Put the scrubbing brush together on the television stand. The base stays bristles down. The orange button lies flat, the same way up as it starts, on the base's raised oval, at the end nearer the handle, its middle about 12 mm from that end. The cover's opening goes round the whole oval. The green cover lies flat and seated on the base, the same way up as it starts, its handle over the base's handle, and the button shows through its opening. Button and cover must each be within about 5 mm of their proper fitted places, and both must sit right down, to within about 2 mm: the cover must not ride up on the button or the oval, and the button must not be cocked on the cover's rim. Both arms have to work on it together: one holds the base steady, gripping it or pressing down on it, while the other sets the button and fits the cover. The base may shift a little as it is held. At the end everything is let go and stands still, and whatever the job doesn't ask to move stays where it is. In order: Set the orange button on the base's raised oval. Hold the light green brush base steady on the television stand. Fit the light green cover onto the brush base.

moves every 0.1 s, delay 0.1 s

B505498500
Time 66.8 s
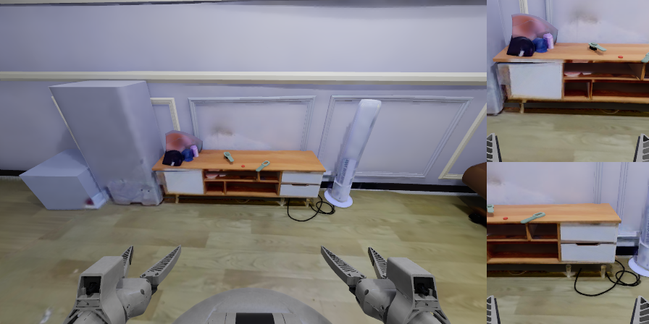C530 R575614327500538592600501499119e551562167 L440612325502535593600500498119e440557165 E500530

B510497500
B514495501
B518494501
B520493501
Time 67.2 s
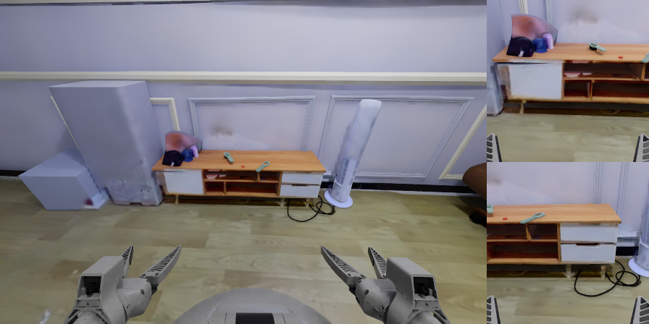C530 R575614328500538592600501499119e551562167 L440612326502535593600500498119e440557166 E500530

B521493501
B521492501
B521492501
B521492502
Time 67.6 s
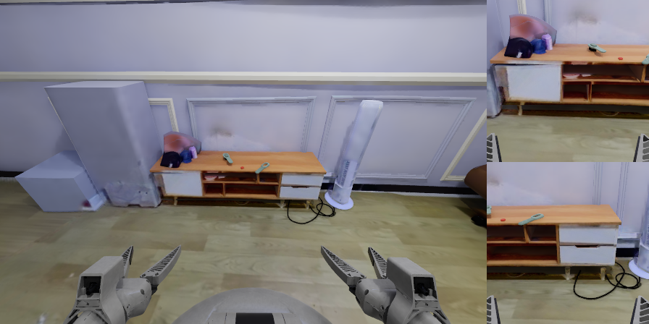C530 R574613330500538592600501500119e551560169 L439610326501535593600500499119e440555166 E500530

B521492502
B521492502
B521492501
B521492501
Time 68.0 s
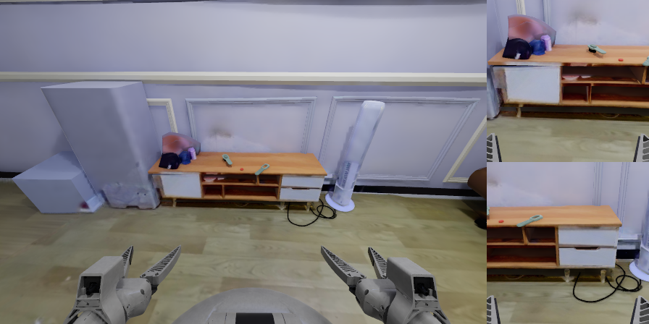C531 R575616328500538592600501500119e552564167 L440614325501535593600500498119e441559165 E500530

B521492501
B521492502
B521492502
B521492502
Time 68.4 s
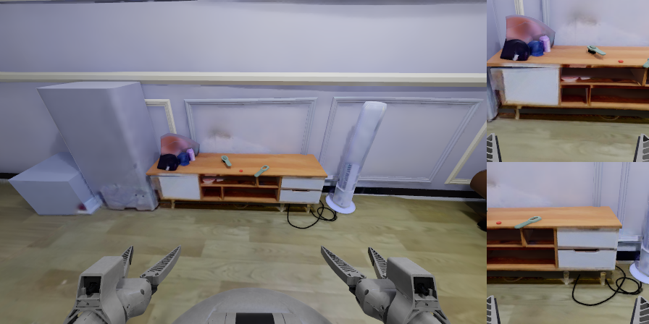C530 R573614326500538592600501500119e548562165 L438611323502536593600500498119e437557163 E500530

B521492501
B521492501
B521492501
B521492502
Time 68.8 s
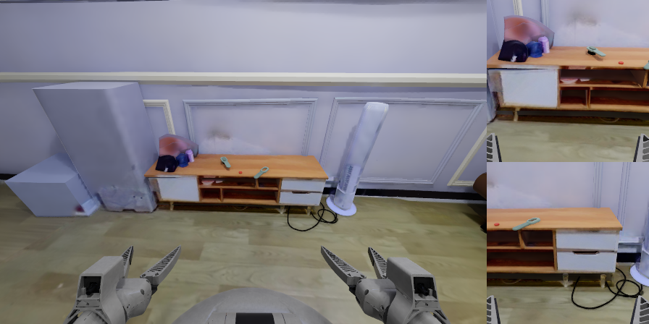C530 R575615327501538592600501499119e550563166 L440612325502536593600500498119e439558165 E500530

B521492502
B521492501
B521492501
B521492502
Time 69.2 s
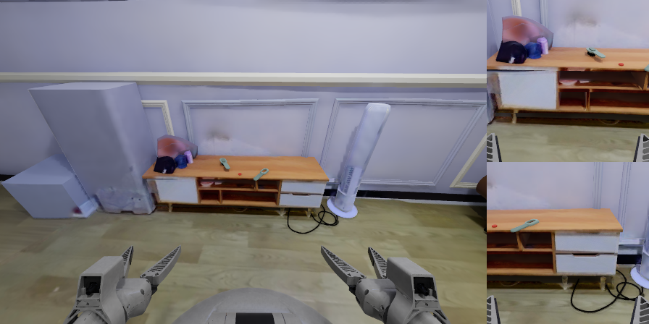C531 R577617328500538592600501499119e552565167 L442614326502536593600500498119e441560166 E500530

B521493502
B521493502
B521493501
B521492501
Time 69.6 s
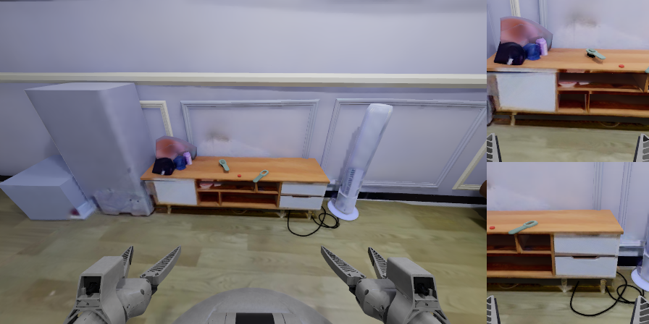C530 R573614328501538592600501499119e548562168 L438611326502536593600500498119e437557166 E500530

B521492502
B521492502
B522492502
B521492501
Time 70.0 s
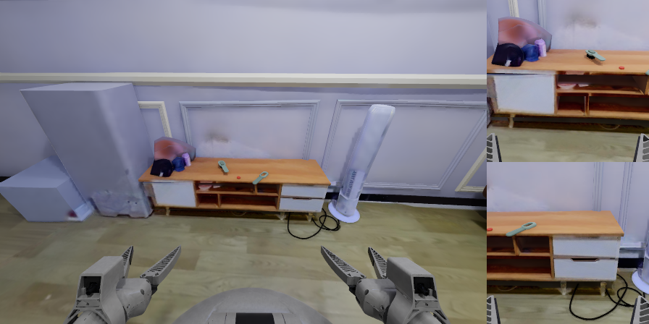C530 R575616328500538592600501499119e550563167 L440613326502536593600500498119e439558166 E500530

B521492501
B521492501
B521492502
B521492502
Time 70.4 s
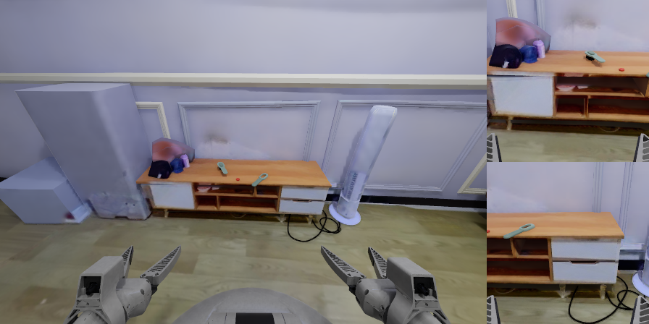C530 R574614329500538592600501499119e549562168 L439611327502536593600500498119e438557167 E500530

B521492502
B521492502
B521492501
B521492501
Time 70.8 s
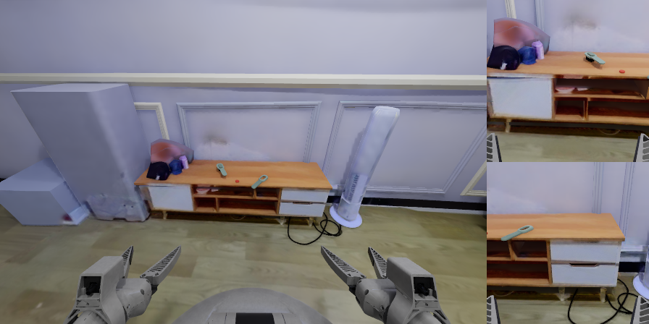C531 R575615327500538592600501499119e551563166 L440612325502536593600500498119e440558165 E500530

B521492501
B521492501
B521492502
B521492502
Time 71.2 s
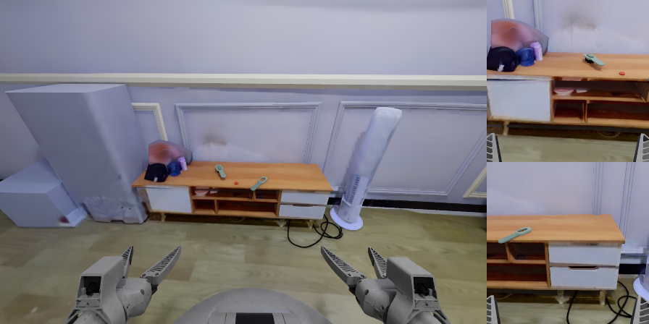C530 R574614329501538592600501499119e549562168 L439611327502536593600500498119e438557167 E500530

B521492502
B521492501
B521492501
B521492501
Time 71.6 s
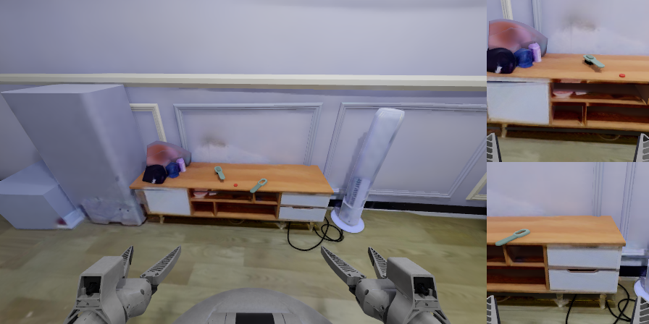C530 R575615329500538592600501500119e551562168 L440612326501536593600500499119e440557166 E500530

B521492502
B521492502
B521492502
B521492501
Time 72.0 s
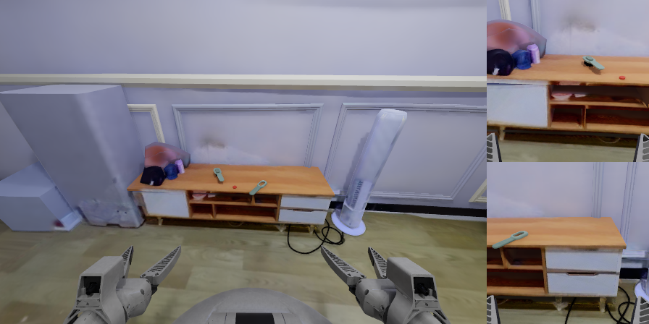C530 R575614329500538592600501499119e551562168 L440611326502536593600500498119e440557166 E500530

B521492501
B521492502
B521492502
B521492502
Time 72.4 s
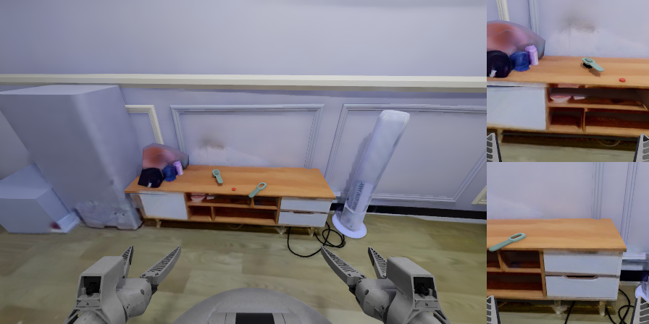C530 R575615329500538592600501499119e550563168 L440612326502536593600500498119e439558167 E500530

B521492501
B521492501
B521492502
B521492502
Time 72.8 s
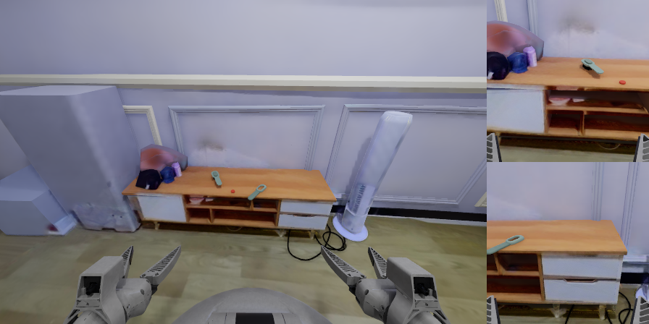C530 R575616328500538592600501500119e551564167 L440614325501536593600500499119e440559165 E500530

B521492502
B521492501
B521492501
B521492501
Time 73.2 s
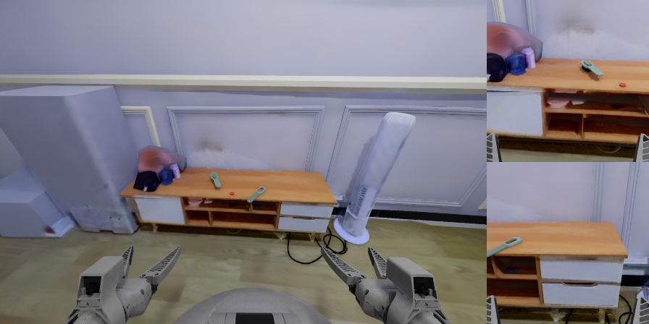C530 R576615329501538592600501499119e551563168 L441612327502536593600500498119e440558167 E500530

B521492501
B521492502
B521493502
B521493502
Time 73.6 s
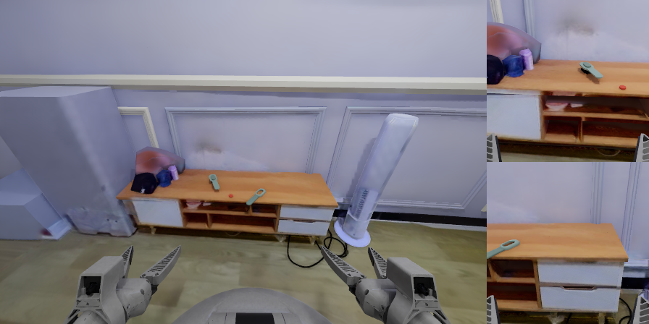C530 R575615329500538592600501499119e550563168 L440613326502536593600500498119e439558167 E500530

B521492502
B521492501
B521492501
B521492502
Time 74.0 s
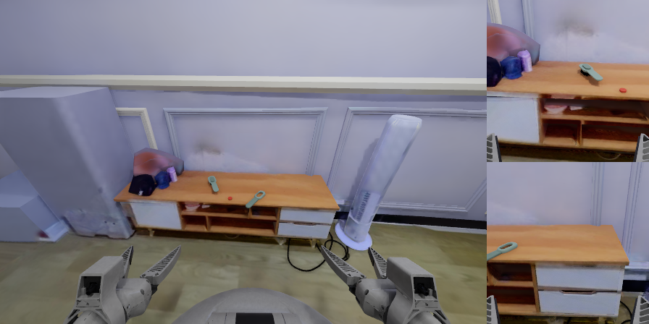C530 R576613328499538592600501500119e553561167 L441611324501536593600500499119e442556164 E500530

B521492502
B521492502
B521492501
B521492501
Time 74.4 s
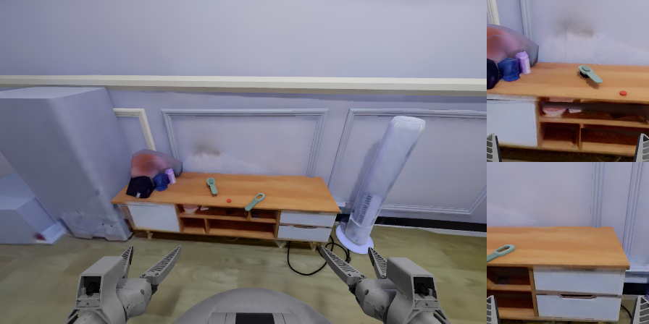C531 R578619325500538592600501500119e554567164 L443617322502536593600500498119e443562162 E500530

B521492501
B521492502
B521492502
B521492502
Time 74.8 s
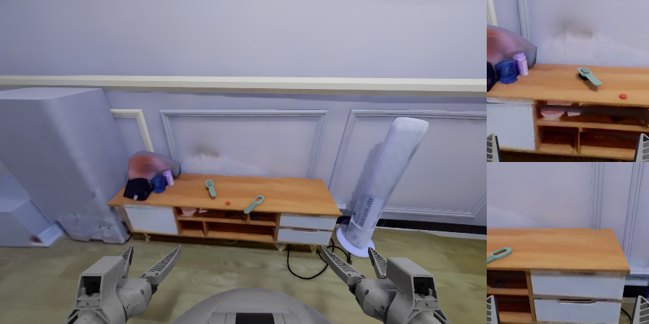C531 R574616327500538592600501500119e551563166 L439613324501536593600500498119e440558164 E500530

B521492501
B521492501
B521492501
B521492501
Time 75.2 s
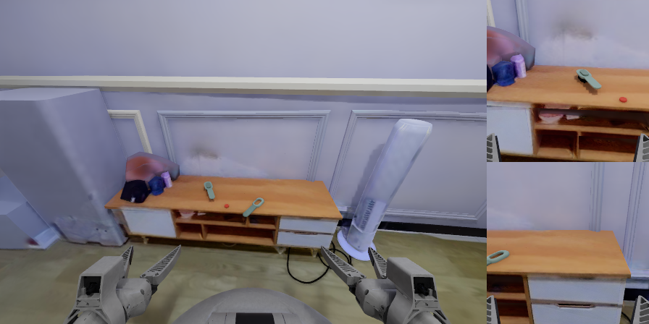C531 R577616328500538592600501500119e554564168 L442613325501536593600500499119e443559165 E500530

B521492502
B521492502
B521492502
B521492501
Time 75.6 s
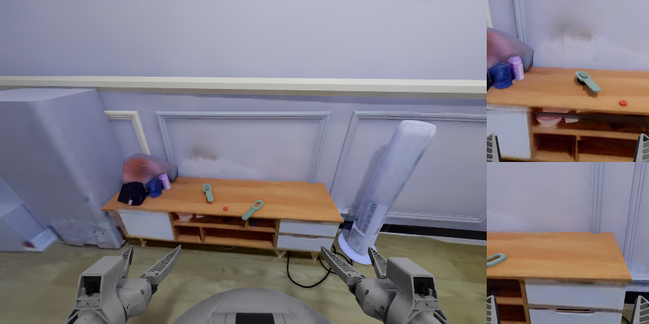C530 R574614328500538592600501499119e549562168 L439611326502536593600500498119e438557167 E500530

B521492502
B521492501
B521492502
B521492502
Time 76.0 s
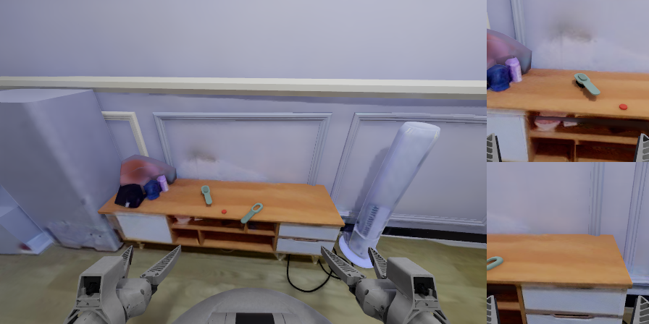C530 R578614329500538592600501499119e554562169 L443612327502536593600500498119e443557167 E500530

B521492502
B521492501
B521492501
B521492501
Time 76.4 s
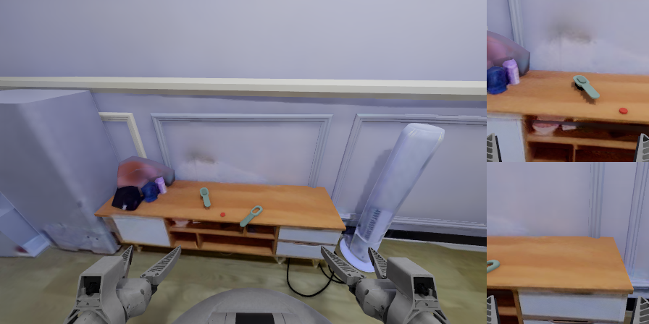C531 R575617331500538592600501500119e552565171 L440614329501536593600500498119e441560169 E500530

B521492502
B521492502
B521492502
B521492501
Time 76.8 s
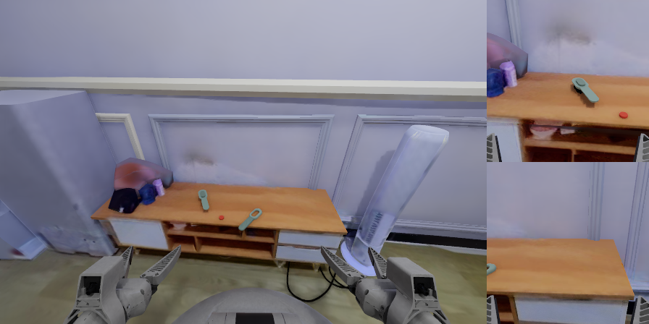C531 R575616327500538592600501499119e551564166 L440613324502536593600500498119e440559164 E500530

B521492501
B521492501
B521492501
B521492502
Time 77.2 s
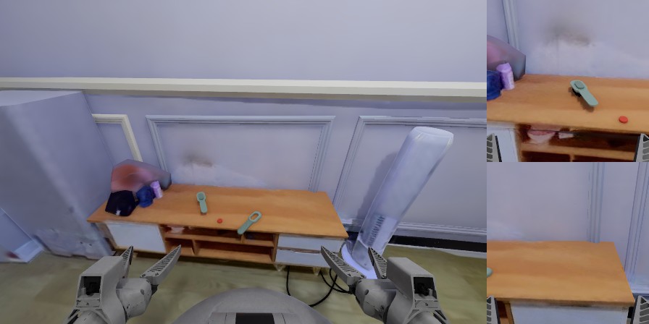C530 R577618325500538592600501500119e553566164 L442615322502536593600500498119e442561162 E500530

B521492502
B521492502
B521492501
B521492501
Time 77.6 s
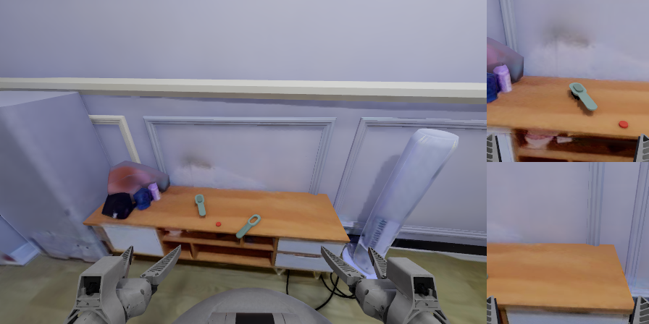C530 R573615327500538592600501500119e550563167 L438612324501536593600500499119e439558164 E500530

B521492501
B521492502
B521492502
B521492502
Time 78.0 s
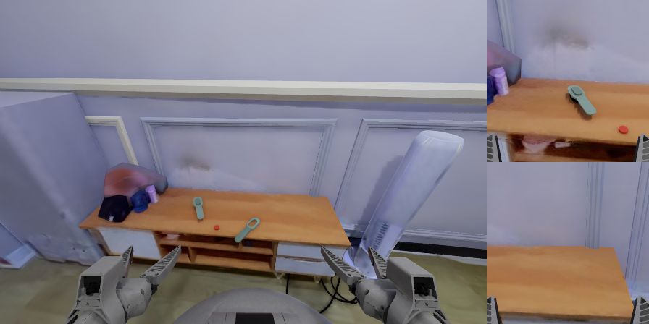C531 R575617328500538592600501499119e550564167 L440614325502536593600500498119e439559166 E500530

B521492502
B521492501
B521492501
B521492501
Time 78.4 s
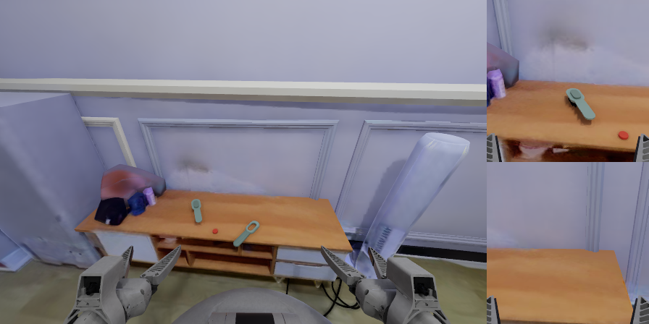C530 R576611330498538592600501502119e556559168 L441608323499536593600500501119e446553164 E500530

B516494501
B512495501
B507497501
hold
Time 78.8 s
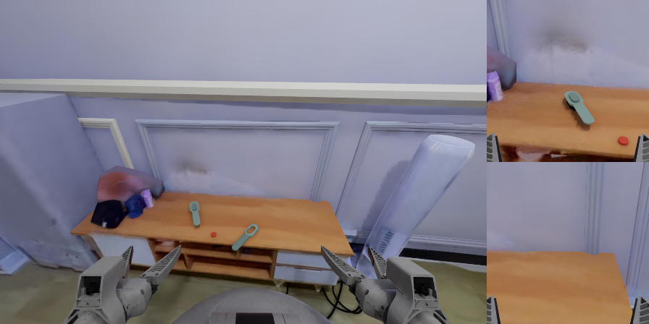C530 R574615329500538592600501499119e550563168 L439612326502536593600500498119e438558167 E500530

hold
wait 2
L504502514497506501500
L508504529494511502500
L511498531496510501500
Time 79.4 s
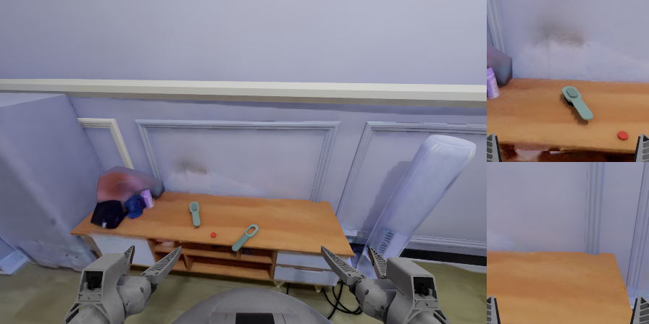C530 R574615328500538592600501499119e550563168 L439614329506540592600501493119e435563170 E500530

L511496533496511501500
L511499536494513501500
L510496533496511501500
L510496534496511502500
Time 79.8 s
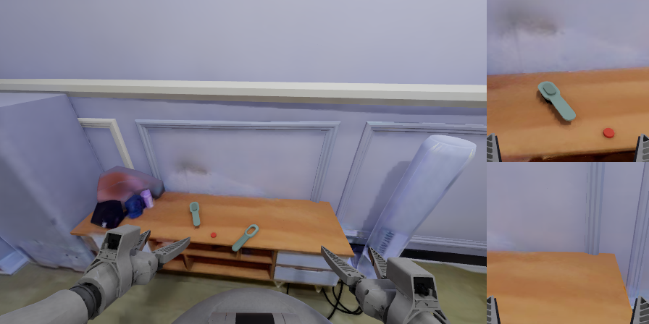C530 R574615328500538592600501499119e550563168 L443616340519548586597501477119e423583188 E500530

L510500536494513502500
L507497532496511502500e459511562
L507498532495509502460e462502565
L508504533492510503460
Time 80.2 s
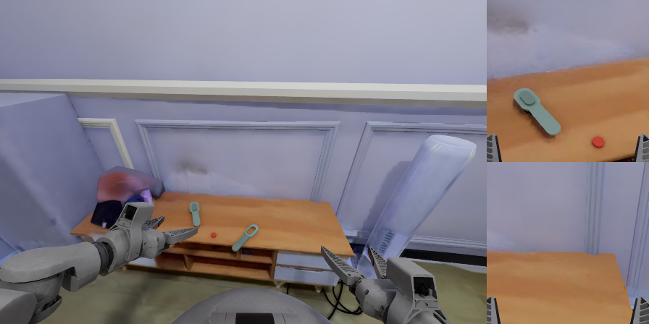C530 R574615328500538592600501499119e550563168 L448617352532555577593500462109e408591214 E500530

L505501531494508504465
L506505529491504505490
L512514526486501506500
L505511521488499506500e466452567
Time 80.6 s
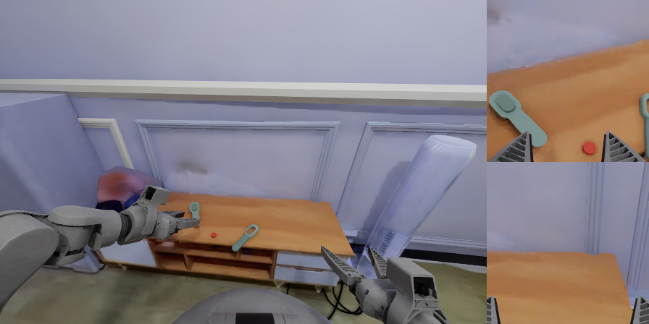C530 R574615328500538592600501499119e550563168 L454620361538564566588497453063e394585237 E500530

L503512518486494508500e478456574
L504514515484490509500e487454579
L507516513482487509500e489437585
L504517513480485510500e490404592
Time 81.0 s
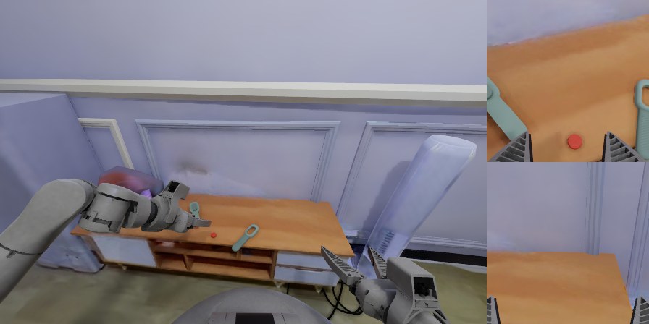C530 R574615328500538592600501499119e550563168 L463627364534576555589493455064e388572259 E500530

L494514517481482512500e500381596
L488513517482480513500e514379592
L478509517485480512500e517392575
L468510518487479511500e519409560
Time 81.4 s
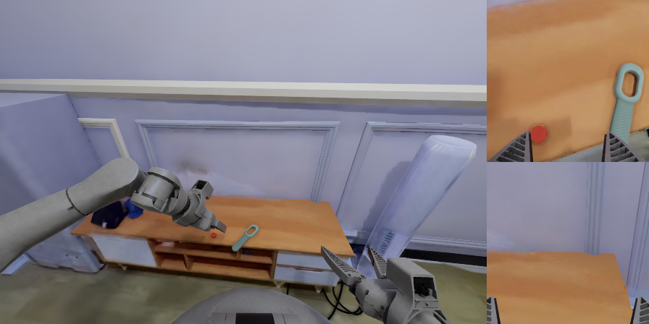C530 R574615328500538592600501499119e550563168 L475634363528587542591491459064e388552283 E500530

L463510520490480511500e519426546
L464506522494483509500e517444534
L475499523498488507500e515461524
L491489524502494503500e511477515
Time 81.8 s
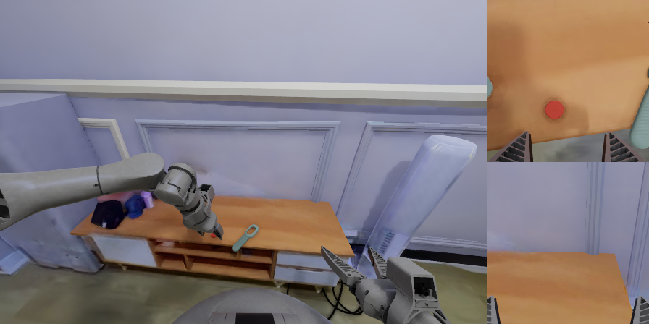C530 R574615328500538592600501499119e550563168 L469642364513594532597496475064e394535298 E500530

L502495512501498500500
L504500505499498500500
L503504501
L503504501e508489508
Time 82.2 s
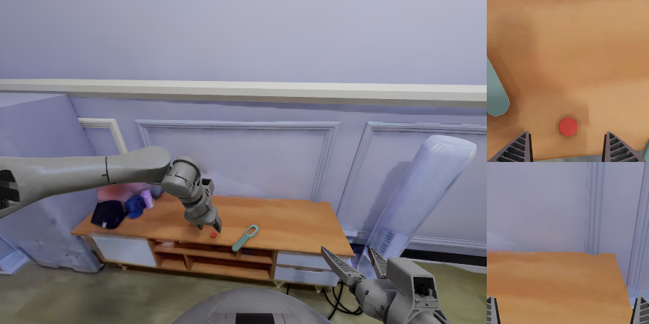C530 R574615328500538592600501499119e550563168 L468641368509594533598498479064e397530302 E500530

L502505501499499500500e509486509
L503494509
L502496506
hold
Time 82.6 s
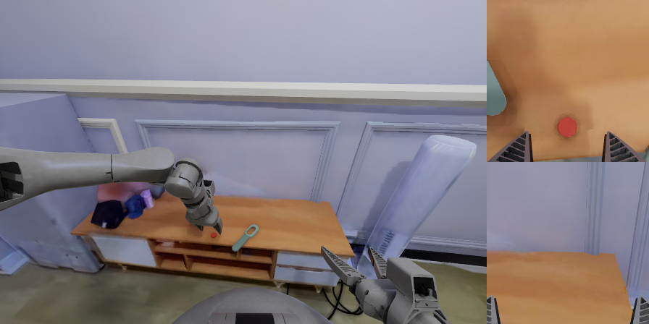C530 R574615328500538592600501499119e550563168 L469643368509594532598498479064e399527304 E500530

hold
hold
L501501501500500500472
L501503502500500500472
L501504503500500500488
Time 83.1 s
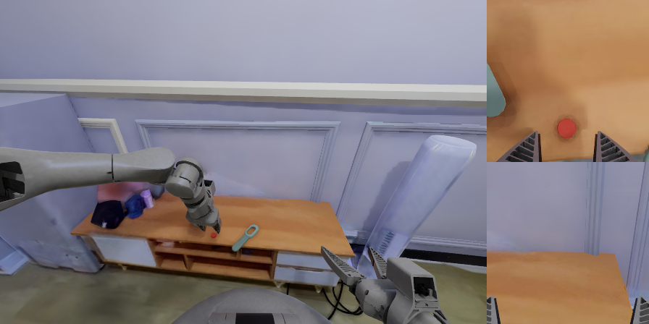C530 R574615328500538592600501499119e550563168 L469643368509594532598498479040e400527304 E500530

L500504502e507489506
L500505502e508487506
L502496512
L501500508
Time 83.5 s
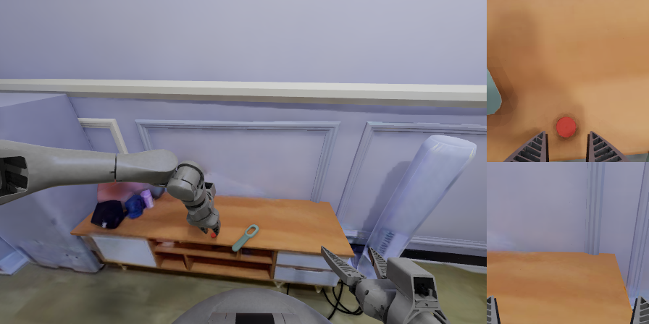C530 R574615328500538592600501499119e550563168 L469645369509595531598498479034e402525306 E500530

L499502504
L499503503e506492505
L500505503e508490506
L502499510
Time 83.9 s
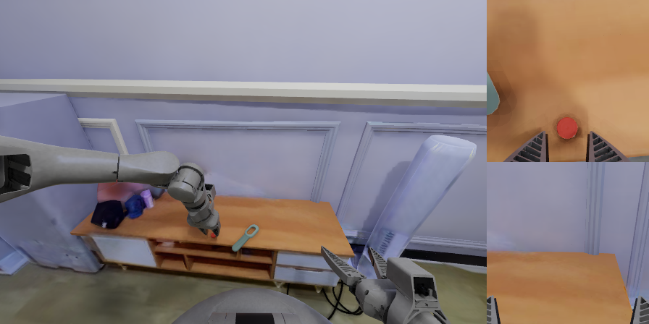C530 R574615328500538592600501499119e550563168 L469647369509595531598498479034e403523307 E500530

L501500506
L500503503
L500504503e507494504
L499506503e508493505
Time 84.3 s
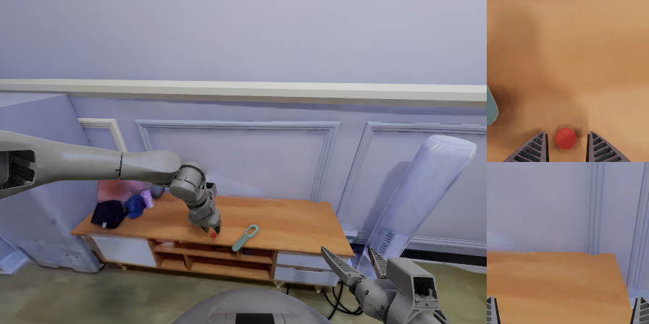C530 R574615328500538592600501499119e550563168 L469648370509595531598498479034e405522308 E500530

L501499507
L501501504
L500504502
L500505501
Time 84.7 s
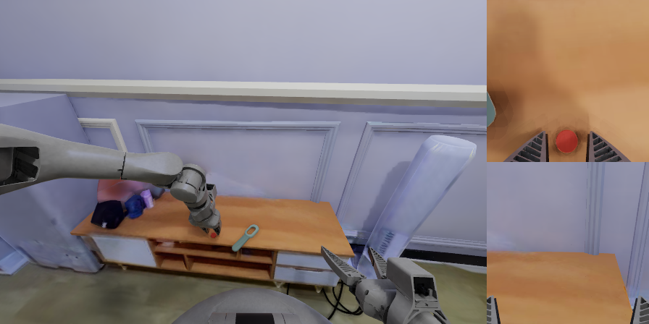C530 R574615328500538592600501499119e550563168 L469649371509594532598498479034e407520310 E500530

L500505500e506495504
L500505500e507494504
L501500505
L501503503
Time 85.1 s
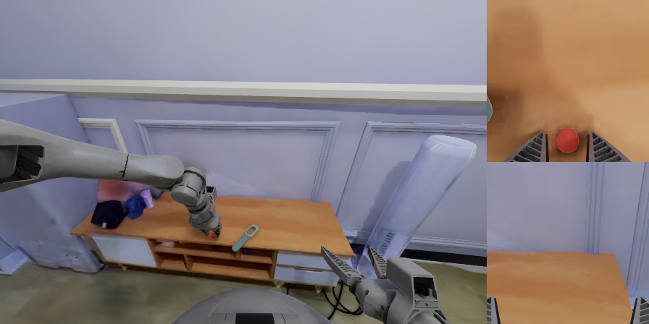C530 R574615328500538592600501499119e550563168 L469652371509594532598498479034e408520311 E500530

L500504501
L500504500
L499504500e506496503
L499504500e506495503
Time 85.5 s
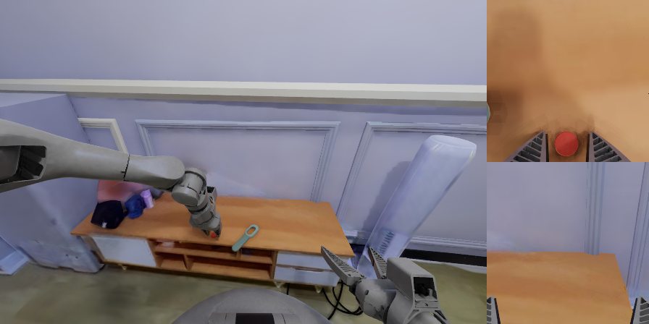C530 R574615328500538592600501499119e550563168 L469653371509594532598498480034e409520311 E500530

L500500500 B500500500
L500500500
L500498498
L500498499
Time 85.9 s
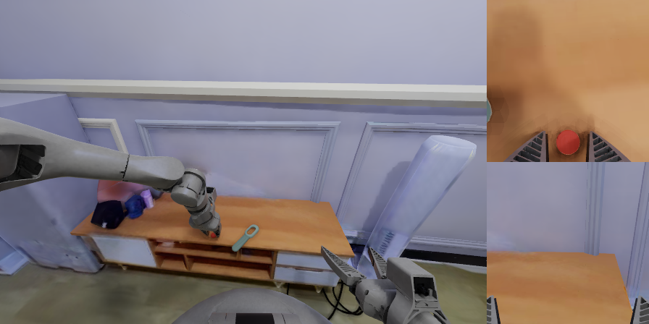C530 R574615328500538592600501499119e550563168 L469653371509594532598498479034e409519311 E500530

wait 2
L499500500
L499501500
L499502501
L499503501
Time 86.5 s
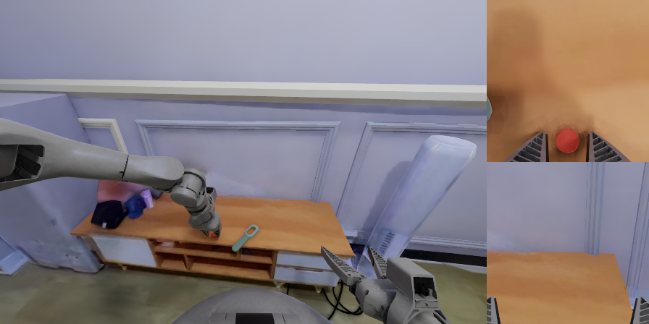C530 R574615328500538592600501499119e550563168 L469652371509594532598498480034e409519311 E500530

L500504500e507496504
L500504500e508495504
L500500500
L500500500
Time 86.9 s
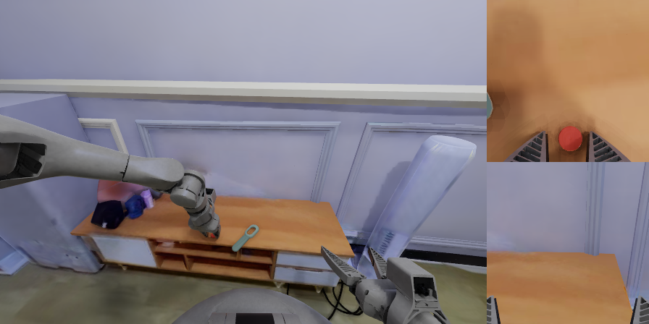C530 R574615328500538592600501499119e550563168 L468652371509594532598498479034e409518311 E500530

L499500496
L500499497
hold
hold
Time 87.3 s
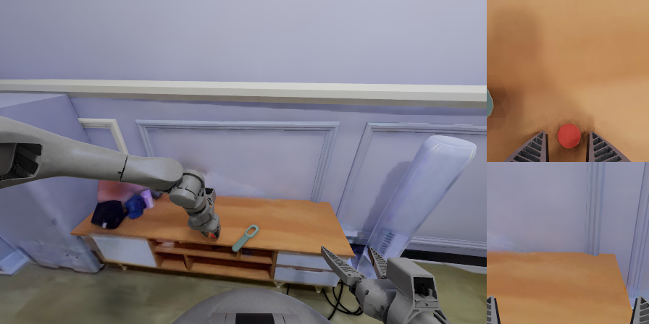C530 R574615328500538592600501499119e550563168 L468653370509594532598498479034e408518311 E500530

L499488501
L499477501
L500474497499500500530
L500476492499500500530
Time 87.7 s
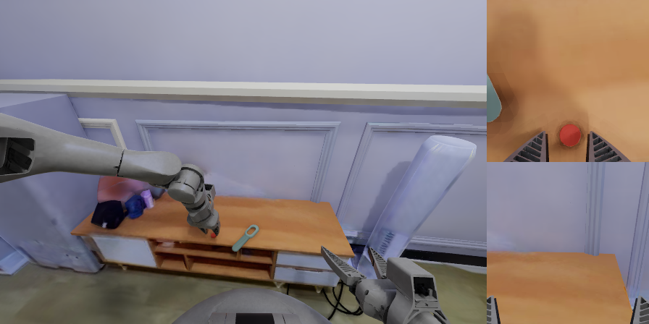C530 R574615328500538592600501499119e550563168 L468647370509594532598498480041e407516309 E500530

L500486495500500500516
L500495499
hold
hold
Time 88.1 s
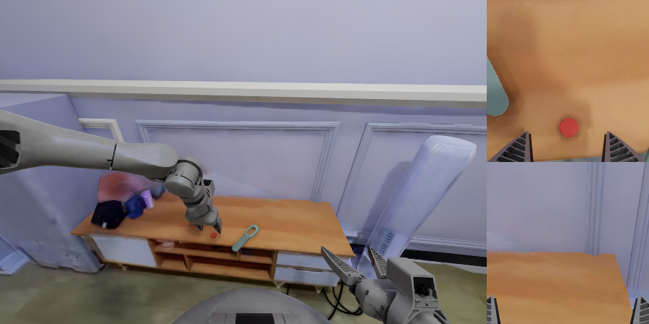C530 R574615328500538592600501499119e550563168 L468642369509594532598498480063e406513308 E500530

hold
L501502500500500500472
L501504502500500500472
L501506503500500500488
L501506502
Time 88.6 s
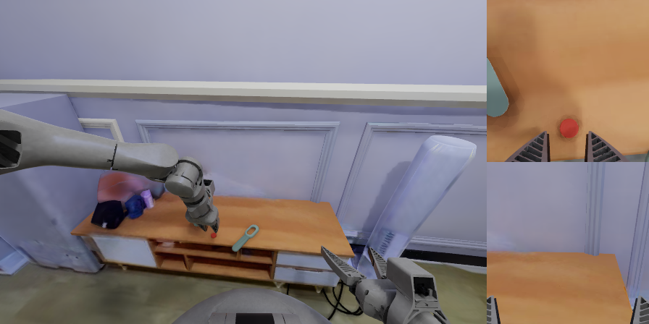C530 R574615328500538592600501499119e550563168 L468643369508594532598498480033e406513308 E500530

L501505502e509494505
L501506504e510493506
L503501508
L502502504
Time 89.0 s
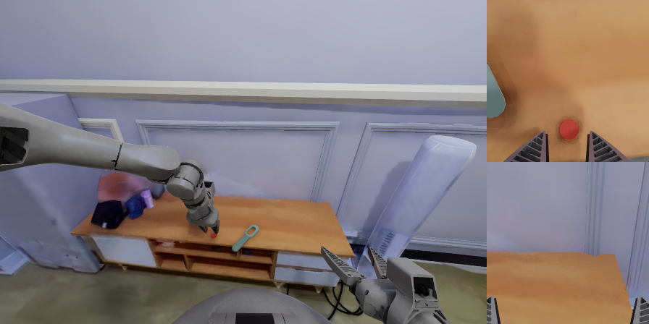C530 R574615328500538592600501499119e550563168 L468645369508595531598498480034e409512309 E500530

L501505503
L501507503
L501508502
L501506502e507497504
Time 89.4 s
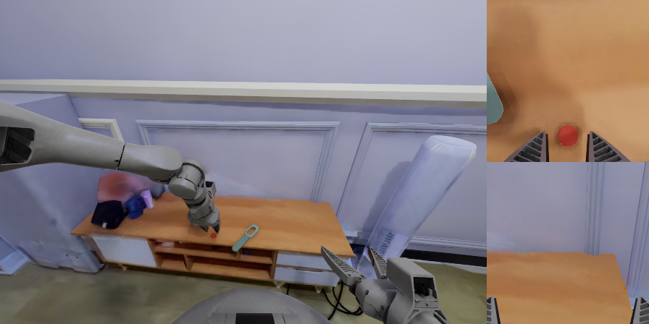C530 R574615328500538592600501499119e550563168 L469646371509594532598498480034e410512310 E500530

L500506502e508496504
L502503505
L502504504
L501505502
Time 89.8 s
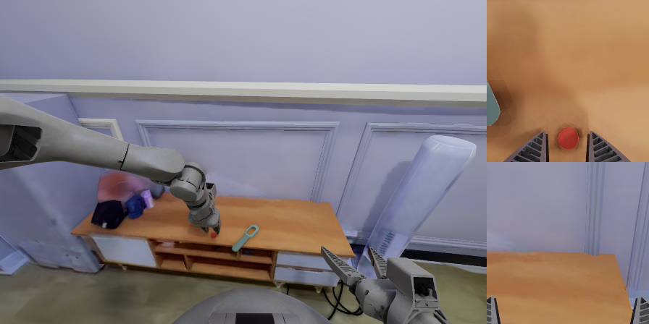C530 R574615328500538592600501499119e550563168 L469648371508594532598498480034e412511311 E500530

L500507500
L500507500
L500508501
L500507501
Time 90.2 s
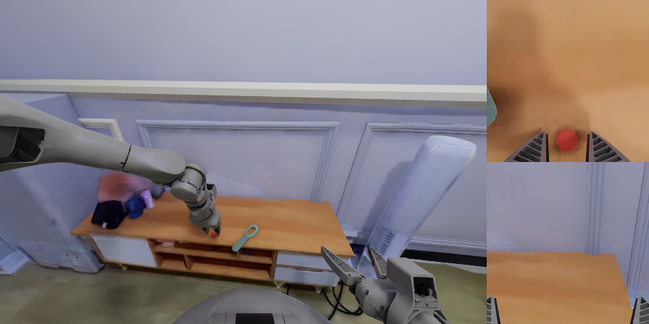C530 R574615328500538592600501499119e550563168 L469650372509595532598498480034e413512312 E500530

L500507501
L500507501e505500503
L499508501e506500503
L501504503
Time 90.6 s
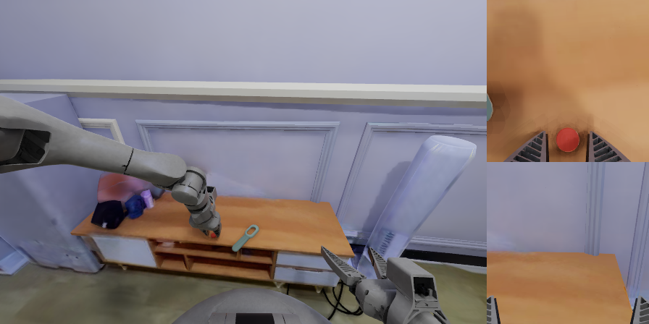C530 R574615328500538592600501499119e550563168 L469652371508595531598498480034e414513313 E500530

L501503502
L500503501
L500505501
L500505501
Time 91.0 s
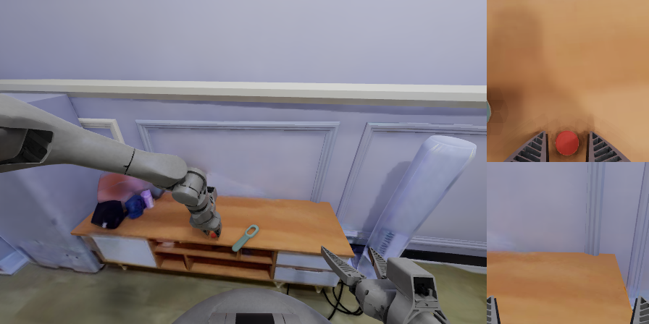C530 R574615328500538592600501499119e550563168 L469653372509595532598498480034e415513313 E500530

L500505500
L499505500
L499506500
L500506501
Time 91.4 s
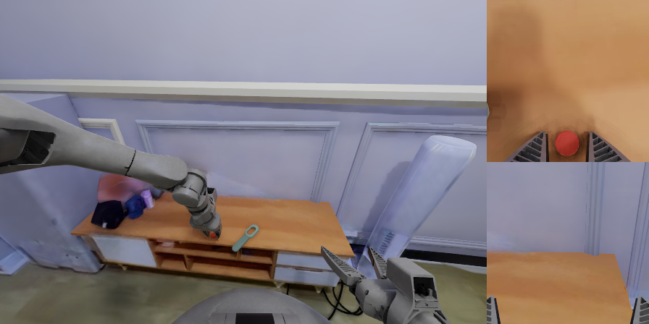C530 R574615328500538592600501499119e550563168 L469654372509595531598498480034e415513313 E500530

L500500500
L500500500
hold
hold
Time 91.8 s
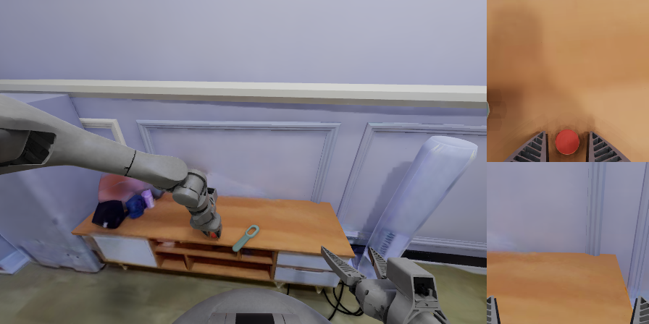C530 R574615328500538592600501499119e550563168 L469653371509595531598498480034e415514314 E500530

hold
L500501501500500500495
L500501501500500500495
L499501501500500500494
L499501501500500500494
L500501500500500500494
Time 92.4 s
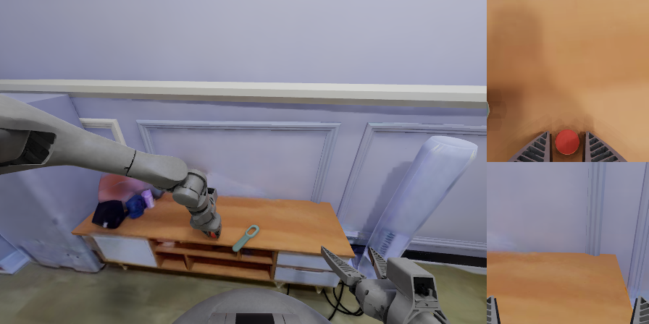C530 R574615328500538592600501499119e550563168 L470653372509595532598498480026e415514314 E500530

L500501500500500500494
L499501501500500500494
L499501501500500500494
L500501501500500500494
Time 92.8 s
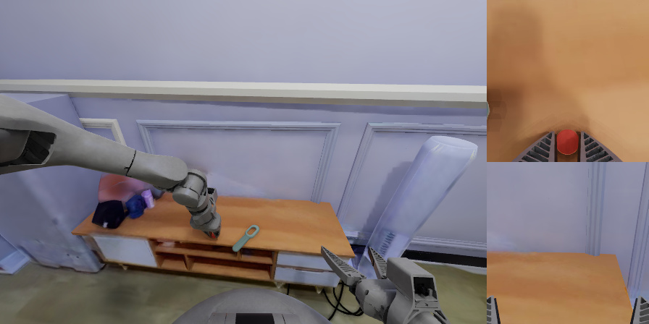C530 R574615328500538592600501499119e550563168 L470653372509594532598498480019e415514314 E500530

L500501500500500500495
L500501500500500500507
L500481501
L500461501
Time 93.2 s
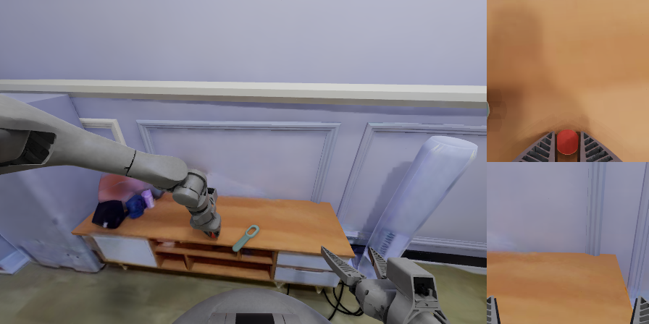C530 R574615328500538592600501499119e550563168 L469652371509595531598498480018e415512313 E500530

L500450502
L500449502
L500469502
L500489502
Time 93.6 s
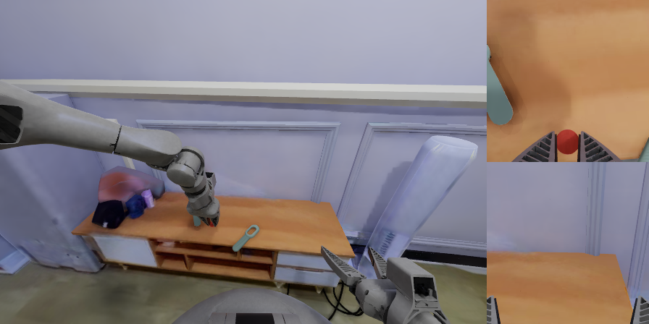C530 R574615328500538592600501499119e550563168 L469635372509595532598498480019e411503308 E500530

hold
hold
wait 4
R493504513499499500500 L499501504
R485507525498497500500 L499501508500501500500
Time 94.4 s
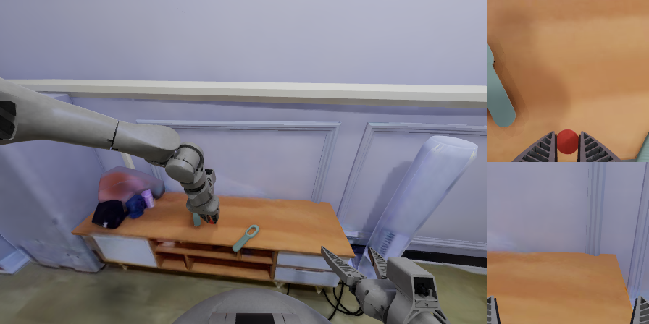C530 R574616329500539592600501499119e550565169 L469634372509594532598498480019e411502308 E500530

R481506533499496499500 L499501511
R488501523 L500502507
R488503523499498500500 L500502508500502500500
R484507527498497500500 L500502510e508498504
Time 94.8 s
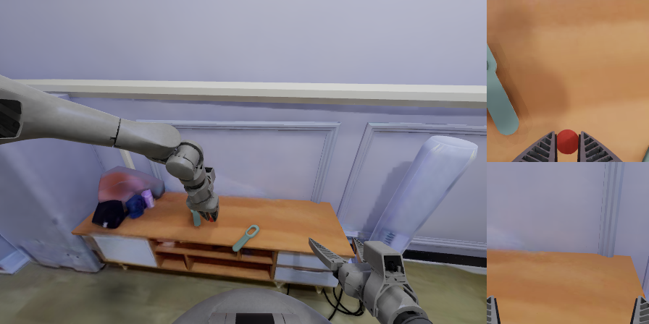C530 R568618339497541591600500503119e553578177 L469634375509595531598497479019e412502308 E500530

R482506533499496499500 L498502512500502500500
R489503522 L499500509
R489503522499498499460 L499500509
R485507527498498499460 L499500511501502500500
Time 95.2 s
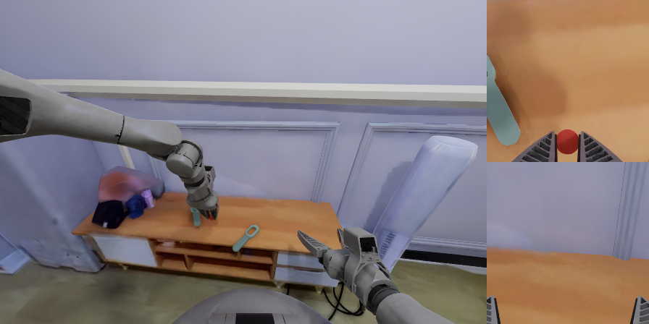C530 R562622349493544590600500507099e555592190 L468634378510595530597497477019e415501310 E500530

R483507533498497499470 L499501513
R490503522499498500494 L499502508
R488502522500498500500 L499503507500502501500
R481507526499497500500 L499503510
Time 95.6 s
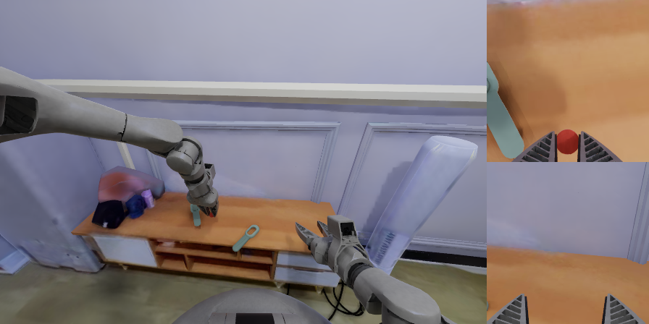C530 R557624358491546589599500510068e556600201 L468634381510595531597497476019e416502310 E500530

R480508531498496499500 L499502512501502500500
R489503521 L499502507
R484502517500498499500 L499503507
R475507518499498499500 L499503510500502500500
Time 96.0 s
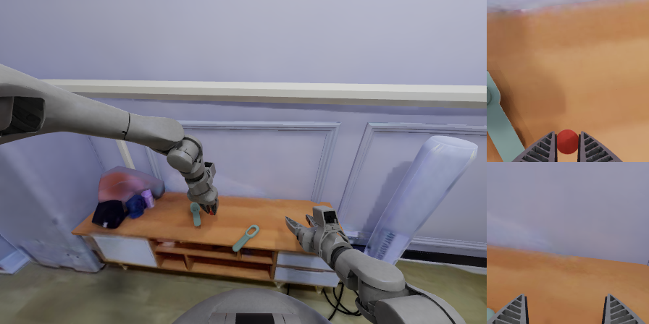C530 R550626367488547587599500514068e555605213 L467634384511594531597498474019e417502311 E500530

R472509521499497499500 L499502511
R484504515 L499502507
R481503510500499500500 L499503507500502500500
R471506508499499500500 L499503509
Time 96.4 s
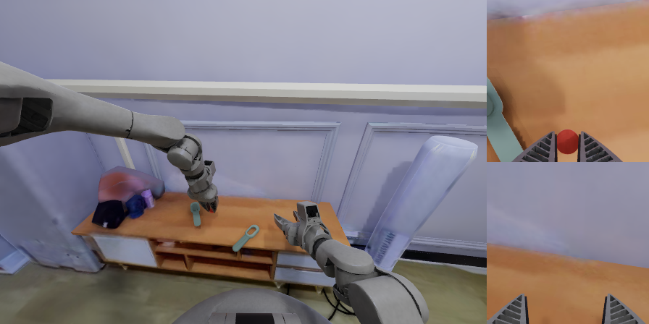C530 R540629374485548586598499518068e553607220 L467634388512594531596497472019e419503313 E500530

R465507509499498500500 L498503511500502501500
R480504507 L499502508
R480503505500499500500 L500502507
R470504503500498500500 L499503509500502500500
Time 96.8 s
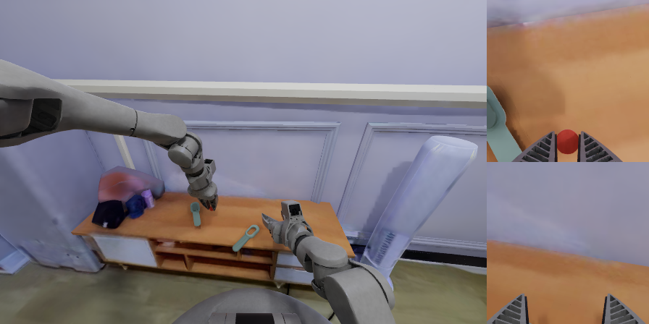C530 R529631376483549585598499520068e549607223 L466634391511595530596498471019e421503314 E500530

R463504504 L499503511
R479502504 L499503507
R478501504501499501500 L499502507501502500500e500506502
R470503504 L499503509e501507503
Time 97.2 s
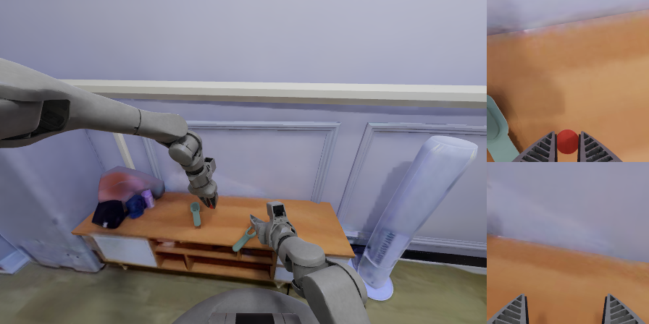C530 R518633377481549585598500522068e546607225 L466634394512594531595498468019e423504315 E500530

R463504504501498500500 L497504509
R478501504 L498503506
R479501504 L499503507500502500500
R470503504501499500500 L499503510
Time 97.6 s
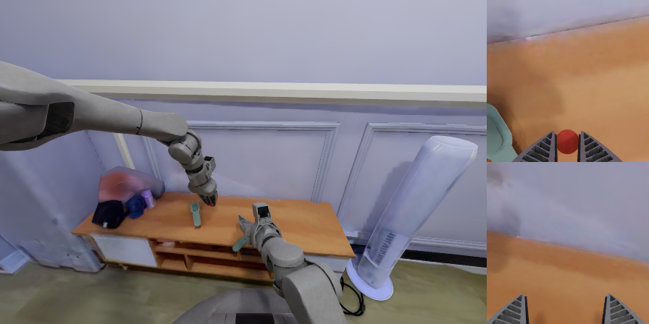C530 R507635378480549585597499523068e542606226 L465635397513594531595497468019e424505316 E500530

R462504504 L498503511500502501500
R478501504 L499503507
R477500503501498501500 L500503506
R470502504e495500510 L499503509500502500500
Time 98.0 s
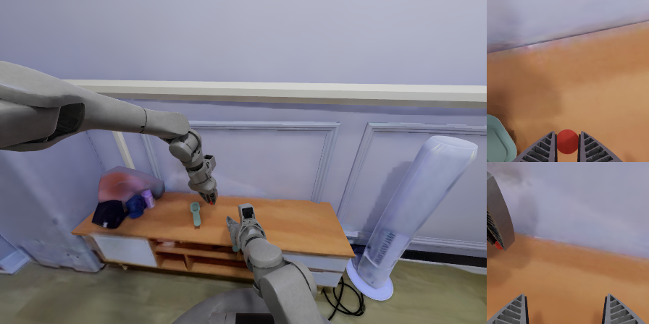C530 R497637379478549585597499525068e538605228 L465635400513594530594498466019e427506317 E500530

R463504504501498500500 L498503511
R476501504 L499503506
R476500503 L500503506500502500500
R469502503500499500500 L499503509
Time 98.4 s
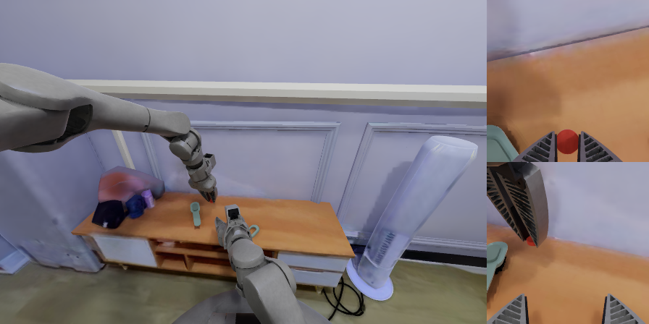C530 R484639380477548584596499527068e535604231 L465635403514594530593498464019e429508318 E500530

R462503504500498501500e491498515 L498503510
R477500504e499501513 L499503506
R477500504501498500500 L499503506500502500500
R470503504 L499503509
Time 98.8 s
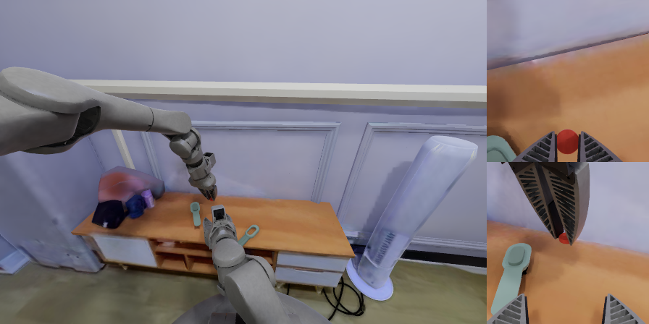C530 R473640381475549584596499529068e532603236 L464635407515594530593497463019e432509319 E500530

R466502503501498501500 L498503509500502501500
R475499503e497499513 L499503506
R481502503e501501513 L499504505
R485505504 L498504505
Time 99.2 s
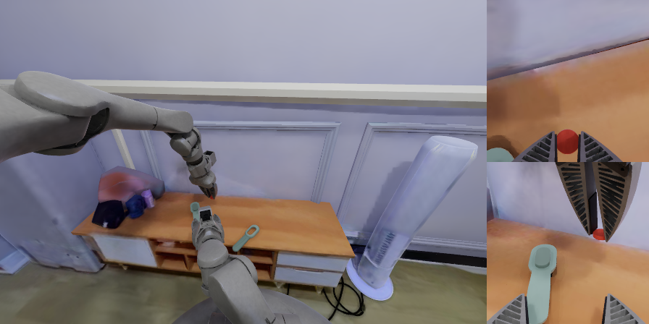C530 R463642382473548583595500531068e530602239 L464635410515594530592498462019e435510320 E500530

R487506503501499500500 L498504504500501500500
R487503501 L499503503
R489502501 L498503503
R490502501e506503511 L498503503
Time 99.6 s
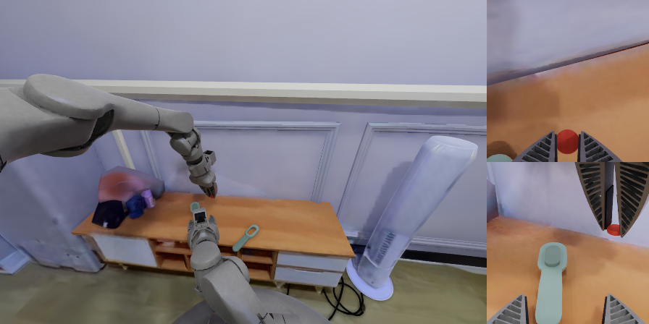C530 R459644383473548583595499532068e529602242 L464636411515594530592497461019e437511321 E500530

R492501501e508504513 L498504502499501501500
R497501504 L499504501
R496501502 L499503501e500505501
R494502500500499500500 L499503501e498504501
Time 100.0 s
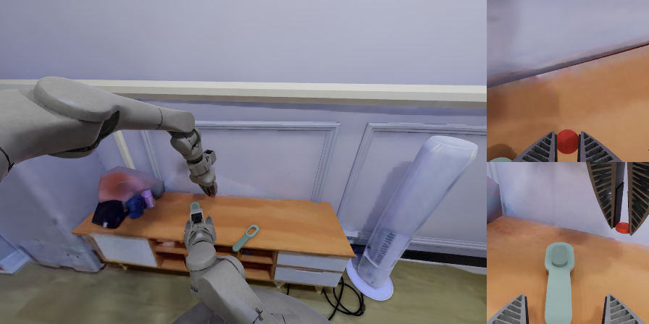C530 R456646383473548583595499532068e531603245 L464635412515594529592497460019e438512321 E500530

R493501500e505502508 L496505501
R494500500e505502507 L497504501
R500499503 L499503500
L499502500
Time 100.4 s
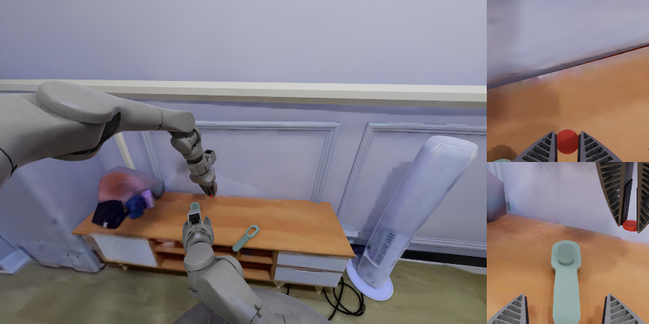C530 R455646383472548583595499532068e531603247 L463636412515594529592498461019e438513321 E500530

L500502500
L500502500
L499502500
L499502500
L499502500
L499502500
L499502500
L500502500
L501502500
hold
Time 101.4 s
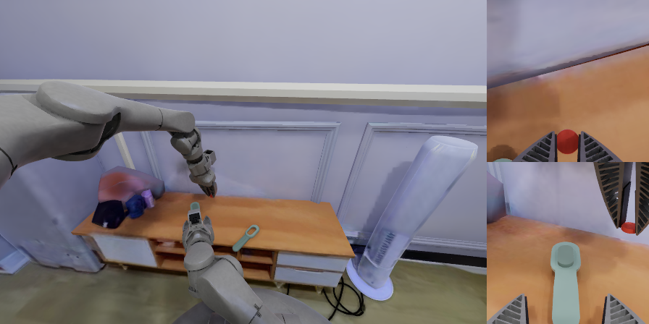C530 R455646383472548583595499532068e532603247 L463636412515595529592498461019e438513321 E500530

hold
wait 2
R500503501500500500476
R500506502500500500476
R499508503500500500491
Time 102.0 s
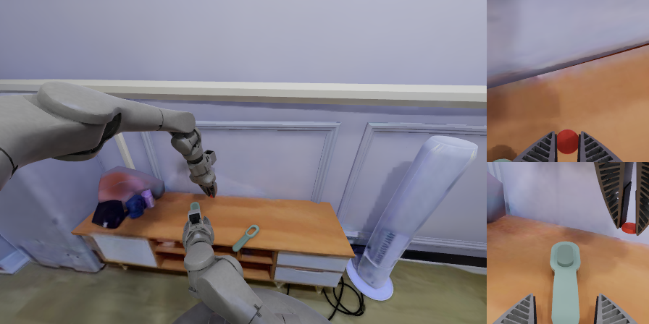C530 R455646383472548583595499532047e532603248 L463636412515595529592498460019e439513321 E500530

R498509503
R498508503e507502509
R498506503e508503511
R502506506
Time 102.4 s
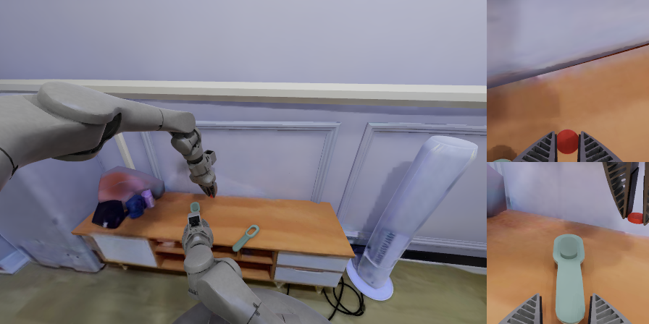C530 R454650384472548583595500532042e532603250 L463636412515595529592498460019e439513321 E500530

R501506504
R500505502
R498504502
R498505502
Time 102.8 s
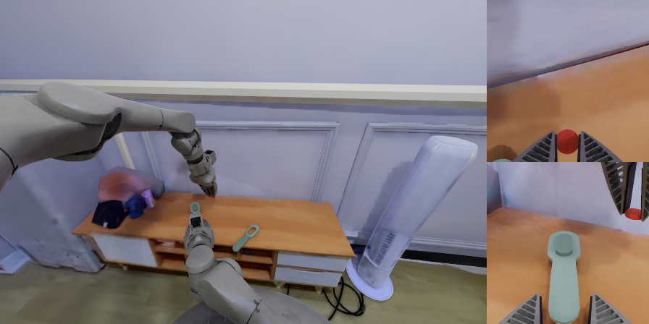C530 R454652385472548583595499532042e533603251 L463636412515595529592498460019e439513321 E500530

R498504502e506502507
R498502501e506502506
R502500504
hold
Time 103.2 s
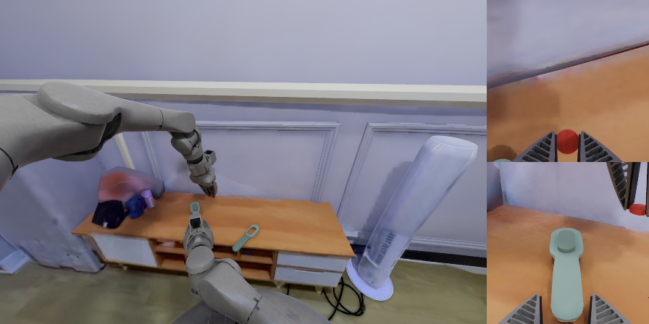C530 R454654385472548583595499532042e534604253 L463636412515595529592498460019e439513321 E500530

hold
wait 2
R500500500500499500495
R500500500500499500495
R501500500500499500494
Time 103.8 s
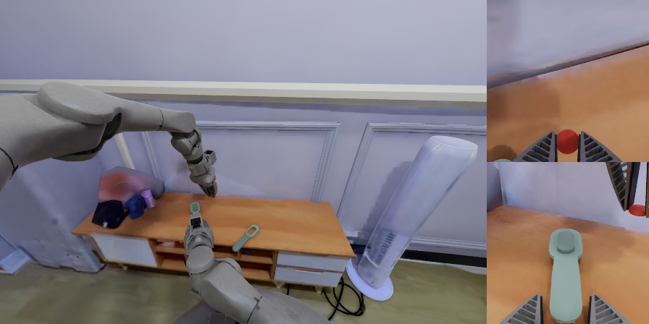C530 R454653386471547583594499533039e535604253 L463636412515595529592498460019e439513321 E500530

R500501499500500500494
R500502499499500500494
R500502499499500500494
R500501499499500500494
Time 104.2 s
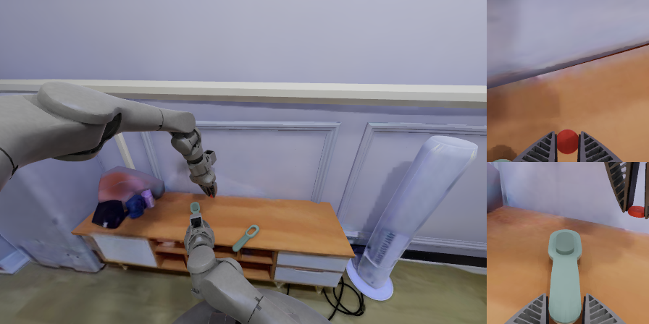C530 R454653386471547583594499533030e535604254 L463636412515595529592498460019e439513321 E500530

R500501499500500500494
R500501500500500500495
R500501500500500500495
R500501500500500500507 L486501493
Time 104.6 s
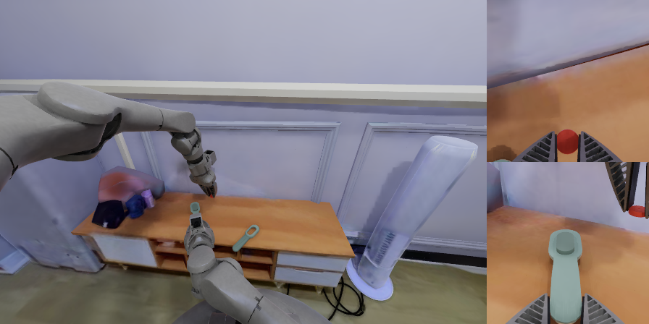C530 R454653386471547583594500533028e535604254 L463636412515595529592498460019e438513321 E500530

L473502486500501500500
L477500491
L479498492
L476499490
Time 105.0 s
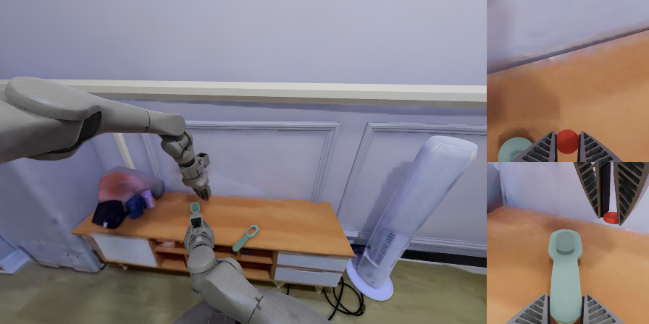C530 R454653386471547583594500533028e535604254 L456638408515595528591498459019e430511319 E500530

Re505501505 L478499492e474497490
Re505502506 L483500494e478500492
R502501501 L483507490
L485508490
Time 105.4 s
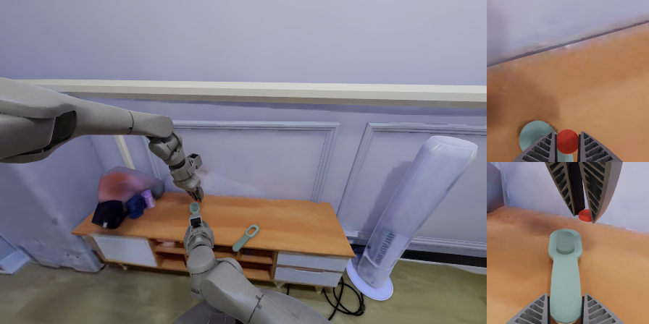C530 R454653386471547583594500533028e536604255 L449637405515594529591498459019e422510316 E500530

L489506494
L491503496
L495503498
L499504500
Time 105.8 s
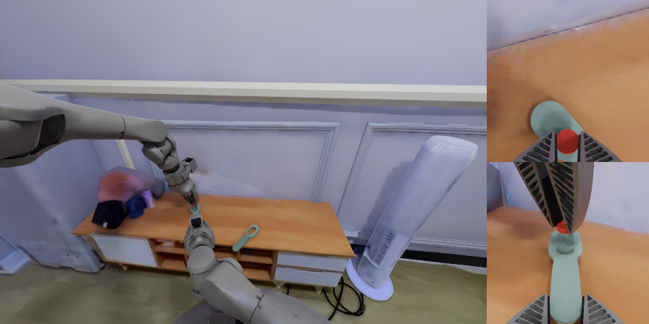C530 R454653386471547583594499533028e536604255 L444640402515595529591498460019e418511315 E500530

L500505501
Re504501506 L500507500
Re505501506 L499506500
R501499502 L499506499
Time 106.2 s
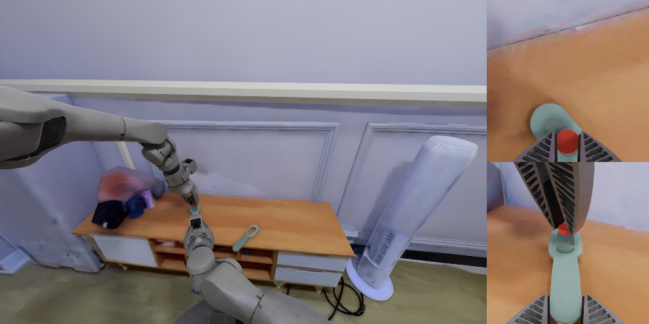C530 R454654385471547583594500533028e537604255 L444641403515595529591498460019e418512315 E500530

L499505500
L500504500
L500503500
hold
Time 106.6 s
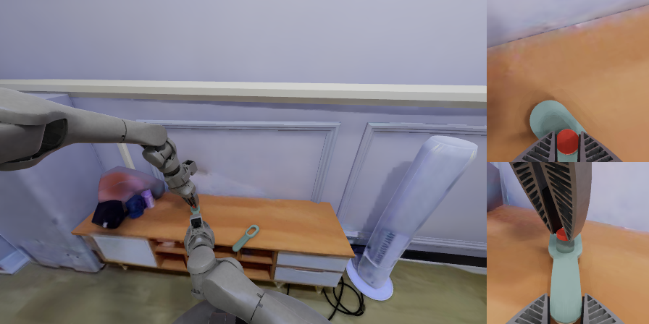C530 R454654386471547583594499533028e538604256 L444643402515595529591498460019e419513315 E500530

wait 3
L499501500
L499502499
L499503499
L499503499
L499503499
L499503499
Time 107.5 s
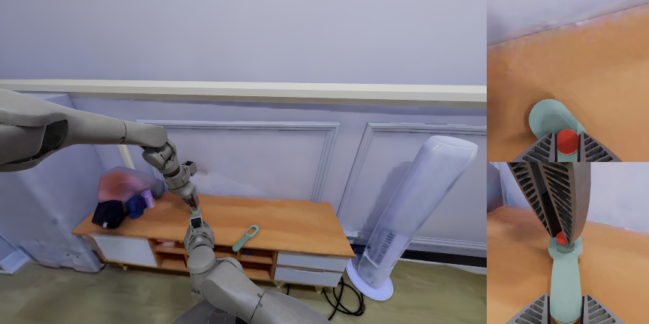C530 R454653386471547583594500533028e538604256 L444644402515594529591498460019e419513315 E500530

L500502499
L500502499
L500502499
L500503499
L499503499
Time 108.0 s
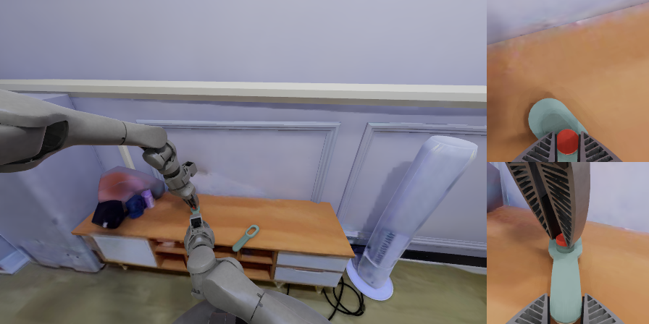C530 R454653386471547583594500533028e538604256 L444644402515594529591498460019e418514315 E500530

L499502499
L500502500
L500502500
L500502500
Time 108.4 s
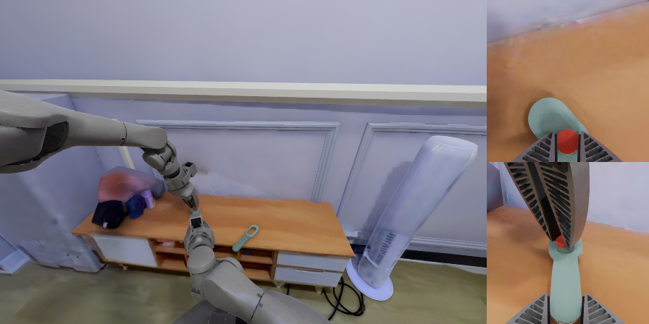C530 R454653386471547583594500533028e538604256 L444645402515594529591498460019e418514315 E500530

L500502500
L500503500
L500500500
L500500500
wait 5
L500500498
L501500498
L500500500
hold
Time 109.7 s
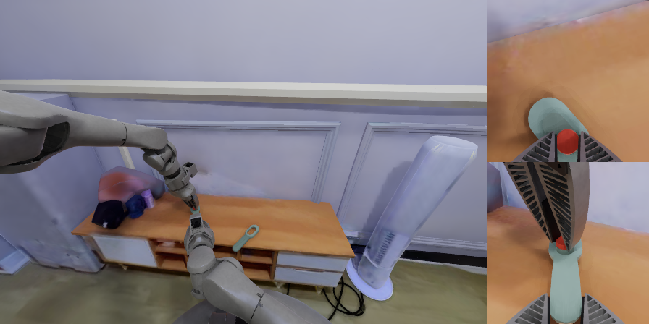C530 R454653386471547583594500533028e538604256 L444645402515595529591498460019e419514316 E500530

hold
hold
hold
L500500499500500500516
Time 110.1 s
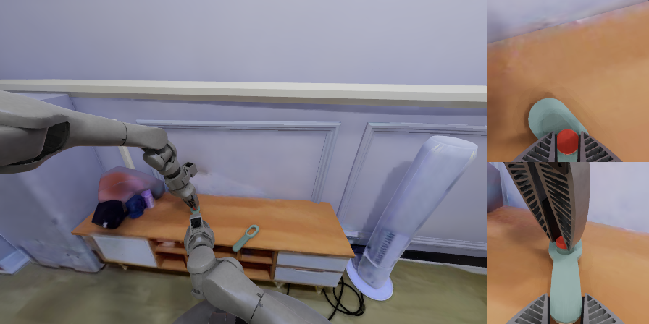C530 R454653386471547583594500533028e538604256 L444645402515595529591498460019e419514316 E500530

L500500499500500500516
L500500500500500500510
hold
hold
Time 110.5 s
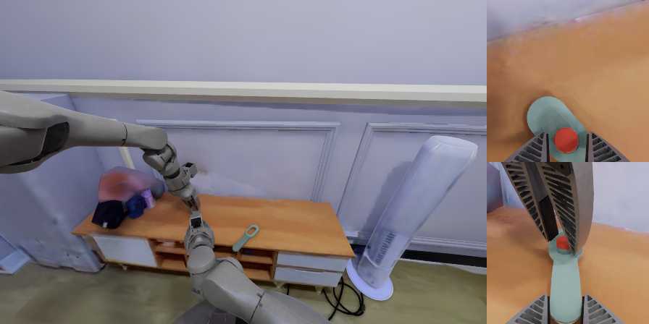C530 R454653386471547583594500533028e538604256 L444645402515595529591498459033e419514315 E500530

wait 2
L508483505
L517467508501501500500
L529474513501502499535
L534490514501503499535
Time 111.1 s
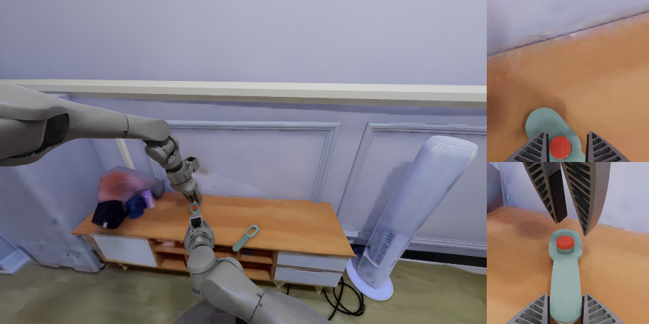C530 R454653386471547583594500533028e538604256 L448638404515594529591498459041e421511316 E500530

L536500513501503499519
L539503505500503499500
L541503501500504499500
L538503499500504499500e509509505
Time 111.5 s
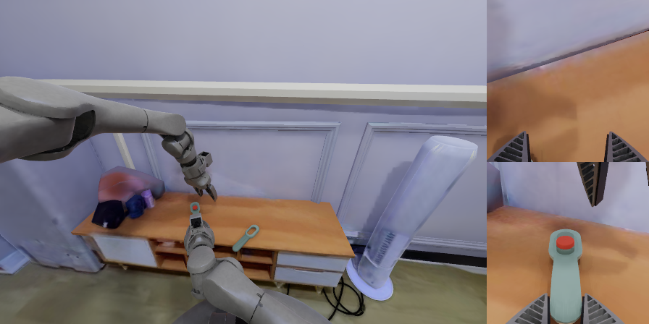C530 R454653386471547583594500533028e538604256 L462636409517594530589499455068e428511319 E500530

L536503491501504498500e497508501
L529509480500504499500
L532505479500504499500
L531501477501504499500
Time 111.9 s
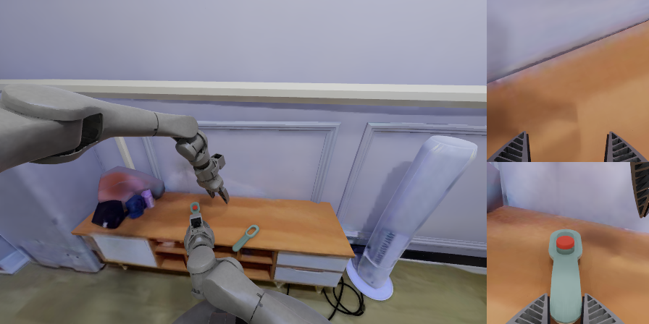C530 R454653386471547583594500533028e538604256 L475636405520593531586498449068e429513319 E500530

L530500474501504498500e484503495
L528499474501504498500e483504495
L525505471500504498500
L527504470501504498500
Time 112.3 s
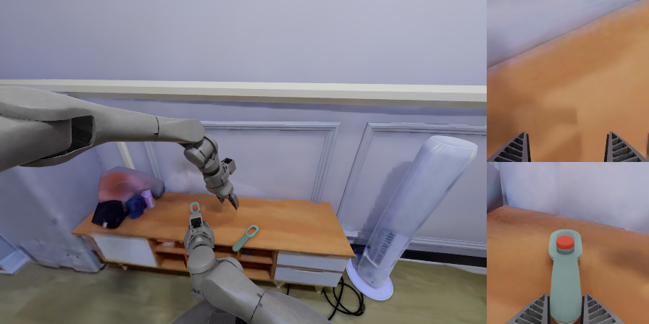C530 R454653386471547583594500533028e538604256 L488636394523592531582499443068e424513318 E500530

L527502472501504498500
L528501471500504498500
L526501473500504498500
L523501476501504499500e494509499
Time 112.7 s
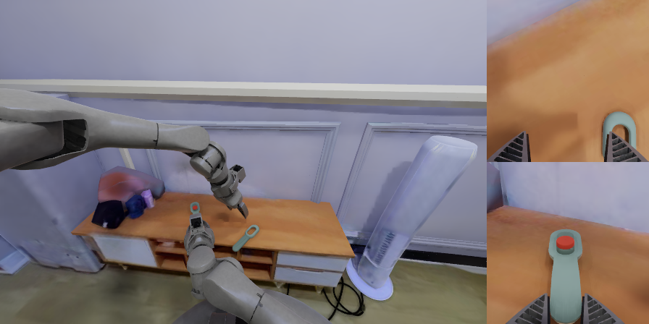C530 R454653386471547583594500533028e538604256 L496636384526591531579498439068e422513317 E500530

L517501482e495510500
L511510483499501499500
L510512486499501499500
L509511490
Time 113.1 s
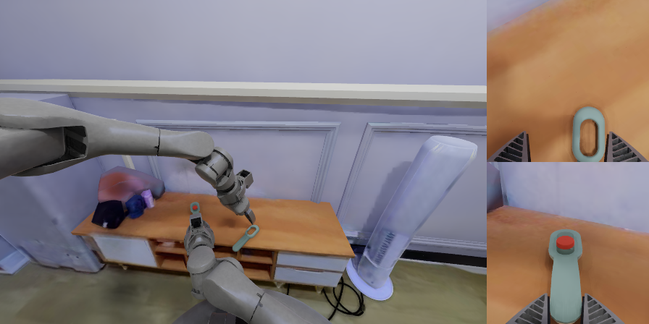C530 R454653386471547583594500533028e538604256 L502637378528591532577498437068e421516317 E500530

L507510492500501499500
L506508493
L505507494500501500500
L504506496
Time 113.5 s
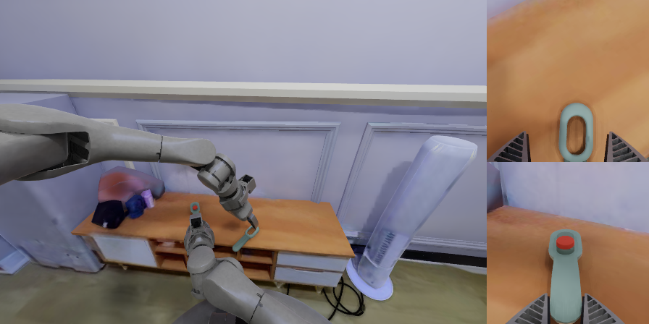C530 R454653386471547583594500533028e538604256 L505640375529591531577498436068e421518317 E500530

L504505496
L504505496
L504505495500501499500
L503505496
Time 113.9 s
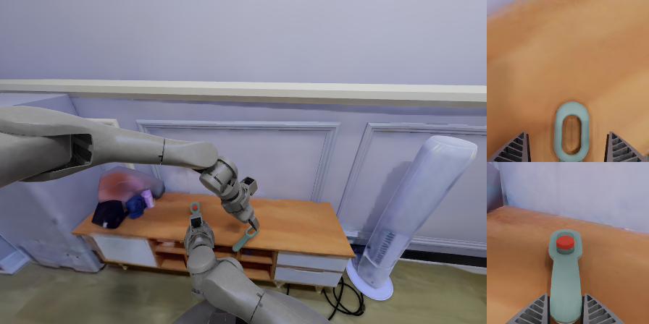C530 R454653386471547583594500533028e538604256 L506641374529590532576499435068e422519318 E500530

L502503497
L501502498
L501502498
L501501499
L501501499
L501501499
L501501499
L501501499
L501501499
L501501499
hold
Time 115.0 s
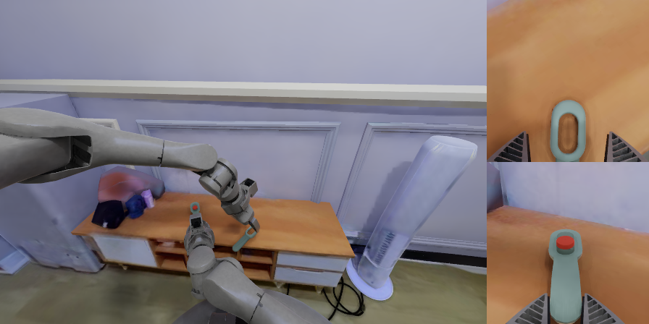C530 R454653386471547583594500533028e538604256 L506642373529590531576498435068e421520318 E500530

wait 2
L501503501500500500495
L502505502500501500495
L502506502500501500494
L500504501500500501494
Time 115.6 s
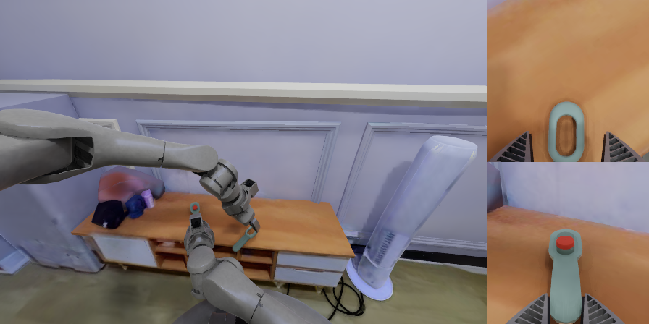C530 R454653386471547583594500533028e538604256 L507643374530590531575498434062e422520318 E500530

L500504501500500501495
L501505502
L501507502
L501505502
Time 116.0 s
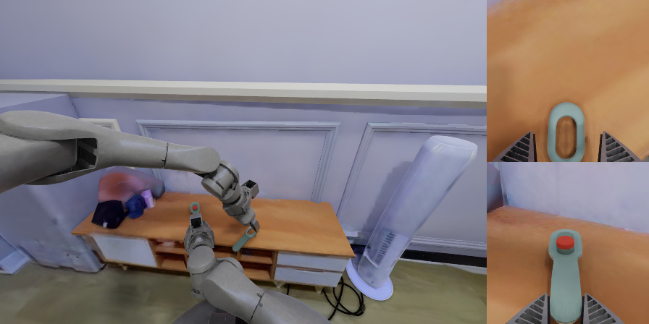C530 R454653386471547583594500533028e538604256 L508645374529590531575498434056e423521319 E500530

L500505502
L501505503500501500500
L501506502
L500505501
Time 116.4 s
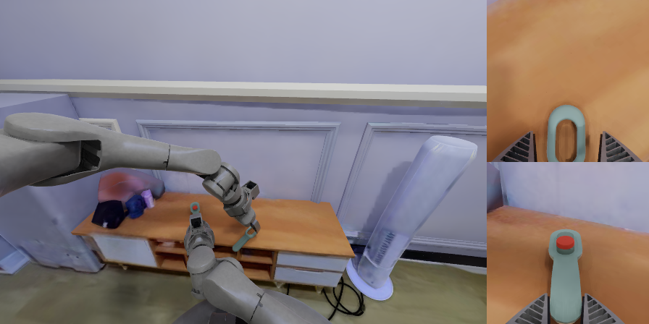C530 R454653386471547583594500533028e538604256 L508646375530590531575498433056e424522319 E500530

L500505501
L500505502
L500506502
L500505501
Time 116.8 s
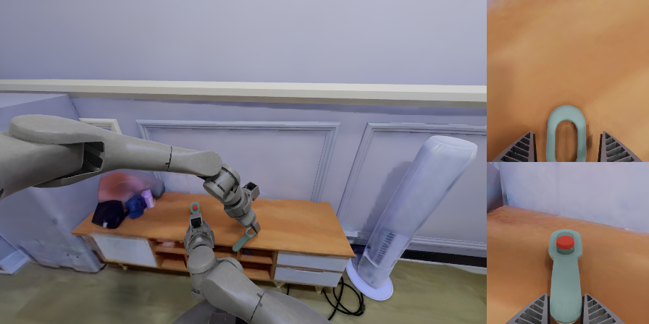C530 R454653386471547583594500533028e538604256 L508648375530590531574498433056e425523319 E500530

L500505501
L500506501
L500507501
L500505500
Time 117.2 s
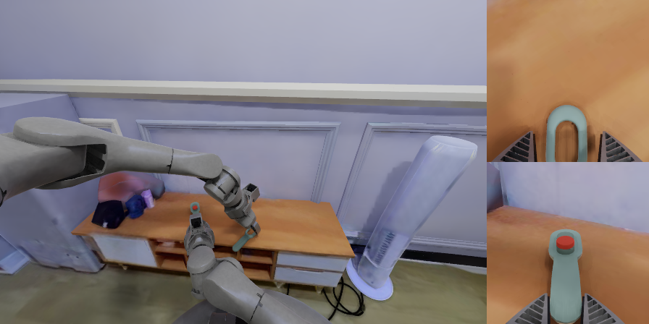C530 R454653386471547583594500533028e538604256 L509650376530590531574498433056e426524320 E500530

L500505500
L499506501
L499506501
L500504500
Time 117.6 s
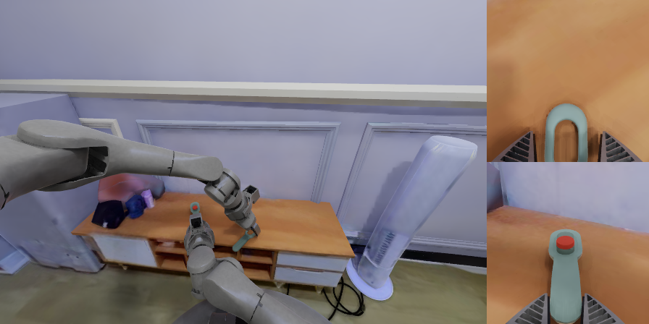C530 R454653386471547583594500533028e538604256 L509651376530590531574498433056e426525320 E500530

L500503500
L499503501
L499503501
L500502501
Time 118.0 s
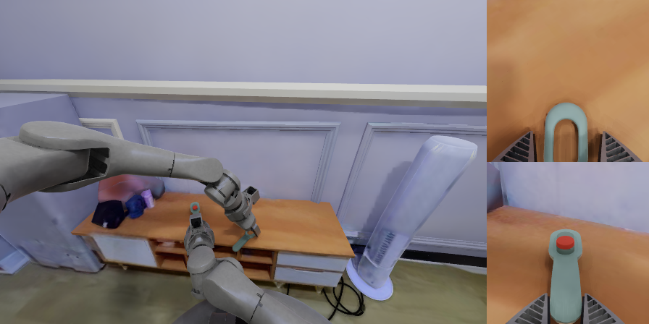C530 R454653386471547583594500533028e538604256 L509652375530590531574498433056e426526320 E500530

L500502501
L499502501
L499503500
L499503501
L499502501
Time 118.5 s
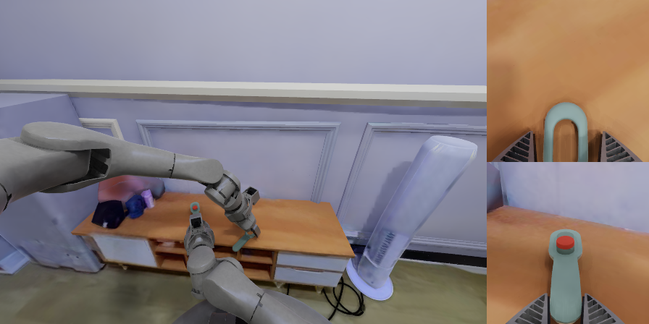C530 R454653386471547583594500533028e538604256 L509653375530590531574498433056e426526320 E500530

L500502501
L500502500
L499503501
L499503501
L500500500
hold
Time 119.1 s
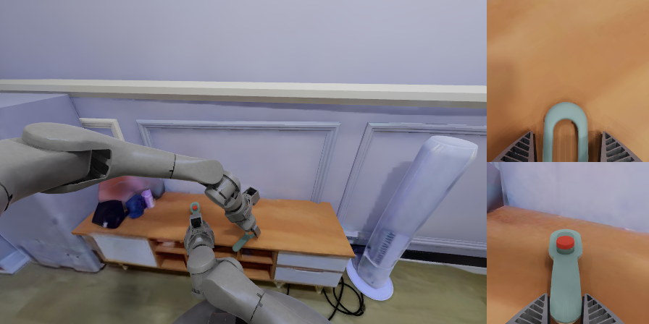C530 R454653386471547583594500533028e538604256 L509653376530590531574498433056e426526320 E500530

L500499500
hold
L500500500500500500495
L500500500500500500495
L499500500500500500492
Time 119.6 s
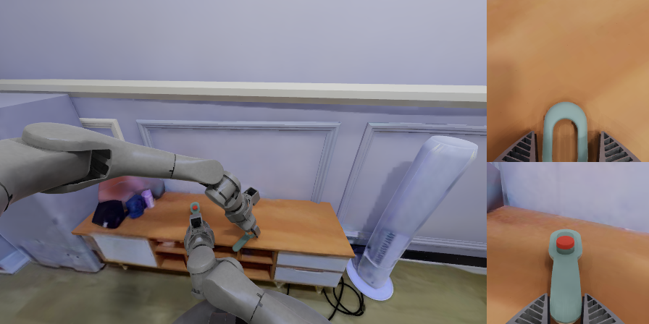C530 R454653386471547583594500533028e538604256 L509653375530590531574498433051e426526320 E500530

L499500500500500500492
L499500501500500500492
L500500501500500500492
L500500501500500500492
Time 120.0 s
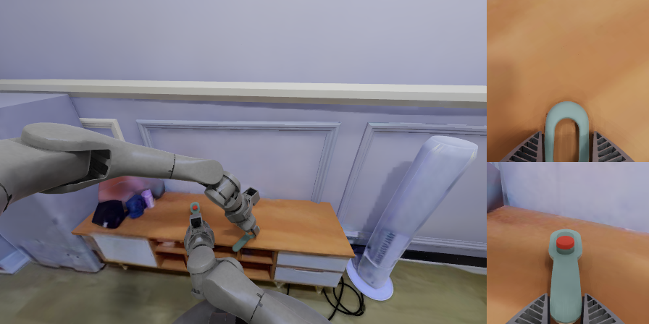C530 R454653386471547583594500533028e538604256 L509653375530590531574498433038e426526320 E500530

L499500501500500500492
L499500501500500500495
L499500501500500500495
L499479501500500500506
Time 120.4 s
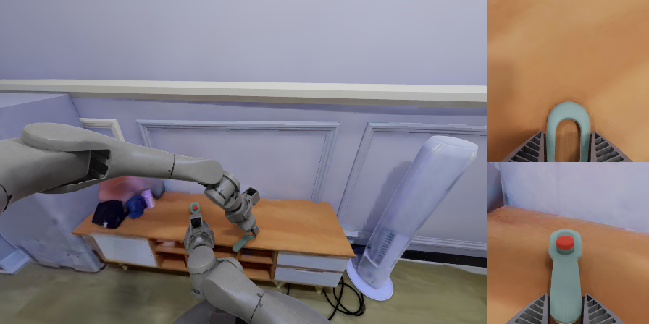C530 R454653386471547583594500533028e538604256 L509653375530590531574498433038e426526320 E500530

L499458502
L490453512501494501500
L480460520501490501500
L475478525500487500500e489497495
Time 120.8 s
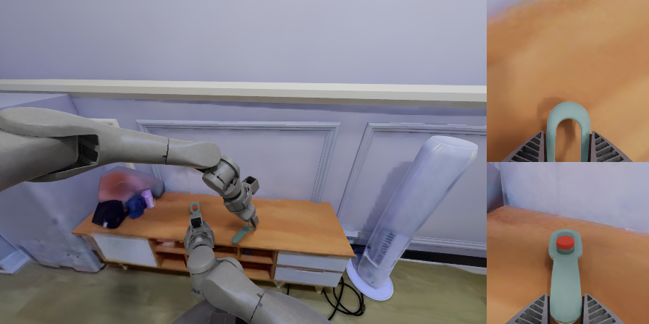C530 R454653386471547583594500533028e538604256 L507640377529590532577498437038e423520318 E500530

L473491528500485500500e491506497
L477504516499488501500
L479503517499488500500
L476501522499485500500
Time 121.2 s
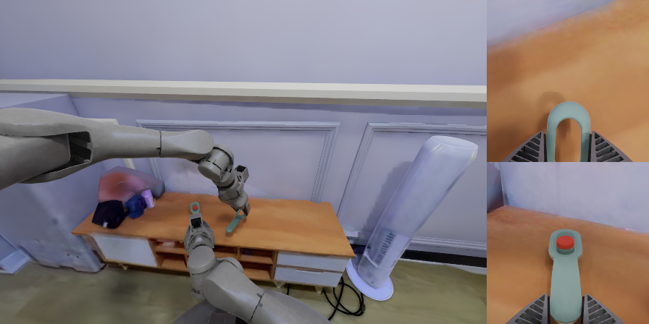C530 R454653386471547583594500533028e538604256 L498636386522590537587498451038e420519317 E500530

L480501519500488500500
L481501519500488500500
L476501522499485500500
L481500518500489500500
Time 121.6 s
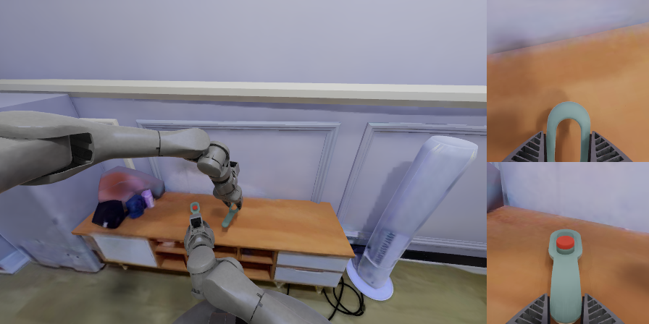C530 R454653386471547583594500533028e538604256 L489636395515590540595498468038e421520317 E500530

L482500518500489500500
L477501522499485500500
L481501518500488500500
L480501515500489500500
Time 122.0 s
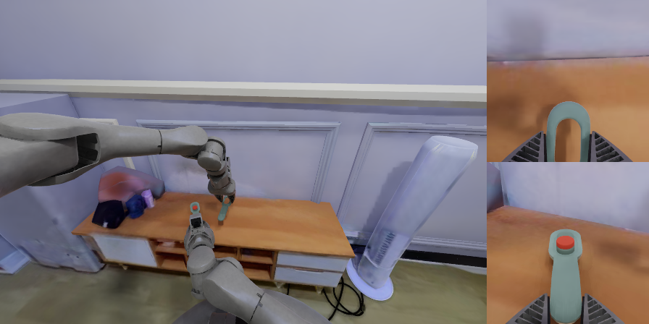C530 R454653386471547583594500533028e538604256 L481636403507590543599499485038e422521318 E500530

L473501516499486499500e506496502
L477501513500488499500e507493502
L477495512501489500500
L471494508500487500500
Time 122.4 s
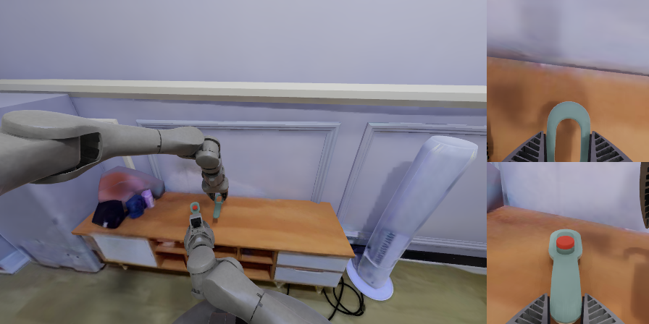C530 R454653386471547583594500533028e538604256 L471637408501590543600498502038e424521319 E500530

L469497505500488500500
L468498499500490500500
L466499492500490500500
L467500490500490499500e486489492
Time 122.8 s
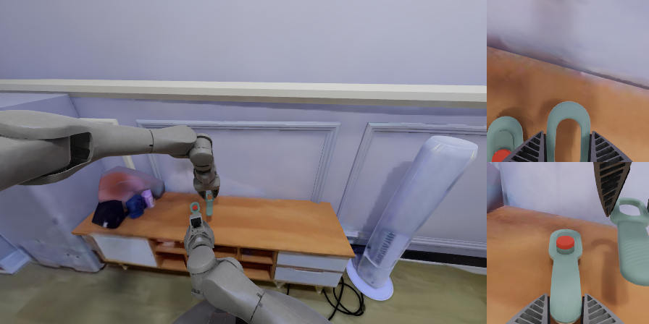C530 R454653386471547583594500533028e538604256 L459636409494590543599499517038e420520317 E500530

L471501491500491499500e491487494
L479494498501493499500
L484497497501495499500
L485500495500496500500
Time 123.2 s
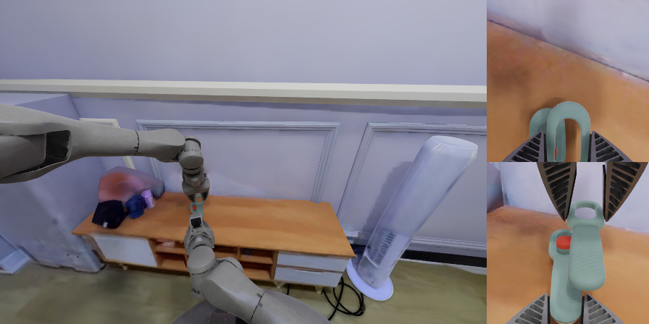C530 R454653386471547583594500533028e538604256 L447637405490590542596498528038e415517314 E500530

L487500496500496500500e501490499
L489500498500497500500e505488501
L499494504
L502498503
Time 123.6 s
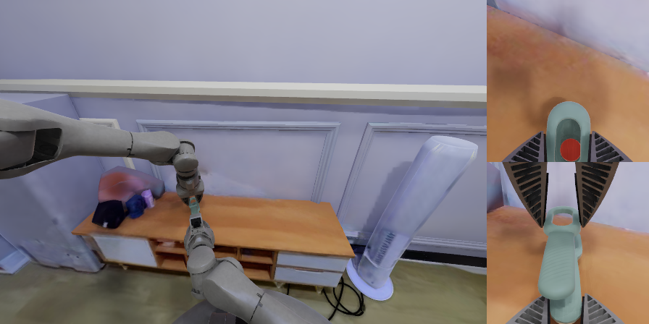C530 R454653386471547583594500533028e538604256 L443639404488590541595498532038e415515314 E500530

L502502500
L501503500e508495503
L500505500e509494504
L502498505
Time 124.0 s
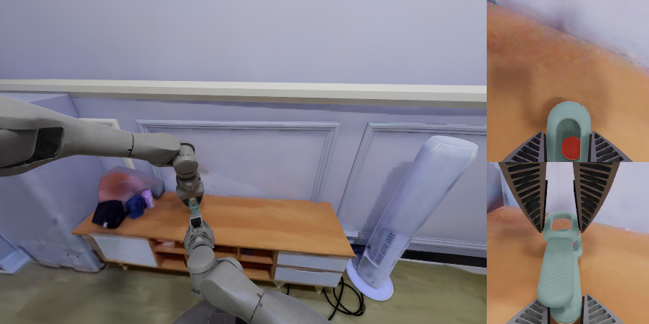C530 R454653386471547583594500533028e538604256 L443640403488591541595498532038e416514314 E500530

L502499503
L501501501
L500502500
L500503500
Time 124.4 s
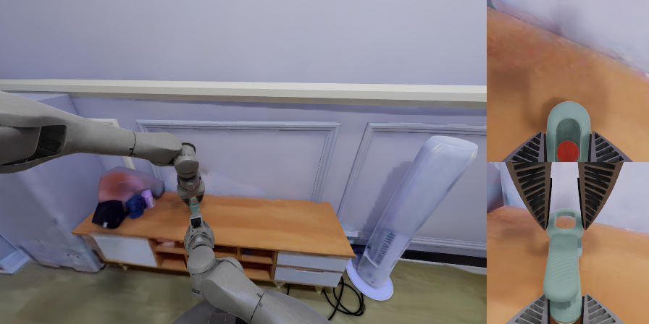C530 R454653386471547583594500533028e538604256 L443640404488590542595498532038e417513315 E500530

L500503500e507496503
L500502500e508495503
L502496504
L501497503
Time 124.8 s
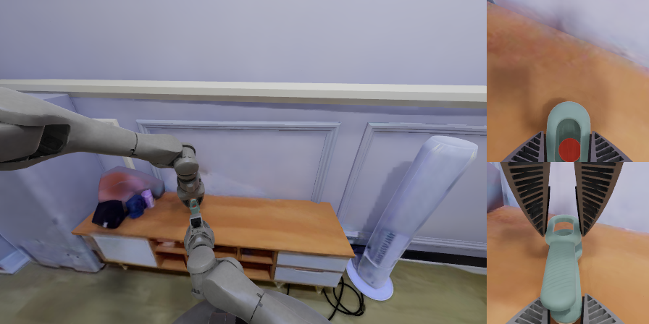C530 R454653386471547583594500533028e538604256 L443642404488590541595498531038e419513315 E500530

L500498501
hold
hold
hold
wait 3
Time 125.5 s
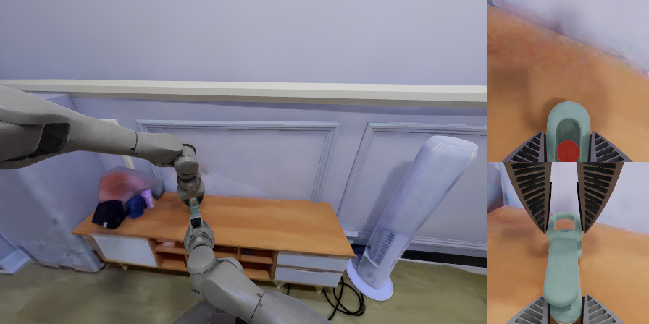C530 R454653386471547583594500533028e538604256 L443641404488590541595498532038e419512315 E500530

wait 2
L500502500500499500500
L500503500
L500505499500498501500
L500506498
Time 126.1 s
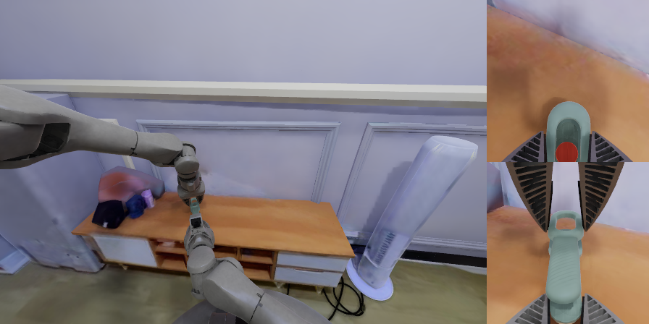C530 R454653386471547583594500533028e538604256 L443641404487590542594498534038e419512316 E500530

L501506498
L501505498
L501504499
L500504499
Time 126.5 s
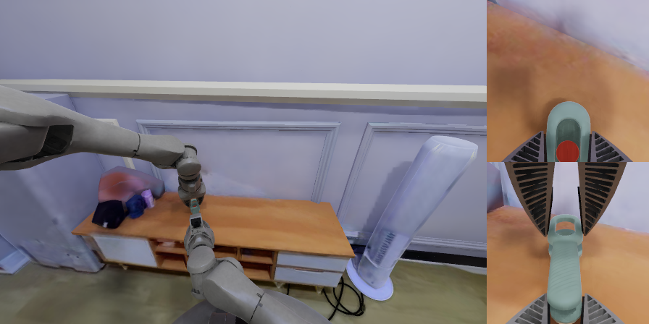C530 R454653386471547583594500533028e538604256 L443642404487590541594498534038e420513316 E500530

L500504499
L501504499
L501504500
L501504500
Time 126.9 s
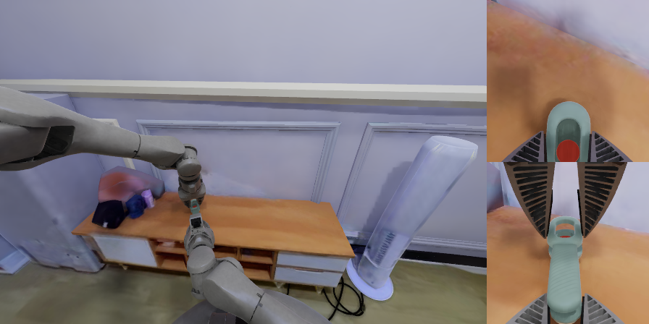C530 R454653386471547583594500533028e538604256 L443643404486590541594498534038e420514316 E500530

L501505499
L501505499
L500504500
L500504500
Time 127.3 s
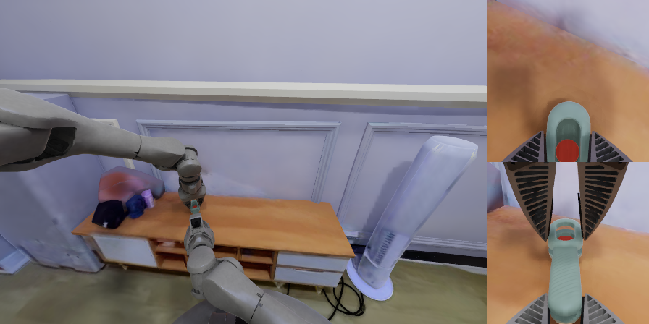C530 R454653386471547583594500533028e538604256 L443644404487590541594498534038e420514316 E500530

L500504500
L500505499
L500505499
L500505500
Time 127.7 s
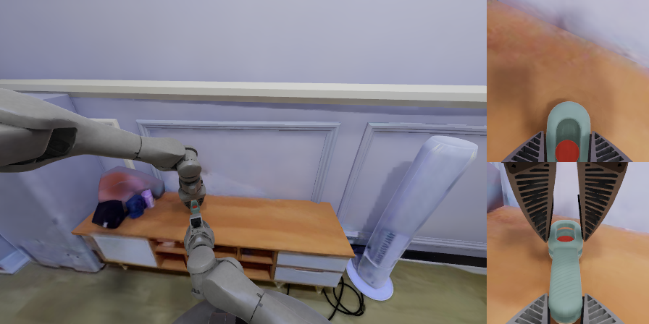C530 R454653386471547583594500533028e538604256 L443644404487590541594498535038e420514316 E500530

L500505500
L500500500
L500500500
hold
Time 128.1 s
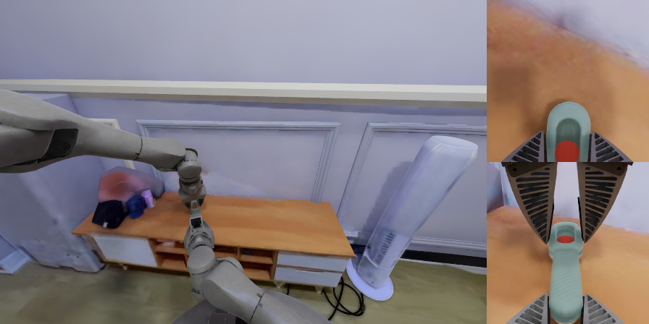C530 R454653386471547583594500533028e538604256 L443645404487590541594498535038e421515317 E500530

hold
hold
L500500500
L500498500
L500498499
L500498498
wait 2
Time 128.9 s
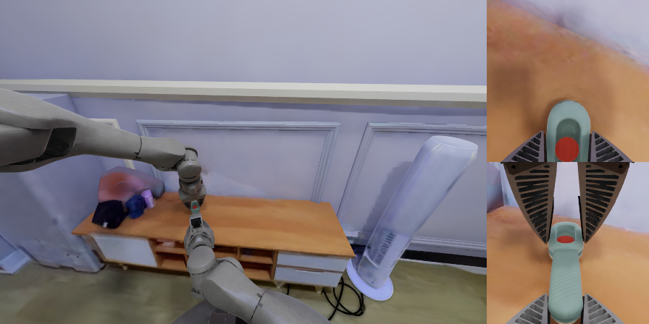C530 R454653386471547583594500533028e538604256 L444644403487590541594498534038e420514316 E500530

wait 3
L499501501
L500502501
L500503500
L500503500
L500504499
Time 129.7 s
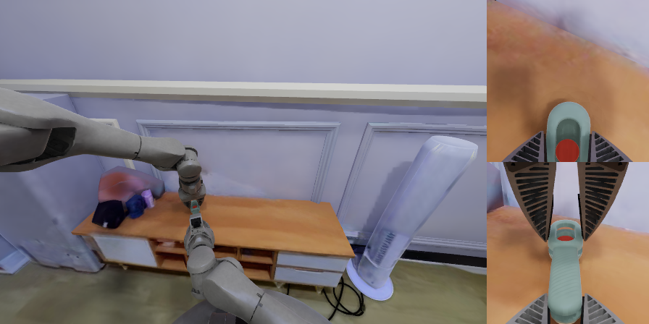C530 R454653386471547583594500533028e538604256 L443644404486590541594498534038e420514316 E500530

L500505499
L500505500
L500505500
L501505499
L501505499
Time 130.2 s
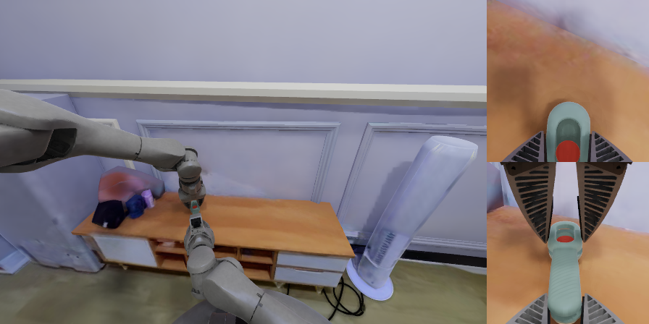C530 R454653386471547583594500533028e538604256 L443645404486590541594498534038e420515316 E500530

L501506499
L500500500
L500500500
hold
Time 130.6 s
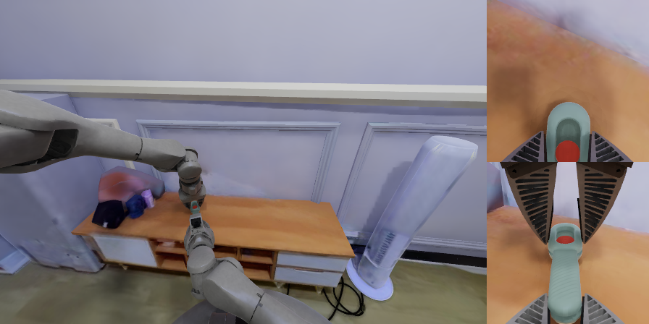C530 R454653386471547583594500533028e538604256 L443645404486590541594498534038e421515317 E500530

hold
L500500500
L501499500
L501499499
L501499498
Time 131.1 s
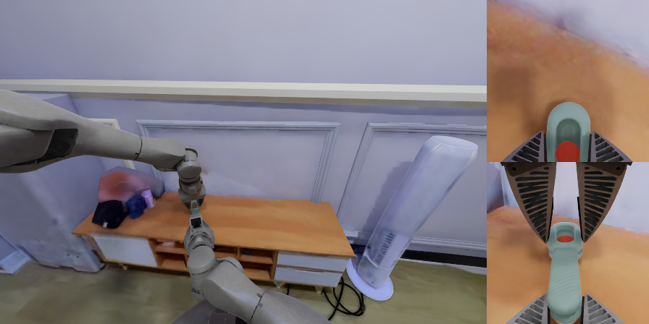C530 R454653386471547583594500533028e538604256 L443645404486590541594499534038e421515317 E500530

L502499496
L502500497
L501500498
hold
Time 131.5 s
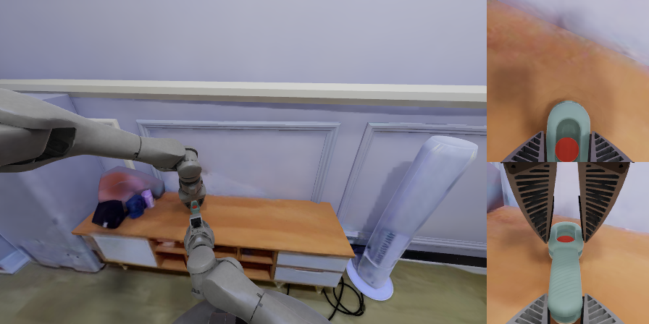C530 R454653386471547583594500533028e538604256 L444644403487590541594498534038e420514316 E500530

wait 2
L500502500
L500502500
L500503499
L500504499
L501505499
L501505499
L501505499
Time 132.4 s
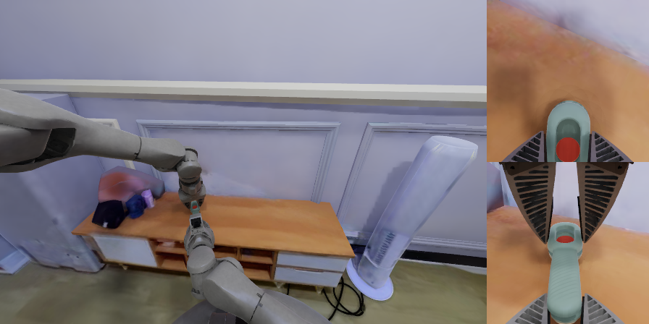C530 R454653386471547583594500533028e538604256 L444645403486590541594499534038e420514316 E500530

L501505499
L501505499
L500500500
hold
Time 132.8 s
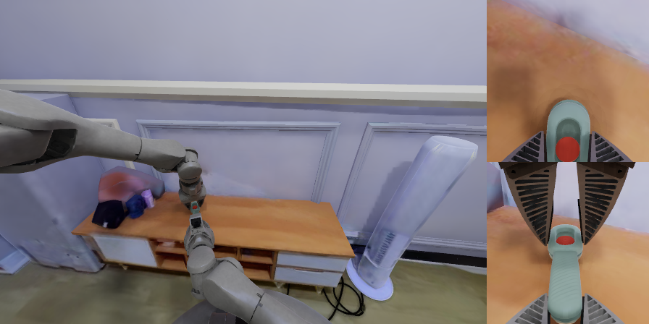C530 R454653386471547583594500533028e538604256 L444645403486590541594499534038e420515316 E500530

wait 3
L500501500
L500503501
L500504501
L501506500
L501507500
L501507500
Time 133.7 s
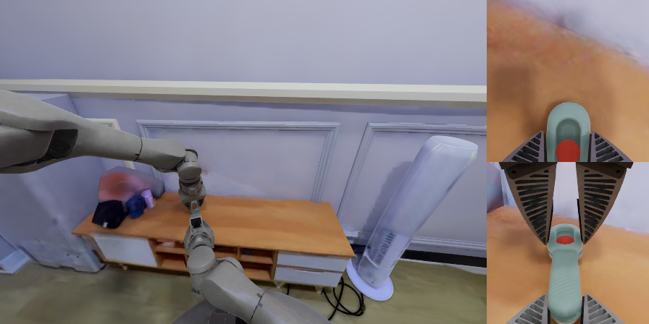C530 R454653386471547583594500533028e538604256 L443645404486590541594498534038e421515317 E500530

L501506499
L501504499
L501502499
L501501499
hold
L501501499
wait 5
L500502499
L500500500
hold
hold
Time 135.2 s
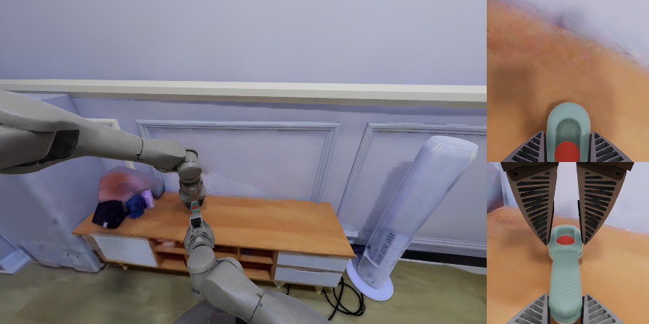C530 R454653386471547583594499533028e538604256 L443646404487590541594498534038e421515317 E500530

hold
hold
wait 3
L500501500500500500525
L500501500500500500525
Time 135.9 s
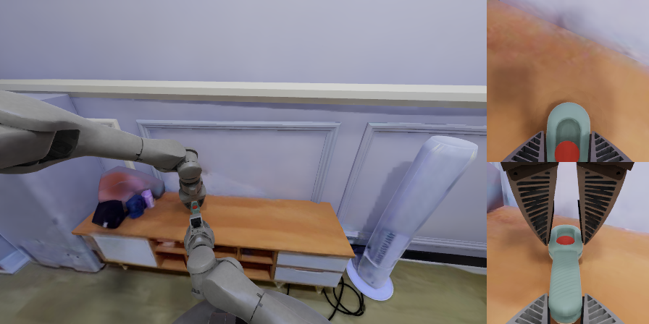C530 R454653386471547583594499533028e538604256 L443646404487590541594498534042e421515317 E500530

L500500500500500500515
hold
hold
hold
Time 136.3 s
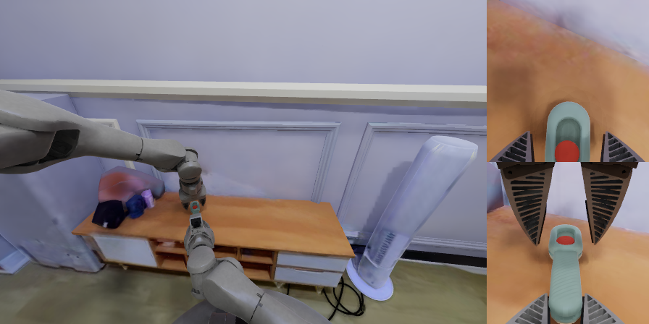C530 R454653386471547583594499533028e538604256 L443646404487590541594498534061e421515317 E500530

hold
L500493500
L500484500
R500501500500500500535 L501480498
R500501500500500500535 L502480496
R500501500500500500520 L503481493
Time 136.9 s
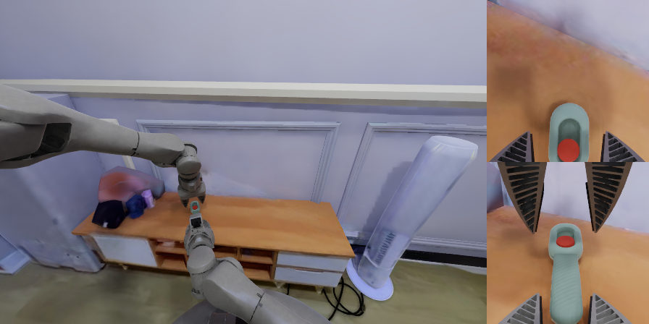C530 R454653386471547583594499533051e538604256 L444640403486590541594499534061e419512315 E500530

L504482492
R502494493 L504482491
R505487487 L504483491
R505487485 L502489495
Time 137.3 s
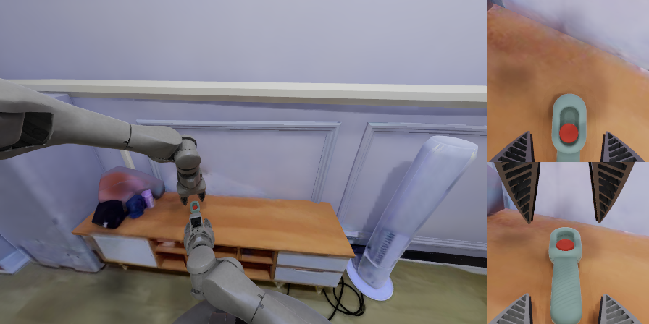C530 R454651385471547584594500533061e538605255 L445633399487590541594499534061e416507313 E500530

R504490488 L500496500
R502491491 Le507493501
R501496494 Le508492502
R501497495 L502495506
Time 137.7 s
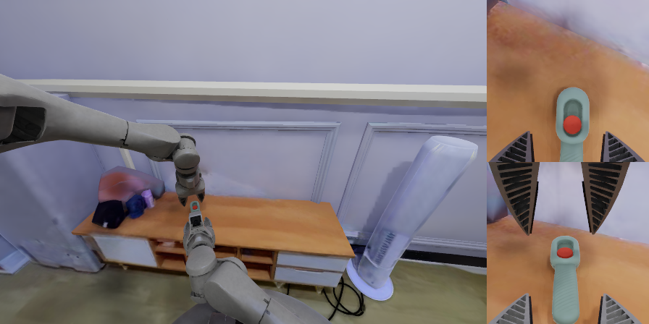C530 R455646381471547584594500533061e540606253 L445632397487591540594499534061e416505312 E500530

R502497495 L501498504
R502496496e496500492 L500500502
R502497496e495500492
R501497496
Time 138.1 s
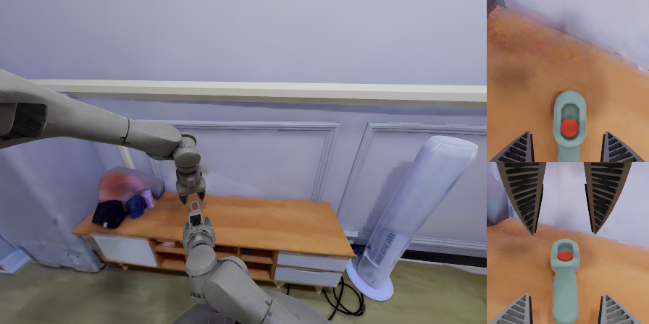C530 R456643380471547584594499533061e540606251 L445631398487590541594499534061e417504312 E500530

R501497497
R502496498
R503497499
R503499500 Le504496501
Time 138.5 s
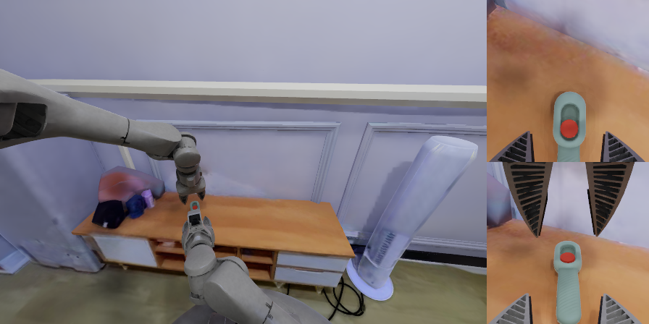C530 R455642379471547583594500533061e540606250 L445631398487590541594499534061e417504312 E500530

R503501500 Le504496501
R502502500 L501498503
R502502500
R502502501
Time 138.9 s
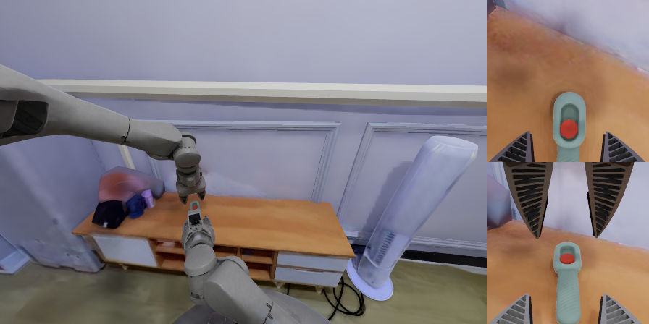C530 R456641378471547583594500533061e540606250 L445631398487590541594499534061e418503312 E500530

R502502501
R502502500
R501502500
hold
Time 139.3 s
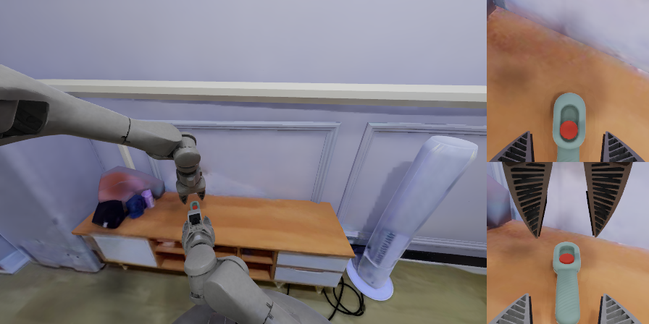C530 R456641378471547583594500533061e540606250 L445631398487590541594499534061e418503312 E500530

hold
hold
hold
hold
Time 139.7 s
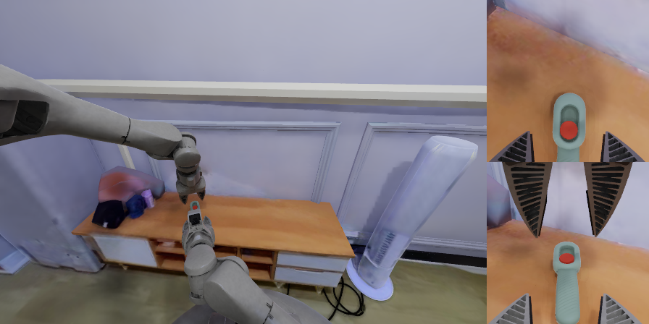C530 R456641378471547583594500533061e540606250 L445631398487590541594499534061e418503312 E500530

hold
hold
hold
hold
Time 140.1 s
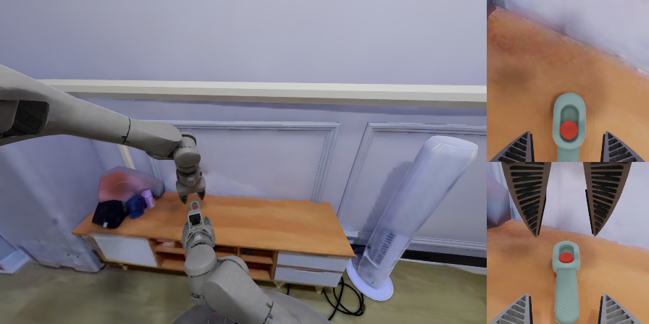C530 R456641378471547583594500533061e540606250 L445631398487590541594499534061e418503312 E500530

done
